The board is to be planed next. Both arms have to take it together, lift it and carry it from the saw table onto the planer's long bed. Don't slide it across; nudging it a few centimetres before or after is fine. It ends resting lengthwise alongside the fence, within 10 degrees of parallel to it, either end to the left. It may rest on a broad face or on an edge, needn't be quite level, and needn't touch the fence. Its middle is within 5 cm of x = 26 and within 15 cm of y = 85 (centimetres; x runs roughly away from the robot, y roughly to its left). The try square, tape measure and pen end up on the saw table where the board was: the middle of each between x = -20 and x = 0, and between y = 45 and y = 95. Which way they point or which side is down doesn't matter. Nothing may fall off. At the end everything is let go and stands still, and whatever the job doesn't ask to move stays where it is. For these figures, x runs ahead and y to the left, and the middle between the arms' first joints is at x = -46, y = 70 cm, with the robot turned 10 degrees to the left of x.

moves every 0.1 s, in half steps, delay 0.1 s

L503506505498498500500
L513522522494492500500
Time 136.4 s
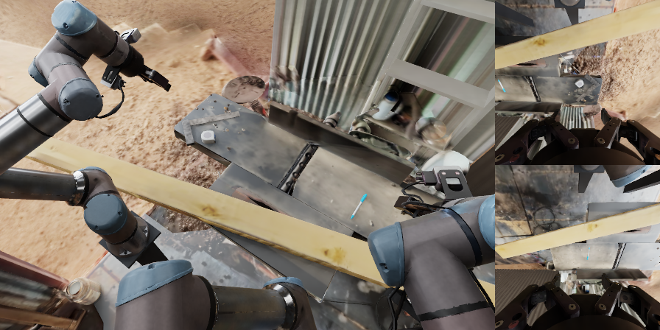C555 R600644314528587541418499557087 L432642430530586541417502556087

L527548546489484503500
L542582577481472503500
L553620608474462506500
L554662636467450506500
L547704656461442507500
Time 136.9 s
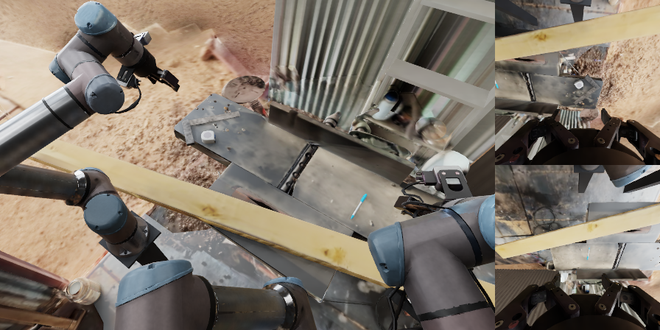C555 R600644314528587541418499557087 L437651438524589538412504547087

L532668626469452507500
L518698631466448506500
L501726632463444507500
L496684604472454505500
L481716607467448506500
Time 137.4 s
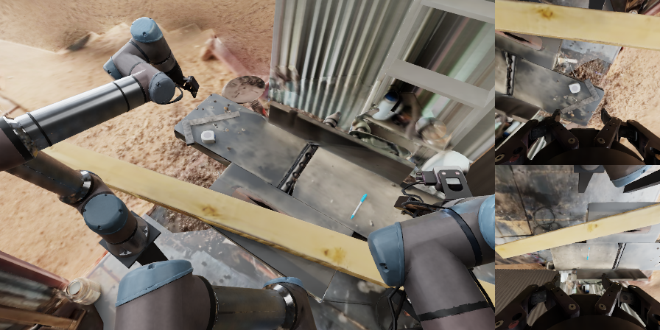C555 R600644314528587541418499557087 L442679458512596525402507520087

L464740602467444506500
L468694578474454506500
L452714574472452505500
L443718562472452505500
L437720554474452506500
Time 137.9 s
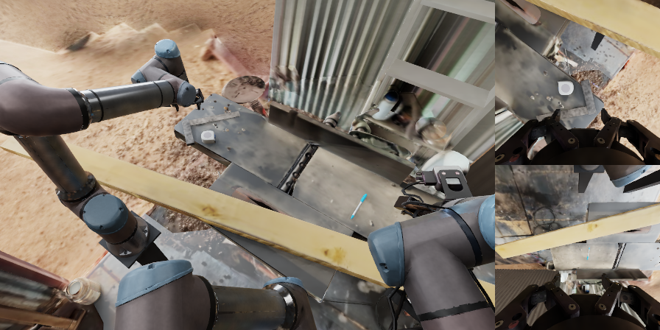C555 R600644314528587541418499557087 L438711472504599512400505494087

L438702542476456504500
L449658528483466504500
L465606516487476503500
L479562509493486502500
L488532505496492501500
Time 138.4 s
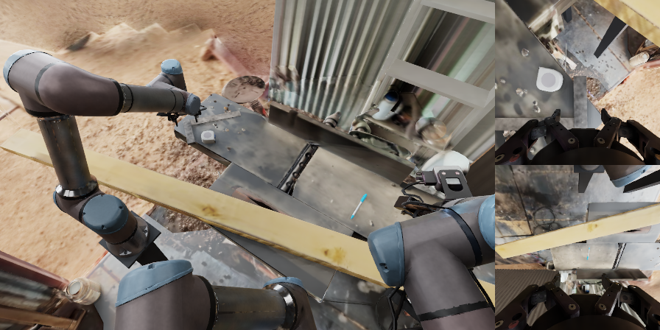C555 R600644314528587541418499557087 L430738478500600501404500473087

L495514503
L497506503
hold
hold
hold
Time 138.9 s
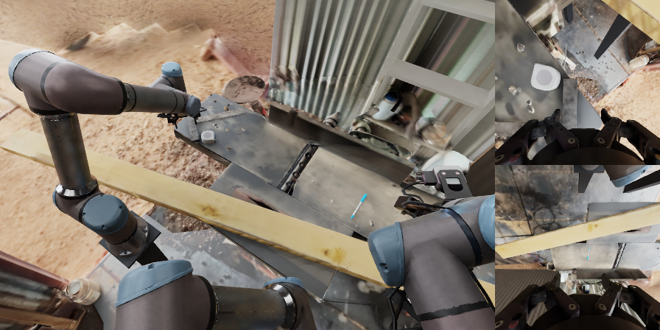C555 R600644314528587541418499557087 L428741478500600500404500471087

hold
L510502511500500500478
L518504517500502500478
L525506523500502500478
L529514524
L529520524500502500494
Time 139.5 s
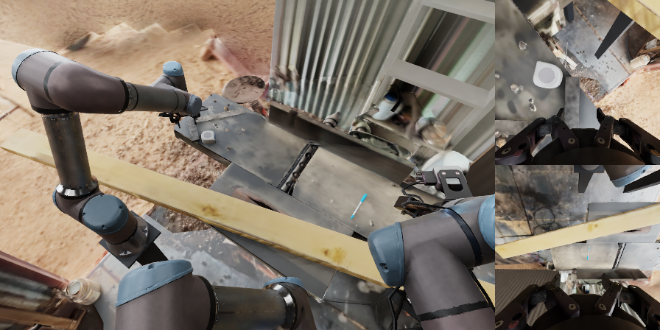C555 R600644314528587541418499557087 L430741480500600500404500471068

L528522521
L521530516
L515536512
L511540507
L507536504
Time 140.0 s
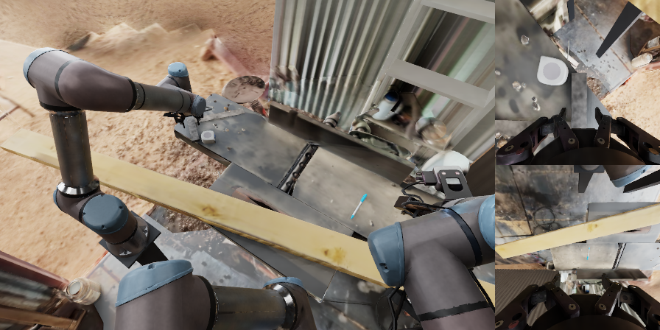C555 R600644314528587541418499557087 L433745483500600500404500472065

L504528501
L502520499500500500460
L501514496500500500460
L501510496500500500460
L501506496
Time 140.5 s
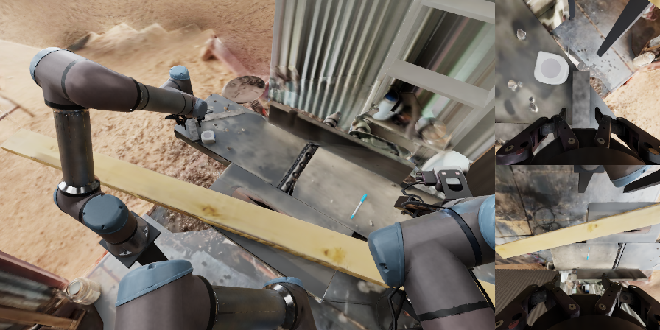C555 R600644314528587541418499557087 L434749484500600500404500472058

L501504496500500500460
L501504496500500500462
L501492496500502502462
L499480496498502501462
L505456489498506501490
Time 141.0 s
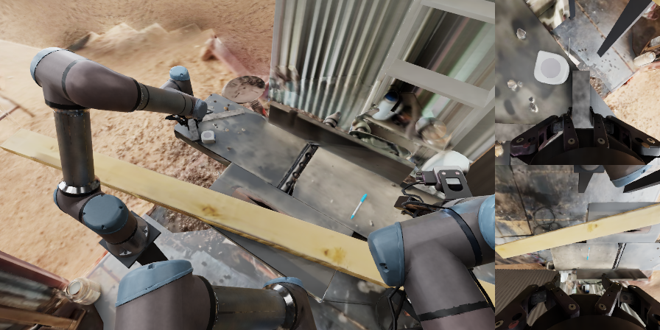C555 R600644314528587541418499557087 L434749484500600500404500472038

L510434486500508500490
L527420468500524500490
L541414446500538500490
L537432452500536500490
L527454459500528500490
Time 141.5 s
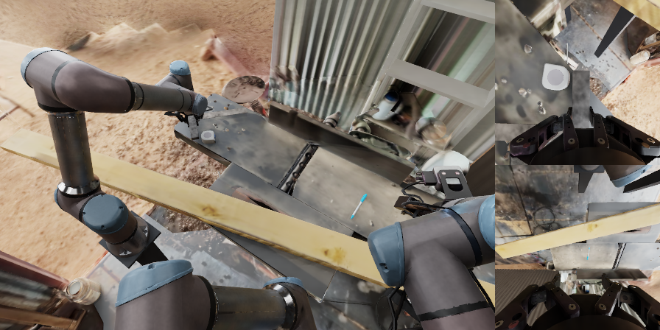C555 R600644314528587541418499557087 L436740481500600500402500480038

L517474475500516500490
L508486485500508500490
L504494491
L501496494
L501498496
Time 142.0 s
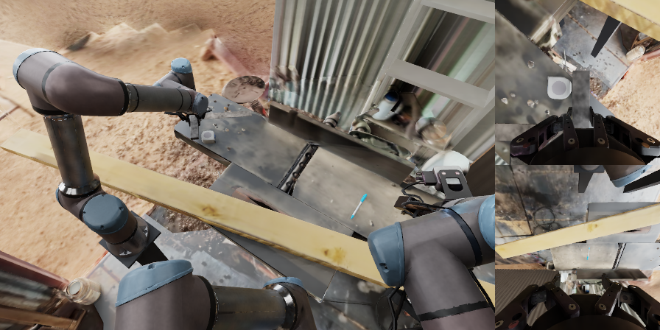C555 R600644314528587541418499557087 L439736477500600500401500488038

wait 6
L516500487500506500490
L557504457500522500490
L612508409500542500490
L668512351500566500490
L705516295500588500490
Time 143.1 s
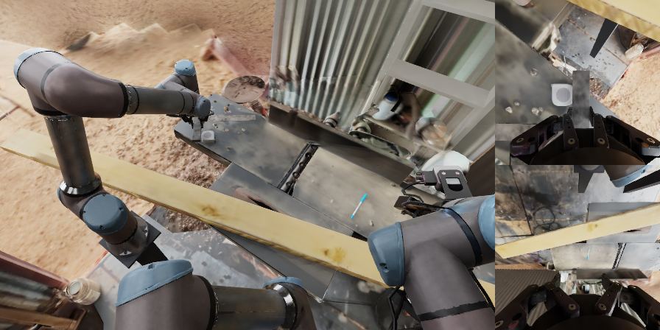C555 R600644314528587541418499557087 L445736472500600500400500497038

L669514324500574500490
L669516291500584500490
L655518273500588500490
L619516316500570498490
L607516307500572498490
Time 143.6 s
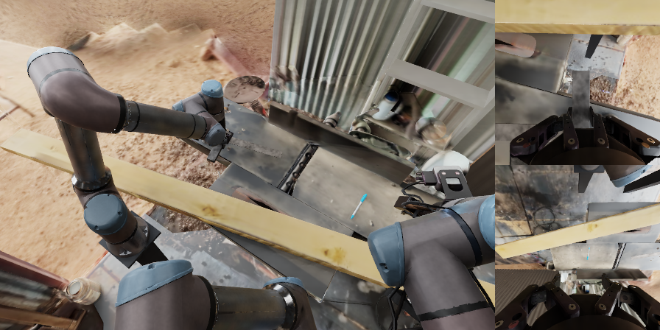C555 R600644314528587541418499557087 L472738442500600499408500538038

L585516320500566498490
L566512348500556500490
L545508390500540500490
L526506432500526500490
L513504466500514500490
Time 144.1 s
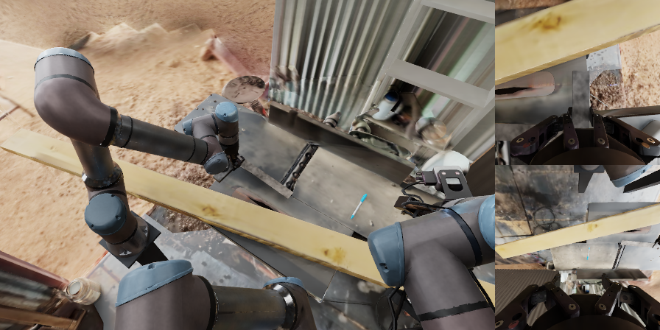C555 R600644314528587541418499557087 L484740417500600499424500565038

L508502485500506500490
L503500495
hold
hold
L502512500
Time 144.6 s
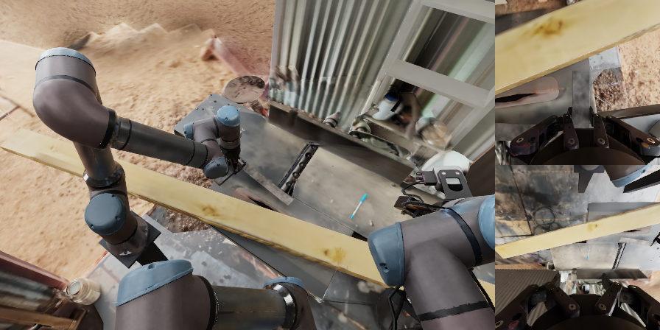C555 R600644314528587541418499557087 L486741414500600499427500569038

L502524500
L502536500
L502546500
L500546500
L500538500
L500532500
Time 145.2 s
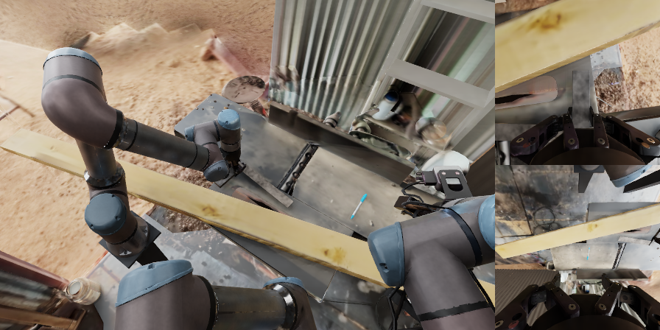C555 R600644314528587541418499557087 L486745414500600499427500569038

L500522500500500500528
L500516500500500500528
L500506500500500500528
L500500500500500500528
L500474500500500500522
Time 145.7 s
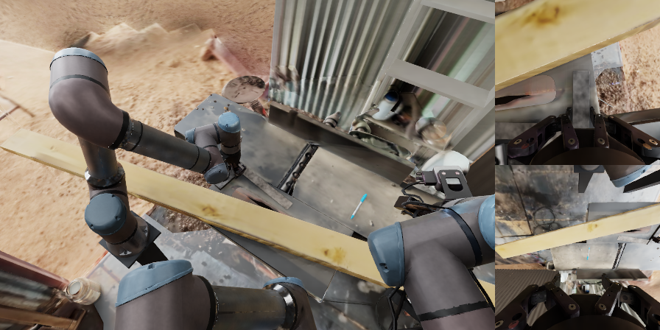C555 R600644314528587541418499557087 L486748414500600500427500569052

L500450500500500500505
L484422513500500500522
L471400526500500498522
L446392542500500498522
L426390555500500500522
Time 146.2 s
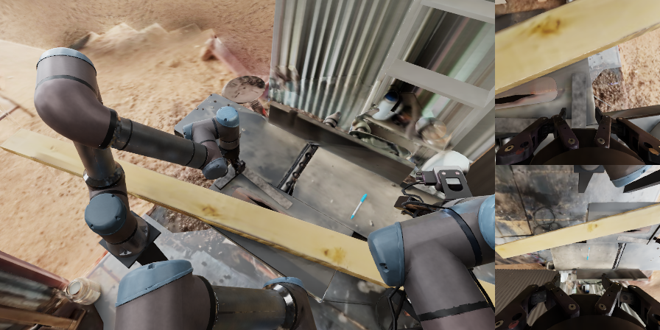C555 R600644314528587541418499557087 L484740415500600499427500569073

L404390568500500500507
L389390579
L380392583
L406418567
L406422567
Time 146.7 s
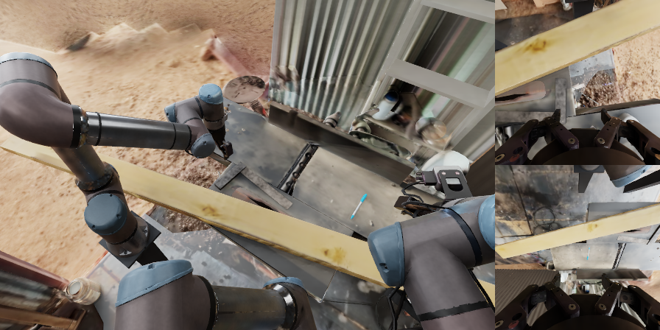C555 R600644314528587541418499557087 L470724425500600499427500569087

L434446547
L454462534
L474478520
L487488511
L494494507
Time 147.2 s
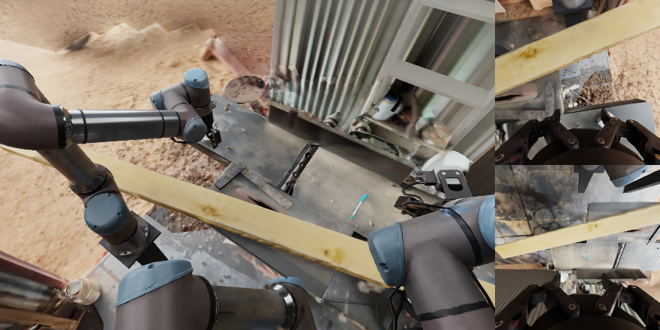C555 R600644314528587541418499557087 L461716431500600499427500569087

L497496505
L499498504
hold
hold
hold
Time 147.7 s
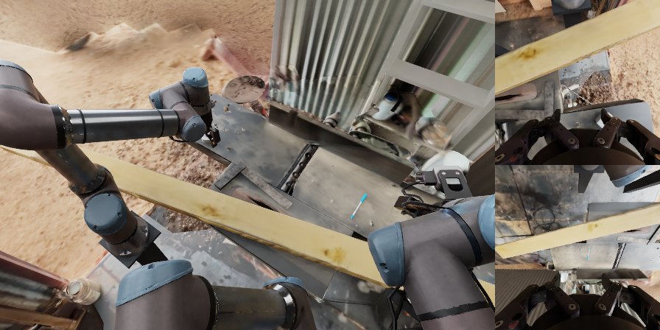C555 R600644314528587541418499557087 L460716432500600499427500569087

hold
L497502503
L488508514501502496500
L474516530500504492500
L455528548500508485500
L432540565499512479500
L409546582501516473500
L385552592506518469500
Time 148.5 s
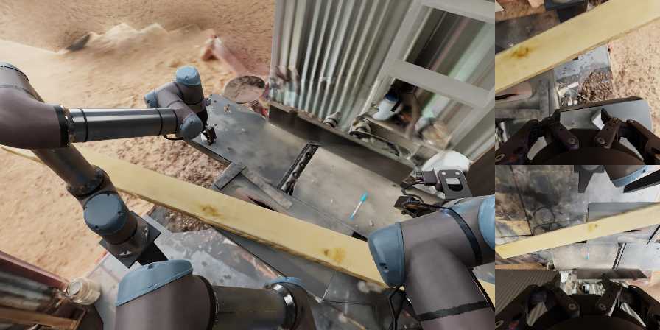C555 R600644314528587541418499557087 L455718437505600500429504571087

L363554599511522466500
L342552600518524463500
L322550597524526463500
L308546587532526465500
L299540575539526469500
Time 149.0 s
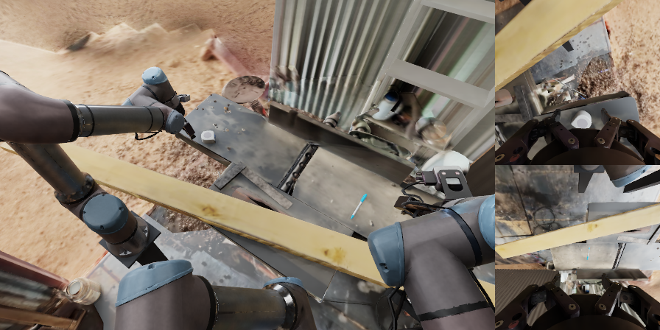C555 R600644314528587541418499557087 L435725453523597504439511579087

L295534559544526474500
L297528543547524479500
L305520528547522485500
L321516514546520489500
L344510503541516494500
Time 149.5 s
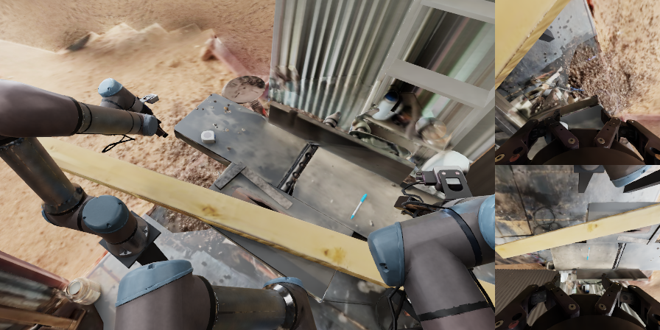C555 R600644314528587541418499557087 L405730462538590521451500587087

L373508496536512497500
L409506493525510498500
L442504493516506500500
L468504496508504500500
L484502496
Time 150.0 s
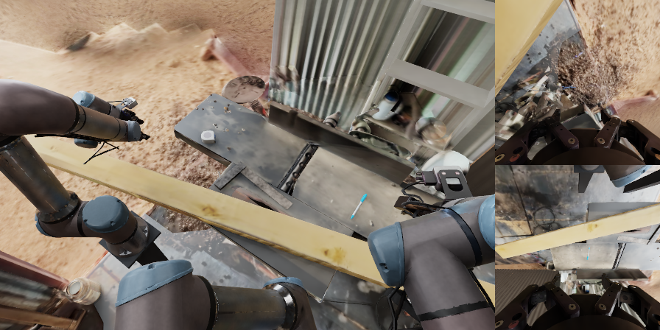C555 R600644314528587541418499557087 L387731462541585533457486589087

L493502496
L497502497
L499502498
L501502496
L501502496
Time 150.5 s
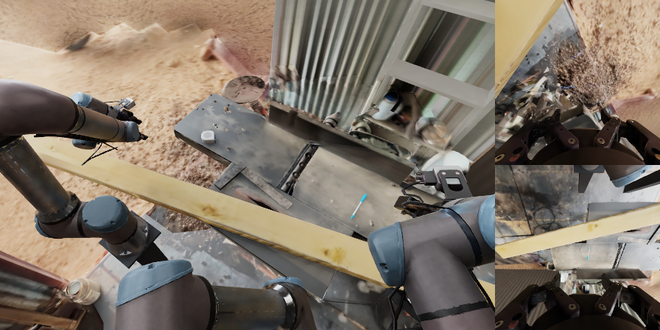C555 R600644314528587541418499557087 L385731462541585534457485589087

L501502496
L501502496
L501502496
L500502498
L502502499
L496502499502500500500
L480502497508502500500
L454500494516504502500
L422500488524506502500
L392498479533510506500
L364496465543512511500
L342492449551514517500
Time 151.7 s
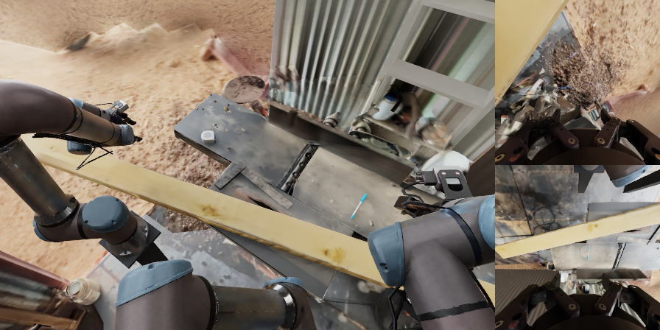C555 R600644314528587541418499557087 L377731460542582540460477588087

L325486433560514524500
L316482414564514533500
L314476395568512542500
L319470377568512550500
L331466362566510558500
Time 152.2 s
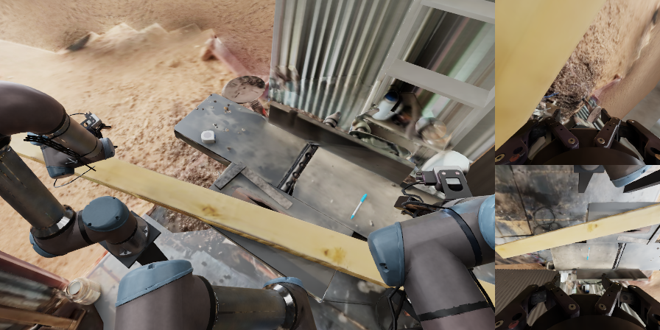C555 R600644314528587541418499557087 L351729450535571561471446579087

L348462354560508563500
L365460350555506566500
L387460351549504566500
L408462361541502564500
L428466376533500558500
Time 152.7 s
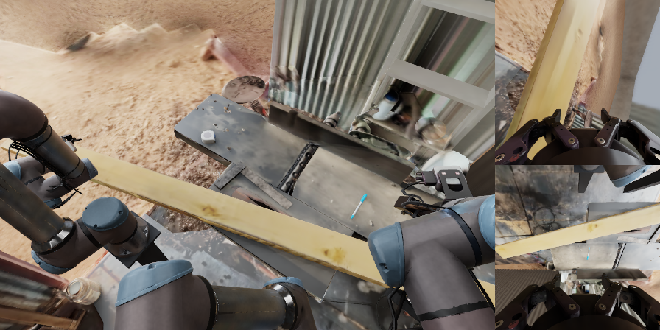C555 R600644314528587541418499557087 L328724429518557580496419558087

L448472398524498550500
L465478425517498537500
L479486451510498525500
L489492472507500514500
L493496486504500507500
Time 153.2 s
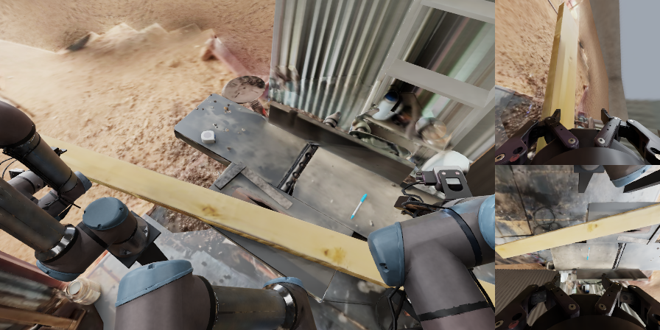C555 R600644314528587541418499557087 L321720415505549587515414548087

L498498493
hold
hold
R512508501501502502500
R548534504508510510500
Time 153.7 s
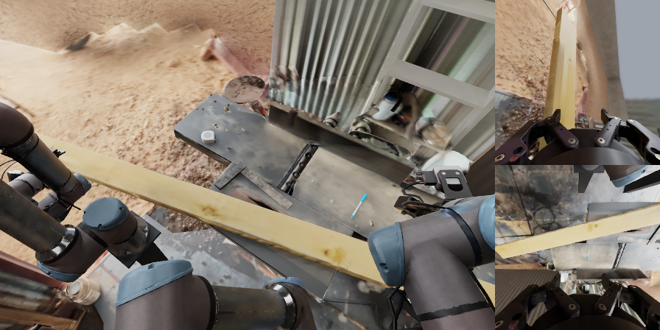C555 R600644314528587541418499557087 L320719413504548588517413547087

R601576507515520520500
R660628504526534534500
R709684491538546545500
R674658489533540539500
R690696468542548546500
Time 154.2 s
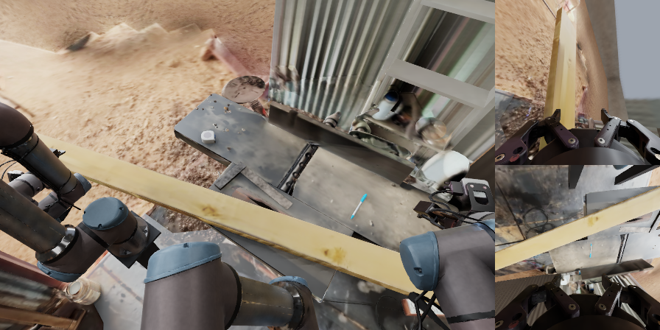C555 R617657315523585546427484566087 L320719413504548588518413546087

R636648471530538535500
R651690450541548543500
R655730428551560550500
R624692437543550542500
R616720416552560548500
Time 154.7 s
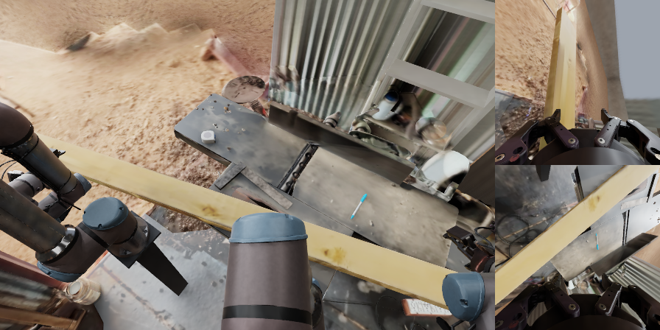C555 R642684309517579559451455575087 L320719413504548588518413546087

R597730403559564550500
R570684421547552541500
R553688414553558543500
R534676416554558541500
R521666417556560539500
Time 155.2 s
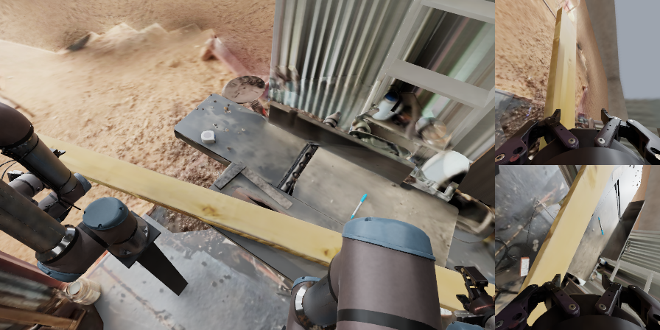C555 R656715297520566573487428568087 L320719413504548588517413546087

R511642426551554536500
R502606443541542527500
R499568463529528518500
R497538479516516510500
R499520489509510506500
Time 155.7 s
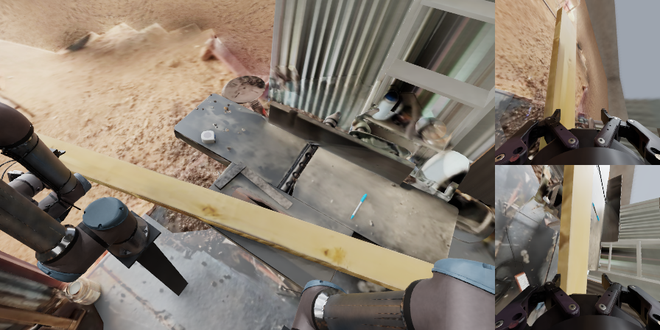C555 R658735287529552580515414550087 L320719413504548588517413546087

R499510496503504503500
R499504498
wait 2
R500508502 L500512502
R501514502 L500524502
R501518504 L500536502
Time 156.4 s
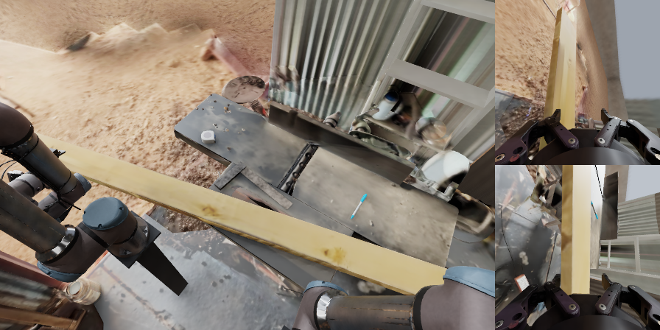C555 R658737286531550581517414547087 L320719413504548588518413546087

R500522506 L500544502
R500520506 L502540500
R502520509 L502542500
R504520509 L502542500
R503520511 L501546502
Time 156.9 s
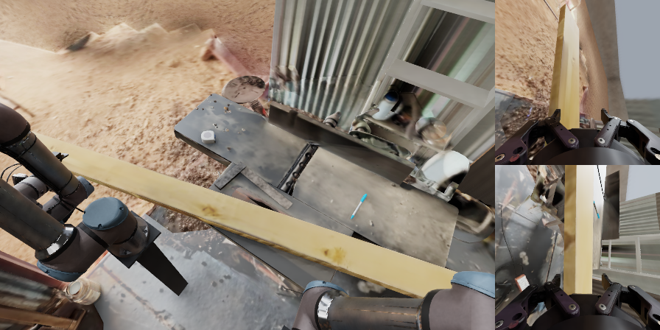C555 R658739286531550581517414547087 L320725414504548588518413546087

R505520514 L501548502
R503516511 L501542502
R505516514 L501542502
R505516514 L501542502
R506516516 L501546504
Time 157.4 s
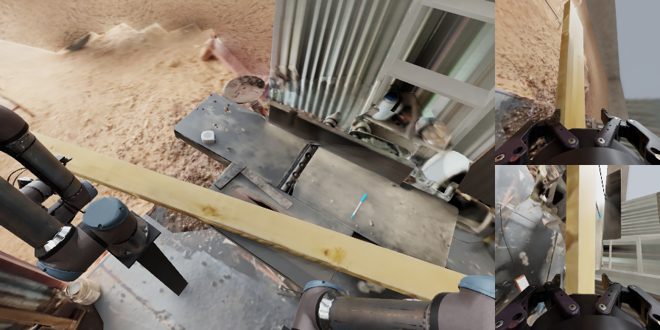C555 R659742288531550581518414547087 L320731414504548588518413546087

R508516517 L503548505
R507512514 L503540505
R506512516 L506538510
R508512517 L507538514
R508512518 L508538518
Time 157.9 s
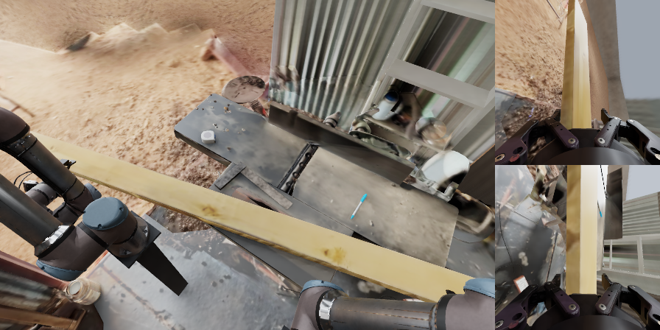C555 R660744290531550581518414547087 L321738415504548588518413546087

R509512521 L509540523
R508510517 L509534521
R508510518 L511530523
R508510518 L511528528
R508510518 L514526533
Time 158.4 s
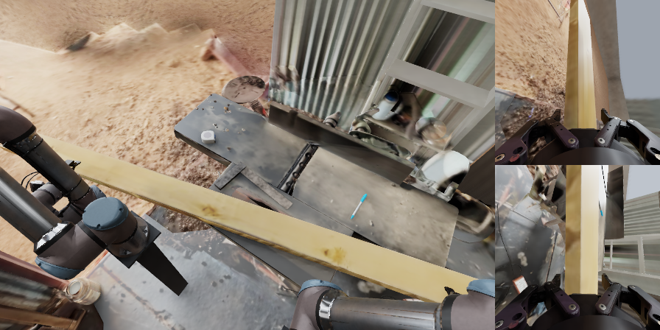C555 R661746293531550581518414547087 L322743418504548588518413546087

R509510521 L515526537
R508510518 L512522532
R508506517 L512514526
R506502516 L509508521
R506496516 L508500518
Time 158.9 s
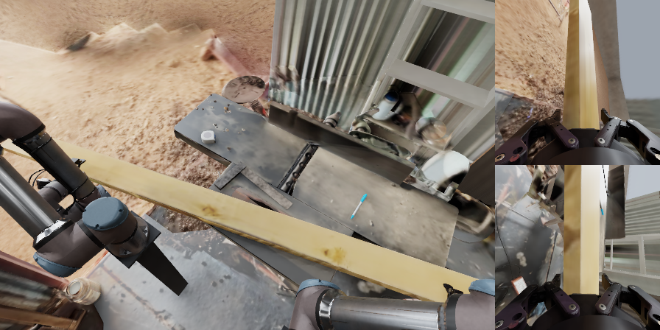C555 R662747295531550581518414547087 L324746423504548588518413546087

R506490516 L508492517
R505478514 L507480514
R505468512 L505468512
R507450512 L506454510
R507440514 L507438512
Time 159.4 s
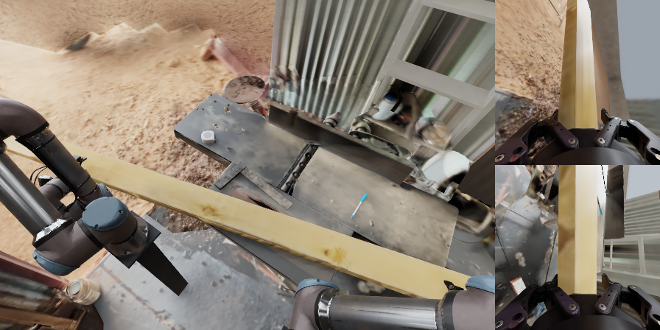C555 R662745297530550581518414547087 L324745425504548588517413547088

R508430518500500500460 L509430515500500500460
R509424521500500500460 L510424519500500500460
R508440517500500500460 L509440515500500500460
R505458512 L508458510
R504476507500500498460 L505474505500500500460
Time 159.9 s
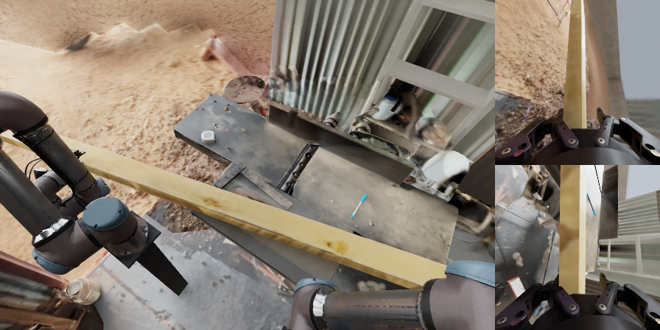C555 R663736300530550581518414547072 L325735428504548588517413547064

R503486505500500498460 L503486503500500500460
R501492502500500498460 L502494500500500500460
R501492502500500498460 L502498500500500500460
R501478502500500500460 L502478500502500500464
R501458502500500500464 L502460500500500500464
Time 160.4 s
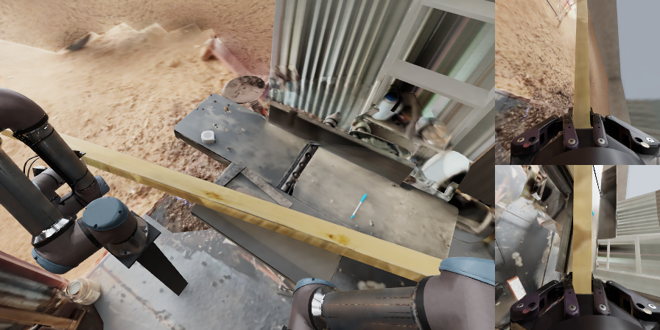C555 R663734300531550581518414547036 L326733428504548587517414547036

R501422502502500500464 L502424500500500500464
R501392502502500499464 L502394500
R504404501 L502408499
R504426501 L502430499
R504452501 L502458499
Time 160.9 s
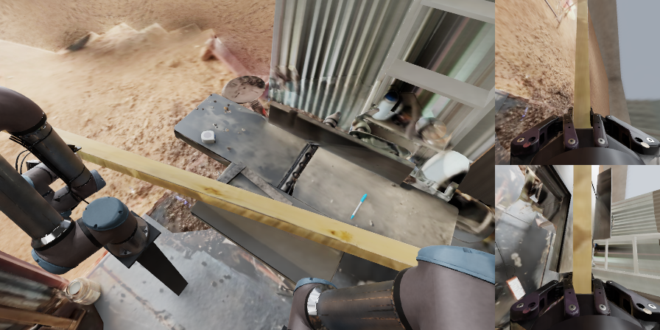C555 R663725300530551581519414547036 L325723428504549587517414548036

R504470501 L502478499
R504482501 L502488499
R504486501 L502492499
R504490501 L502494499
R503490503 L502496499
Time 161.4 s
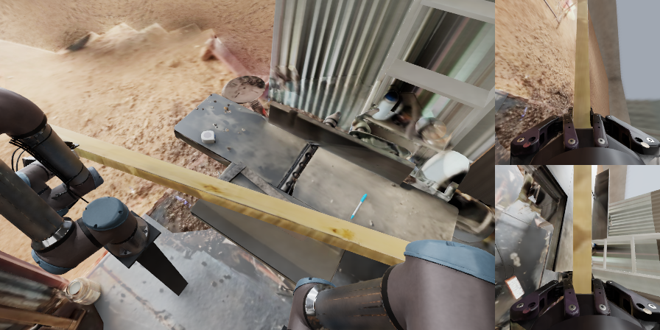C555 R663721300530550581519414547036 L325720428504549587517414548036

R503490503 L502496499
R503490503 L502496499
R507482506498500500490 L510488511500502502490
R512474511496502499490 L517480523497502503490
R520458520491502502490 L531464549493504504490
R528444528487504503490 L544448569488506507490
R536426538482504506490 L559430593483506508490
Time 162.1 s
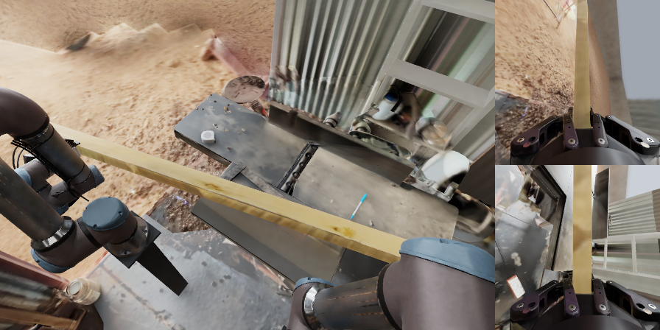C555 R664719301530552580519415548036 L327718431504550586518415549036

R542412546478506507490 L568416612479506509490
R547402551475506508490 L577406625477506511490
R537420540480506507490 L562422598481506510490
R539416541480506507490 L565418601481506510490
R541414541478506507490 L566414606481506510490
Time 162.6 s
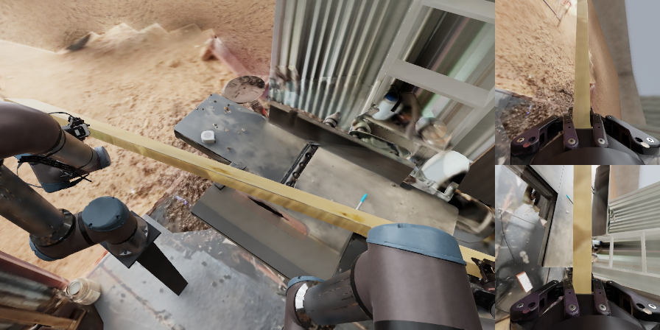C555 R669709307530562573525421557036 L336708446504560580523422558036

R544406546477506509490 L573406618479506511490
R547398551475506508490 L579400628476506512490
R537416540480506505490 L563418601483506510490
R539414541480506505490 L564416603483506510490
R539410543480506507490 L566412606481506512490
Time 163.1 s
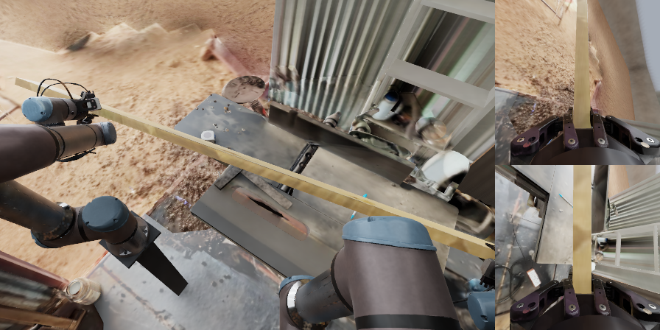C555 R675697314528572564530430565036 L347696463503569572529430566036

R543402548477506509490 L573404618479506511490
R545394551475506510490 L579398628478506513490
R537416540480504507490 L561418600483504510490
R537416542480506507490 L564418603482506512490
R539414543480506507490 L566414606481506512490
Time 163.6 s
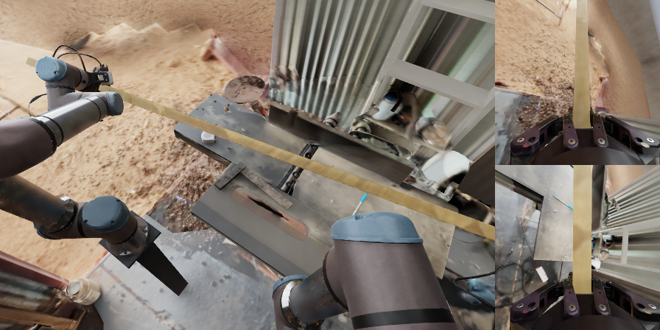C555 R681685320526580554536440572036 L357684479501577563535440572036

R541406548477506509490 L573406618478506513490
R541404548477506509490 L575406620478506513490
R541406548477506509490 L574408616481506512490
R535416542482506508490 L563420601483504510490
R532426537484504506490 L554430588485504509490
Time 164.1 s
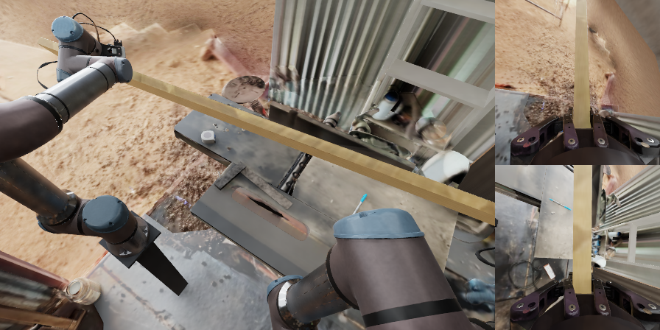C555 R686673327522587544541451577036 L367672495498584554541451577036

R526454529486504505490 L544454571488504507490
R521478524489502503490 L535478558490502508490
R518498519491502504490 L529498547492502506490
R516510517491502502490 L525510541492502506490
R514516516491502502490 L523518539495502505490
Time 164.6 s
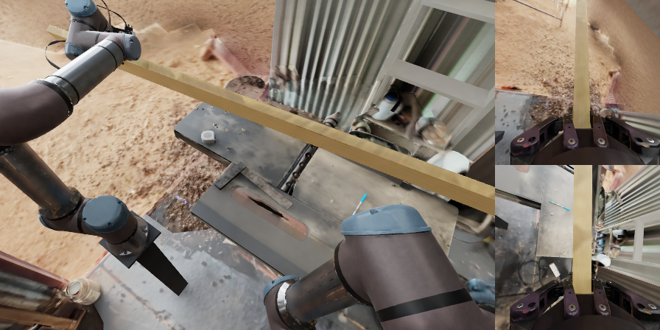C555 R689668331519591537544458579036 L374667506496588548544459580036

R514518516491502502490 L521520538495502505490
R514520516491502502490 L522522537495502505490
R513516514493502502490 L518518534495502505490
R513518514493502502490 L518518534495502505490
R513518514493502502490 L518518534495500505490
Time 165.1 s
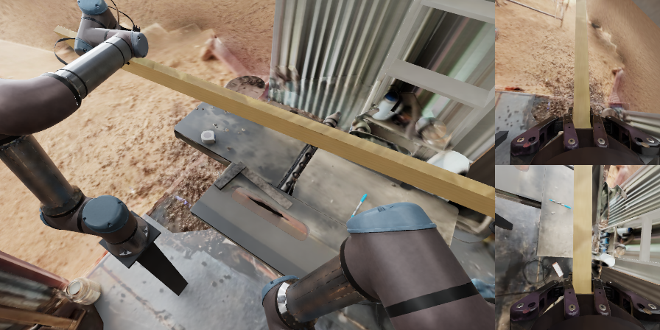C555 R691672333518593532546463581036 L377671511494589544546463581036

R513520514493502502490 L520520534495500505490
R514520516493502502490 L520522536495500505490
R514522516493502502490 L522522537493502504490
R514522516493502502490 L522522537493502504490
R514522516493502502490 L522522537493502504490
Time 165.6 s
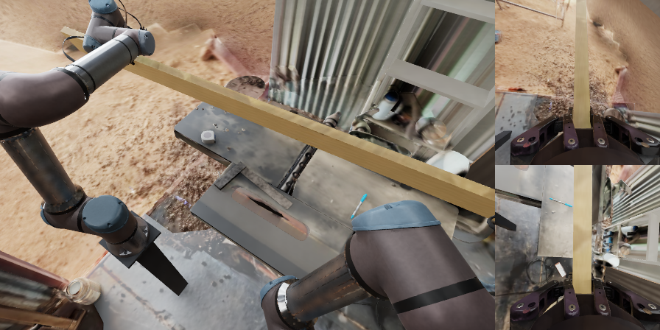C555 R692676335516595529547467582036 L380675515492591541547468582036

R513518514493502502490 L518520534495502503490
R513518514493502502490 L518520534495502505490
R513518514493502502490 L518520534495502505490
R513520514493502502490 L520520534495502505490
R513520516493502502490 L520520536495502505490
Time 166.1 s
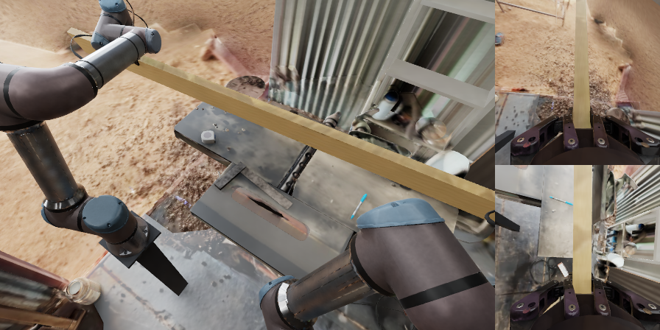C555 R694680337514596525549472582036 L383679520491592537549472583036

R514522516491502502490 L520522536495500505490
R514522516491502502490 L522522537493500504490
R514522516491502502490 L522522537493500504490
R513518514493502502490 L518520534495500505490
R513518514493502502490 L518520534495502505490
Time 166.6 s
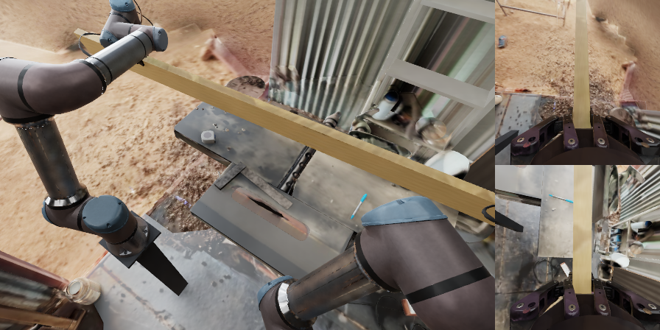C555 R695685339512597520550477583036 L387683525488594533550477583036

R513518514493502502490 L518520534495502505490
R513520514493502502490 L520520534495502505490
R513522516493502502490 L522522537495502505490
R514522516493502502490 L522522537495502505490
R514522516493502502490 L522522537495502505490
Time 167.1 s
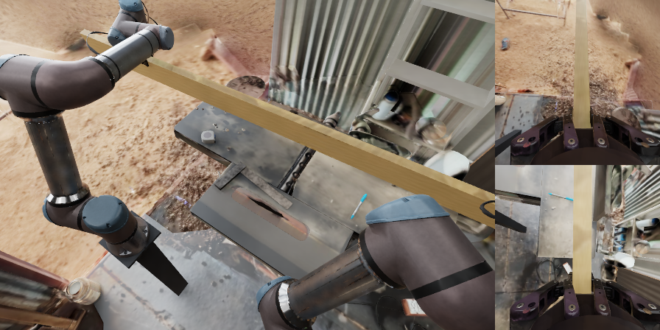C555 R697689340509598517552481584036 L390687529486595530551481584036

R514522516493502502490 L522522537493502504490
R513518514493502502490 L519520532495502505490
R513518514493502502490 L519520532495502505490
R513518514493502502490 L519520532495502505490
R513520516493502502490 L520522534495502505490
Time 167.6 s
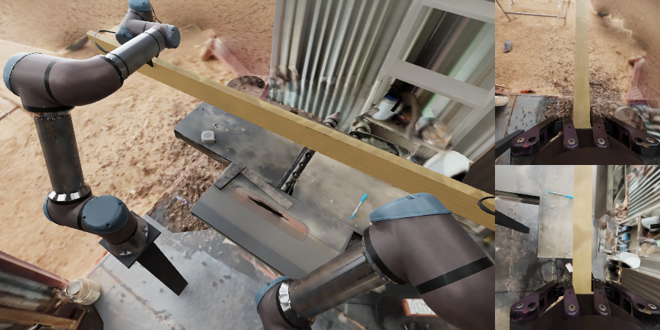C555 R698693342507599513553485584036 L393691534484595526553486584036

R513522516491502504490 L522522537493502504490
R513522516491502504490 L522524537493502504490
R514522516491502504490 L522524537493502504490
R514524516491502504490 L522524537493502504490
R511518513493500502490 L517518529495500505490
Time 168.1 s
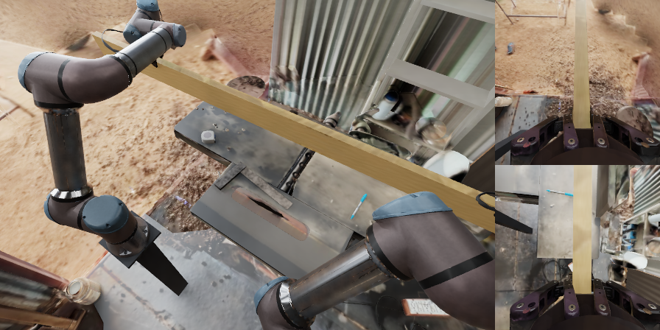C555 R699697344504600508554491584036 L396695539482596522554491584036

R511518513 L517518529495500505490
R511518513496500501490 L517518531
R513520514496502501490 L518520534497500503490
R513520516 L520522534497502503490
R513522516495502503490 L522522537497502503490
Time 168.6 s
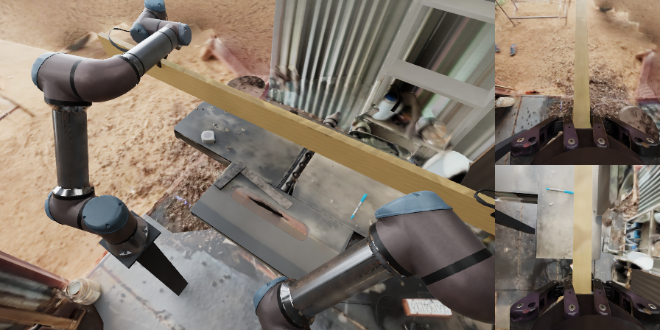C555 R701701346503600505554494584036 L399699543480596519554495584036

R514522516495502503490 L522524537495502505490
R514522516493502502490 L522524537495502505490
R513520514 L519520532
R513522514 L517522529
R513522514 L517524529
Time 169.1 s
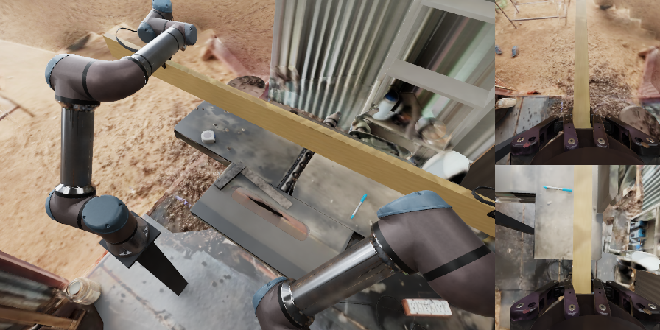C555 R702706348500600502555498583036 L402703548479596516555498583036

R513526514 L517528529
R513528514 L519530532
R513528514500502498490 L519530532502502500490
R513528516 L519530532
R513528516 L519530532
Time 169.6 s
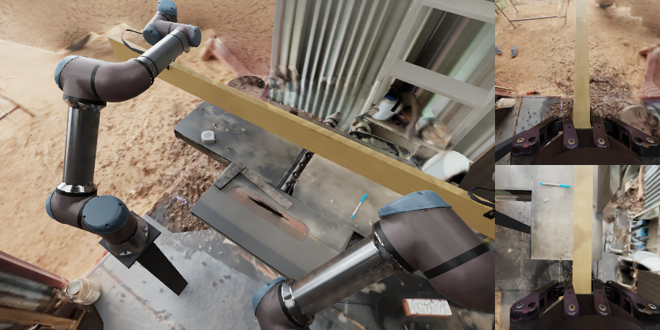C555 R703711350500600501555499583036 L405708552478596516556499583036

R511524513 L517526529
R511526513 L516528527
R512530511 L512532524
R510534511 L511536521
R510538511 L511538521
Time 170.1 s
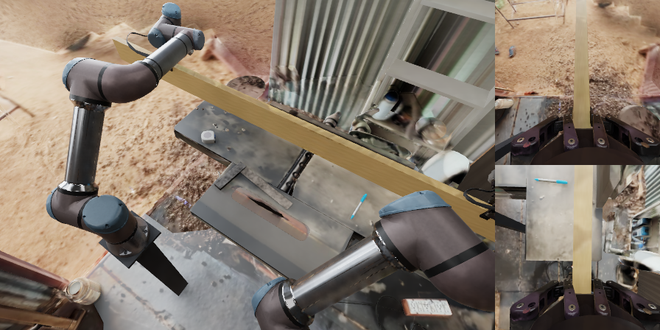C555 R704716351500600501556499583036 L407713555478596516556499583036

R508540510 L509540521
R508542510500502498490 L509540521
R508542510 L509540521502502500490
R508536508 L510534519
R507530506 L507528514
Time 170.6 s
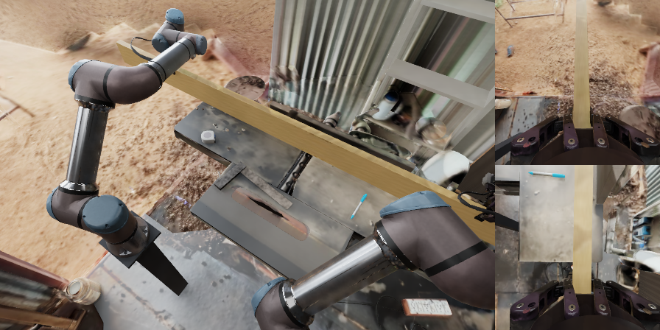C555 R705722352500600501556499583036 L409720558478596516556499583036

R505524503 L505522512
R505518503 L502516507
R503514503 L500514506
R503510503 L499510504
R503506503 L499508504
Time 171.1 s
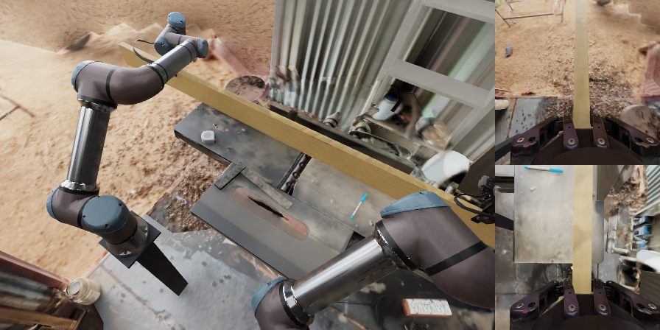C555 R705726353500600501557499582036 L410724559478596516557499582036

R503502503500500498534 L499504504500500500534
R503498503500500498534 L499500504500500500534
R503492503500500498534 L500494502500500500534
R503488503500500498534 L500488502502500499534
R502468500500500498533 L498470500500500500527
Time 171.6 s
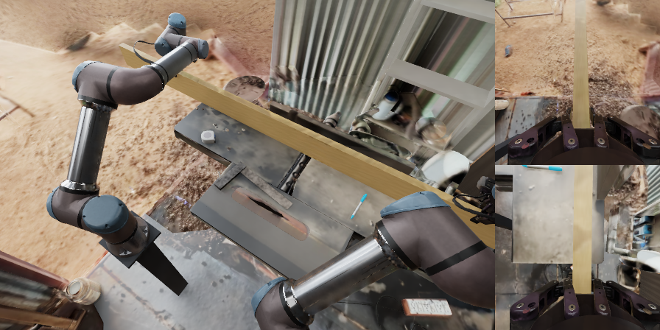C555 R706727353501600501557499582044 L410724559478596516557499582051

R500448500500500500518 L498452500500500500510
R495422497 L498426493
R489402493 L497404489
R464388480 L491390461
R441380466 L488382433
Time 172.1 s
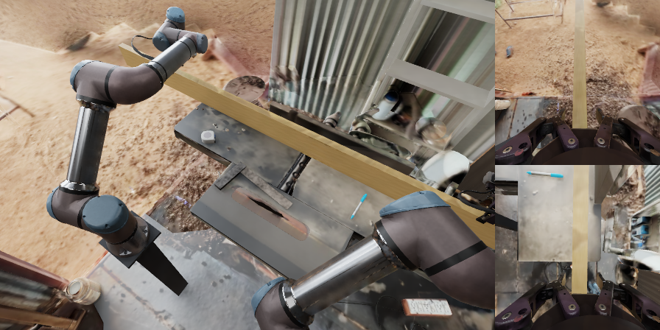C555 R706719353501600501557498582069 L409717559478596516557499582070

R410382448 L483382399
R385388433 L479388371
R369392423 L476392353
R394420438 L481420382
R390422437 L480422377
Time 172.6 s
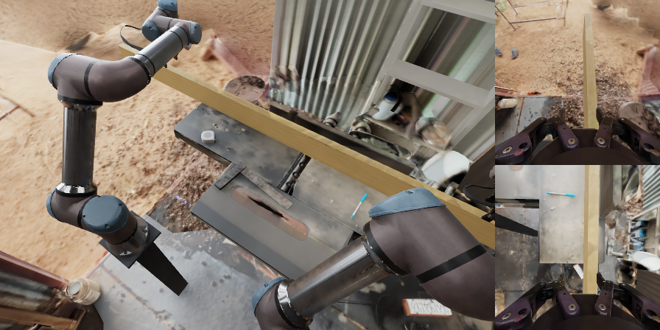C555 R693701346501600501557498582069 L407699544478596517557499582070

R396428438 L481428382
R392426437 L481426380
R415442451 L485444407
R441462466 L490462435
R464480478 L493480461
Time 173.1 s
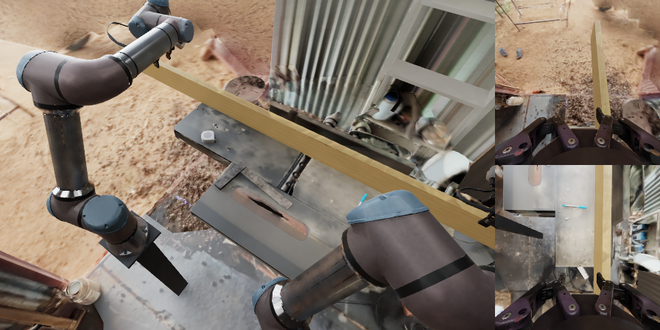C555 R678690337501600502557498582069 L404688527478596517557499582070

R480492489 L497492481
R489498493 L499498489
R495500497 L500500494
R497500497 L499502496
hold
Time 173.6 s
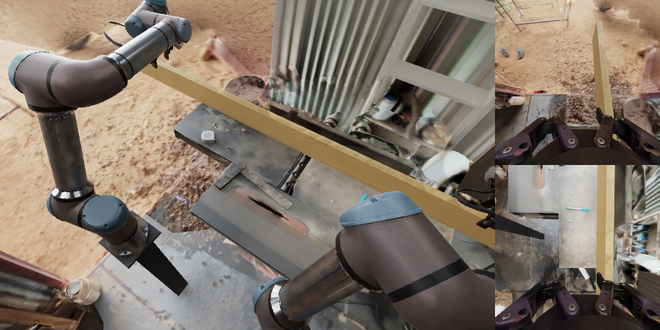C555 R675688335501600501557498582069 L404686524478596517557499582070

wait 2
R495506503500496500500
R485520519500486500500
R471540542500470500500
R449566572500450500500
R425592599498428500500
R399618619498410500500
R376638631498394500500
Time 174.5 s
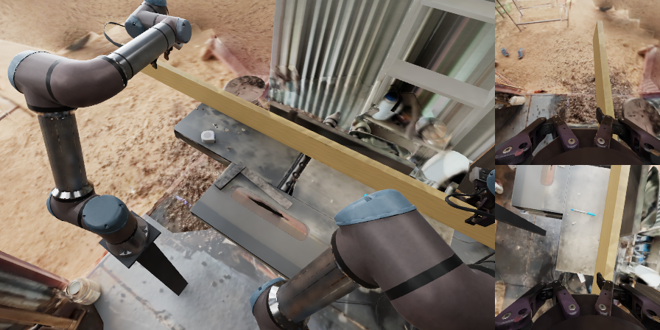C555 R669695342501600501540498591069 L404686523478596516557499582070

R354650636498382500500
R333658635498376500500
R367624602498402500500
R358624594498402500500
R350622585498402500500
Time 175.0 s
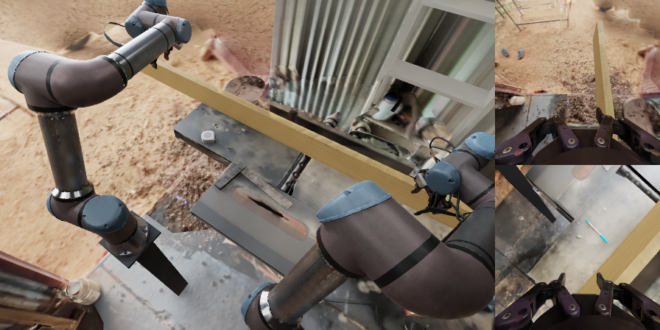C555 R649715362501600501484499599069 L404686523478596516557499582070

R339624581498396500500
R335622573498396501500
R344612561498404501500
R364594546498420501500
R397570531500440500500
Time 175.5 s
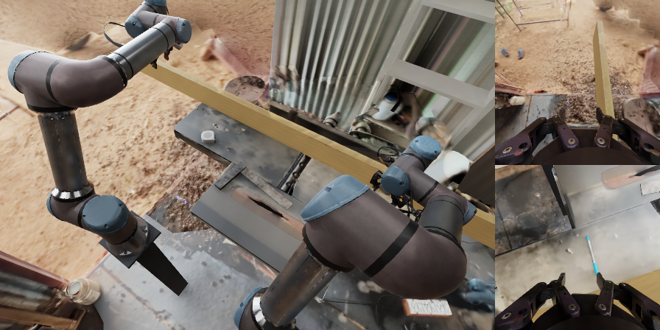C555 R626732373500600500438500578069 L404686523478596516557499582070

R431548519500462500500
R460530510500478500500
R478518505500488500500
R489510503500494500500
R493506502
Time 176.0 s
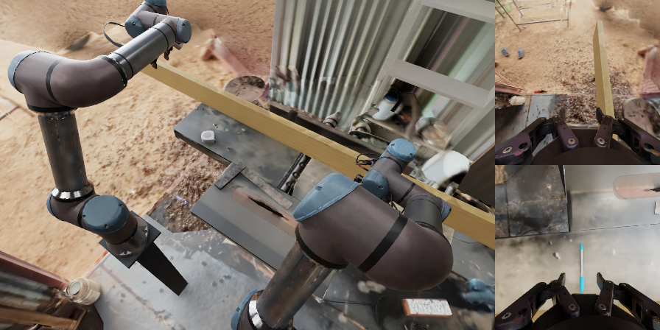C555 R616739376500600500423500564069 L404686523478596516557499582070

R496506501
R498504501
R498504501
R498504501
R498504501
R500504502
R500504500
hold
L512510495500504498500
L544536480497514497500
L590576455491532496500
L641620418484550492500
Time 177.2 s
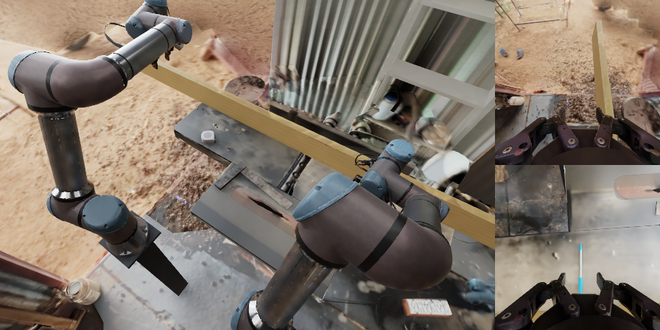C555 R615739376500600500422500563069 L405687523479596517559499581070

L682660379478568490500
L651636394482558491500
L664654360478568490500
L667666330478574490500
L632634356482560491500
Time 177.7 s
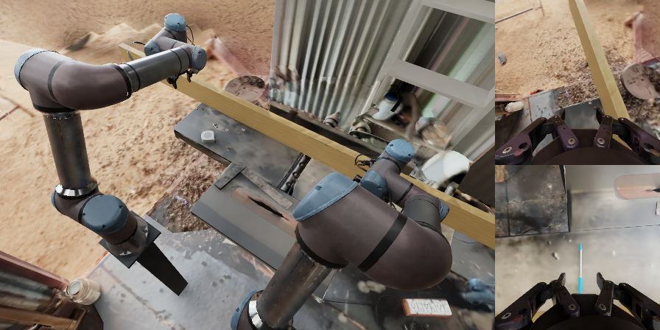C555 R615740376500600500422500563069 L428707508488598513580502560070

L633646328480568491500
L621644310480570489500
L591614346484556492500
L581610337484558492500
L563596349485552492500
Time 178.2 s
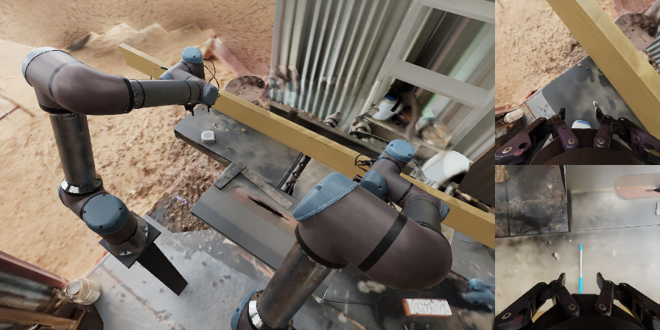C555 R615740376500600500422500563069 L448728484496600506596502529070

L549578374487542493500
L532554409491530496500
L517532442495518497500
L508518469496510499500
L503508482
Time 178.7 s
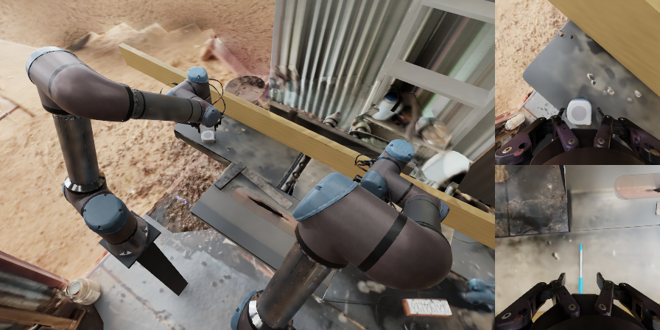C555 R615740376500600500422500563069 L455739467500600501600500510070

L501504490
L500502494
L499502496
L499502498
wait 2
R498512500500500500468 L499514498500500500518
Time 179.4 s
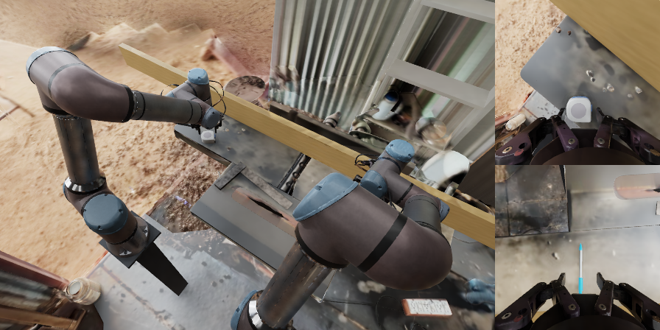C555 R615740376500600500422500563069 L455739466500600500600500508070

R498524500500500500468 L499524496500500500518
R498536500500500500468 L499536496500500500518
R496544499 L499542496500500500517
R496548499500498500476 L499546496
R496550499500498500492 L499548496
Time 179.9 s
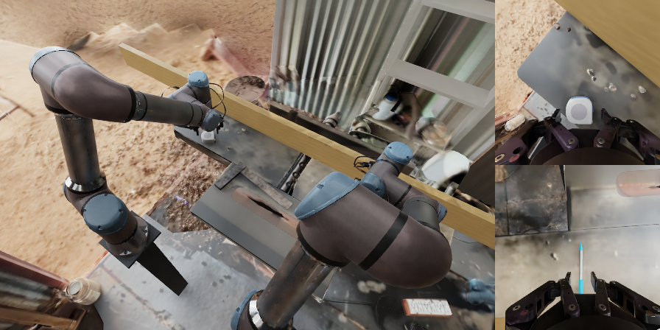C555 R615743376500600500422500563041 L455743465500600500600500508087

R496540499 L499538496
R496532501 L499530496
R496524501 L499522498
R498516501500500500462 L500516498500500500460
R498512500500500500462 L500512500500500500460
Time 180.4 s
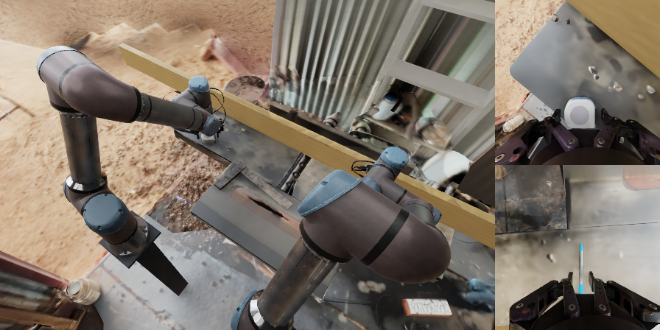C555 R615748376500600500422500563037 L455748465500600500600500508087

R498508500500500500462 L500508500500500500460
R498506500 L500506500
R498504500500500500470 L500504500500500500460
R498504500500500500486 L500504500500500500460
R498492500500500502491 L500492500500500500460
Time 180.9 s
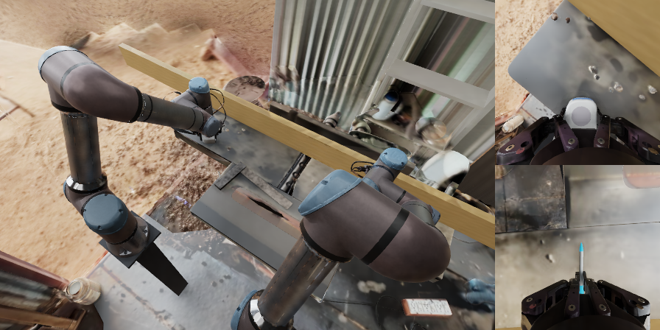C555 R615749376500600501422500563008 L455748465500600500600500508064

R498478500498500501491 L498480500500500500460
R493456496498500501491 L502456492
R492434492 L506434485
R482418483 L520422464
R469412469 L529416441
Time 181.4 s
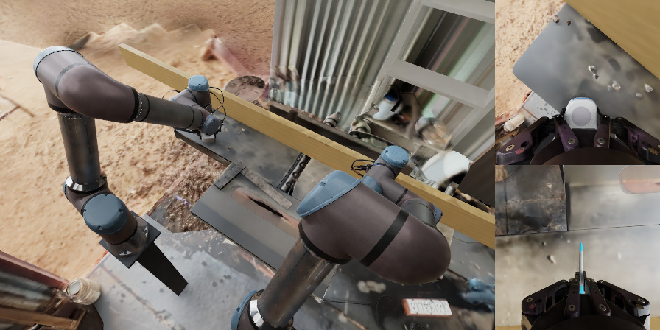C555 R614746375500600500422500563008 L455745464500600500600500508063

R456410456 L540414415
R444412444 L545416396
R437412439 L551416383
R434412434 L552416377
R432414433 L555416374
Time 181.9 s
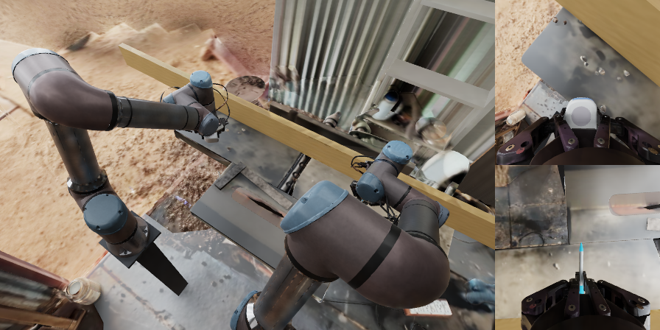C555 R608733369500600500422500563008 L461732451500600500600500508063

R433414431 L555416374
R431414431 L555416374
R431414431 L553416373
R447434447 L539436403
R464454464 L526456432
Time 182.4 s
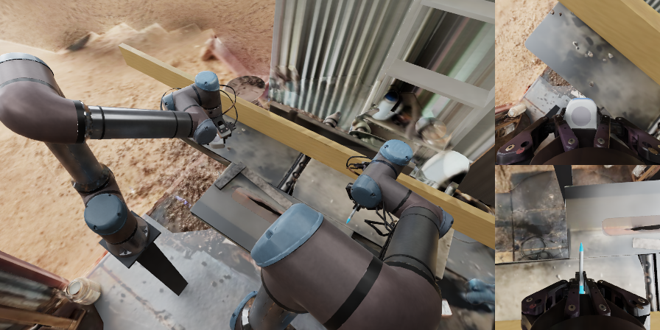C555 R598720359500600500422500563008 L470719433500600500600500508063

R479472478 L514476462
R488486489 L507488481
R495492495 L501496494
hold
L499502506
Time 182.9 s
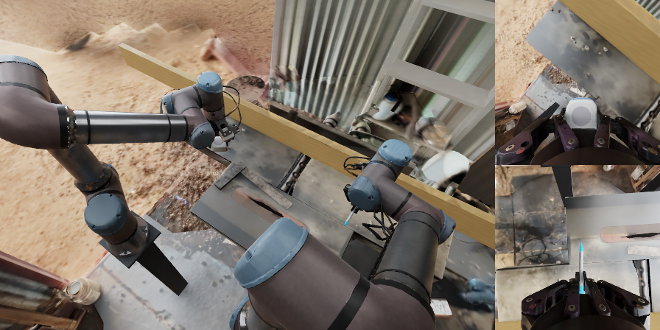C555 R594715355500600500422500563008 L473715425500600500600500508063

R503502503 L498504508
R503502503 L498504508
R503504503 L498504508
R503504503 L498504508
R503502505 L498504508
R503502505 L498504508
R503502503 L498504508
R503500503 L499504506
R503500503 L499502504
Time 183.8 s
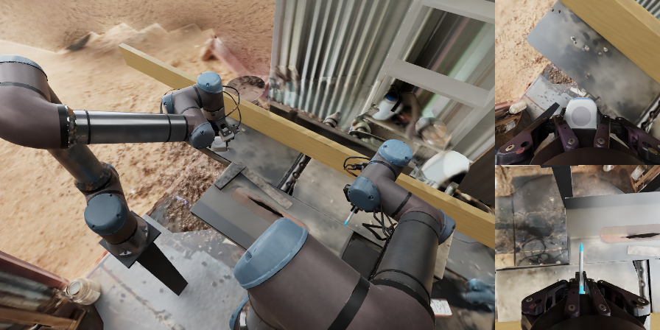C555 R594716355500600500422500563008 L472715426500600500600500508063

R503500503
R503500503
R503500503
R503500503
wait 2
R495508497 L505506489
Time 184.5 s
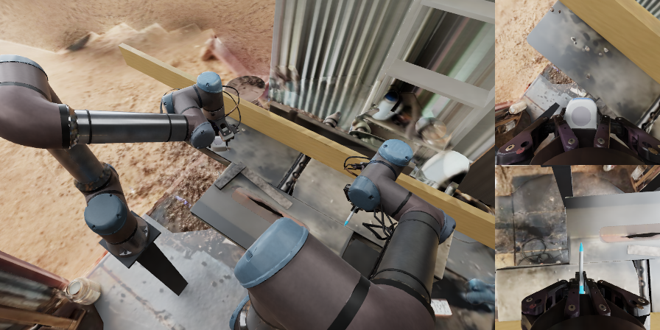C555 R594715355500600500422500563008 L472715426500600500600500508063

R490514491 L509512480
R485522486 L513520472
R480528480 L515526467
R480524480 L514524470
R480524480 L512526468
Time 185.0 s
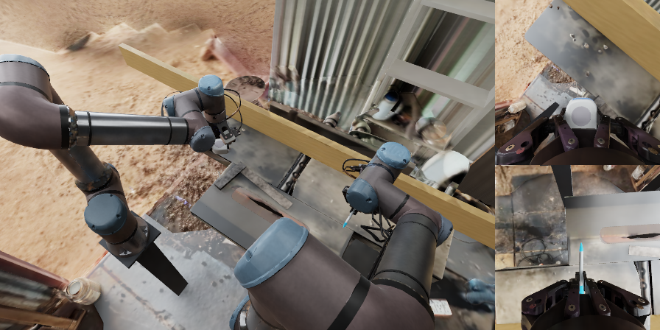C555 R593718354500600500422500563008 L474717423500600500600500508063

R478526480 L512526468
R479526478 L513528466
R477528478 L515530465
R480524480 L512528468
R478526480 L515528467
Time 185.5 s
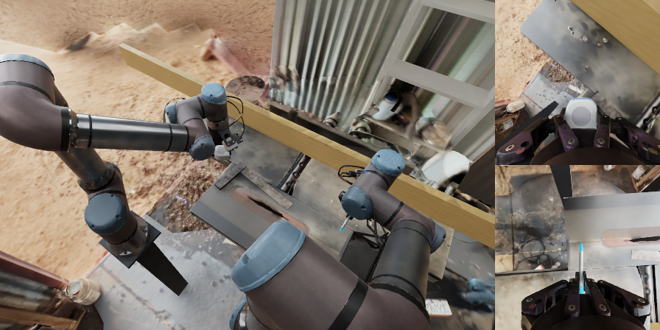C555 R591722351500600500422500563008 L476721418500600500600500508063

R478526480 L515528467
R478526480 L515530465
R477528478 L515530465
R480524480 L512528468
R478526480 L512528468
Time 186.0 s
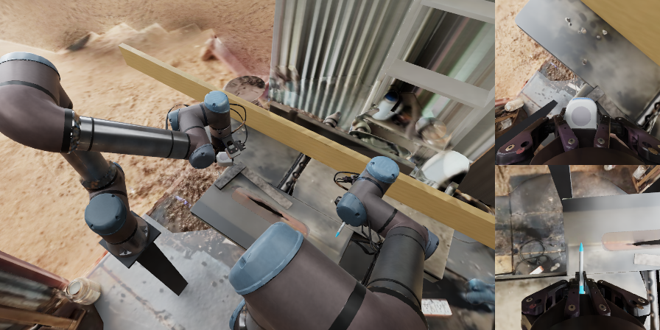C555 R588725349500600500422500563008 L478724413500600500600500508063

R478526480 L513528466
R479526478 L513530466
R477528478 L515530465
R480524480 L512528468
R480526480 L512528468
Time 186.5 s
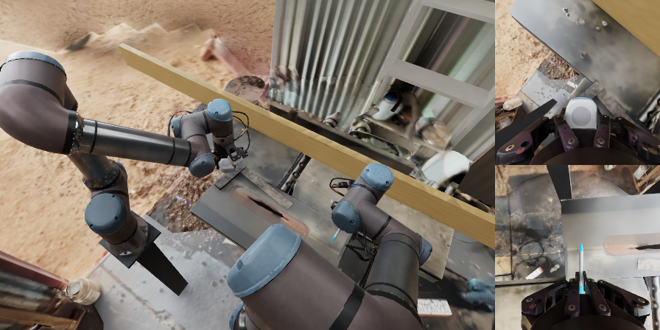C555 R585729346500600500422500563008 L480728408500600500600500508063

R478526480 L513528466
R478528480 L515530465
R477528478 L515530465
R480524480 L512526470
R480524480 L512526470
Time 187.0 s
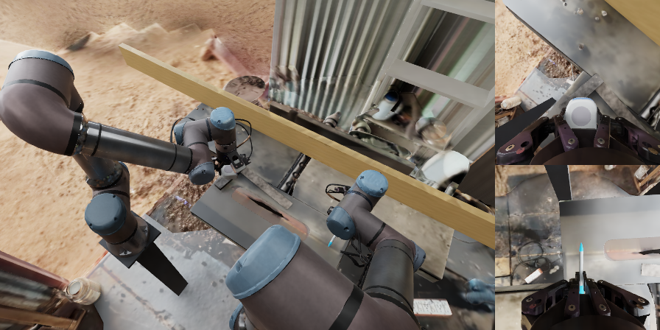C555 R583733343500600500422500563008 L483732403500600500600500508063

R480524480 L512528468
R478526480 L513528466
R479528478 L515530465
R480524480 L512528468
R478524480 L512528468
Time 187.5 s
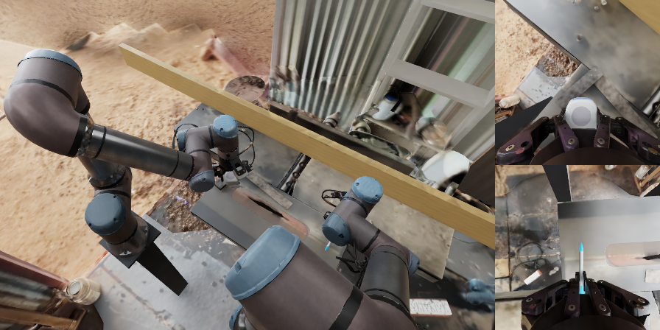C555 R580737341500600500422500563008 L485736398500600500600500508063

R478526480 L512528468
R478526480 L513530466
R477528478 L515530465
R480526480 L512528468
R480528480 L512530470
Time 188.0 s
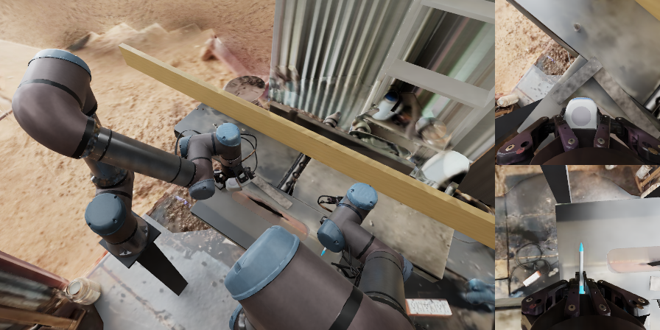C555 R578741338500600500422500563008 L487740393500600500600500508063

R482530483 L511532472
R482534483 L511536472
R482536483 L511538472
R485532486 L508534475
R488528489 L506530483
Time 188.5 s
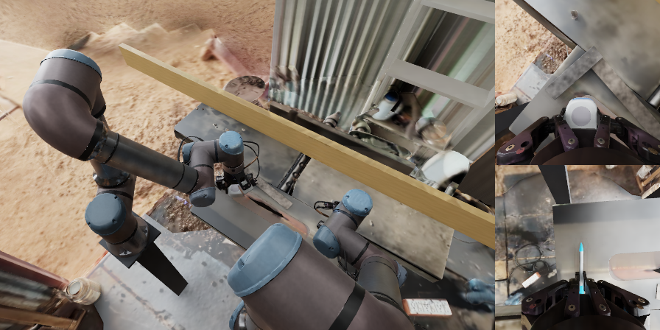C555 R575745336500600500422500563008 L489745389500600500600500508063

R492522492 L502524490
R493516494500502500529 L501518494500500500524
R495512497500502500529 L499514498500500500524
R495504497500502500529 L498506500500500500524
R497498497500500500529 L498500500500500500524
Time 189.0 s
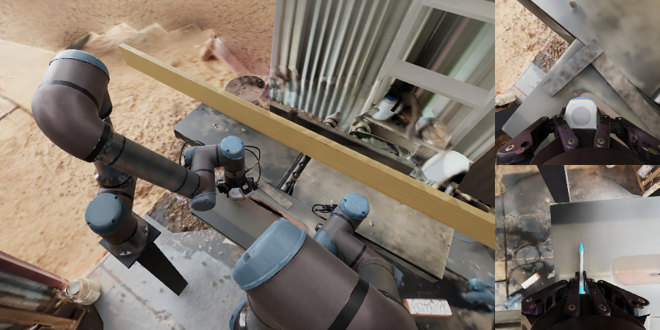C555 R575748335500600500422500563010 L490748387500600500600500508065

R497474497500500500525 L498474500500500500520
R497450497500500500509 L498450500
R512420486 L482422512
R531400477 L469400523
R554392458 L444392539
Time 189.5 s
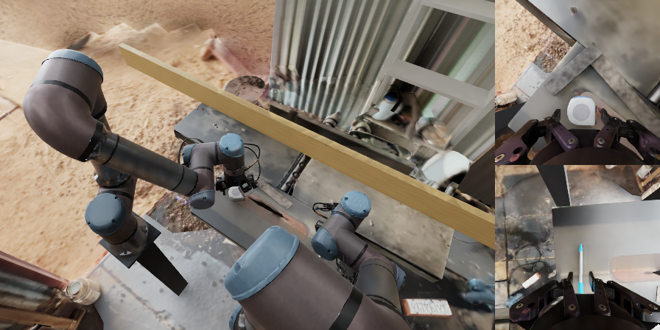C555 R575743334500600500422500563037 L489743387500600500600500508087

R574390447 L425390553
R561416454 L435416545
R544442464 L452444533
R524468477 L472468520
R511484488 L485484511
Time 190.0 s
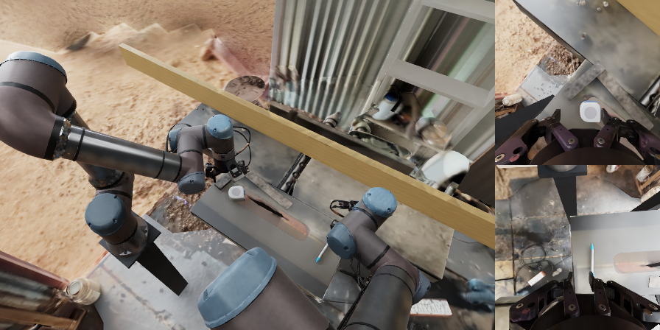C555 R583730329500600500422500563037 L481729393500600500600500508087

R504492493 L493492504
R501496496 L497496503
R499498498
hold
hold
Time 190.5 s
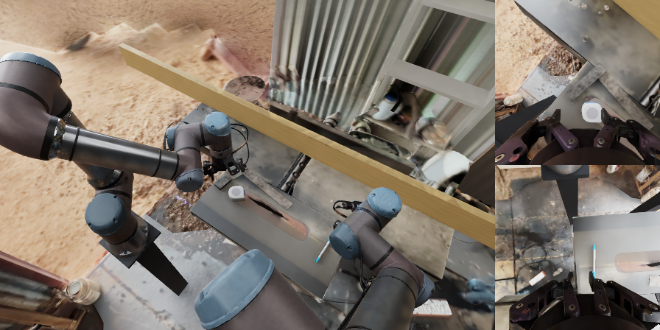C555 R585728328500600500422500563037 L479728394500600500600500508087

hold
hold
hold
hold
hold
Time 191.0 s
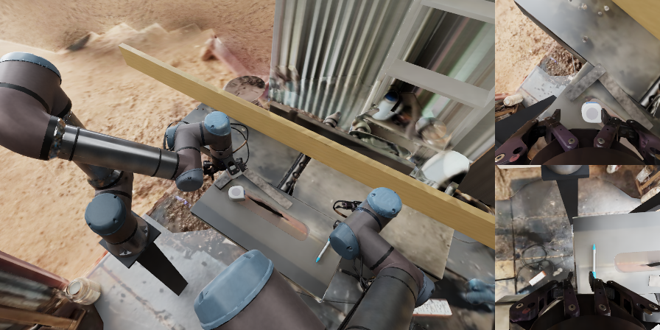C555 R584728328500600500422500563037 L479728394500600500600500508087

hold
hold
hold
hold
hold
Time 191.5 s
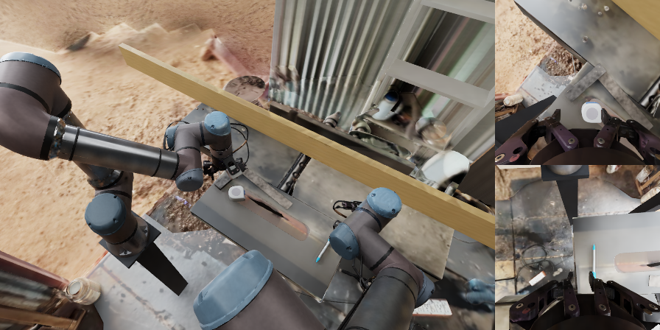C555 R584728327500600500422500563037 L479728394500600500600500508087

done
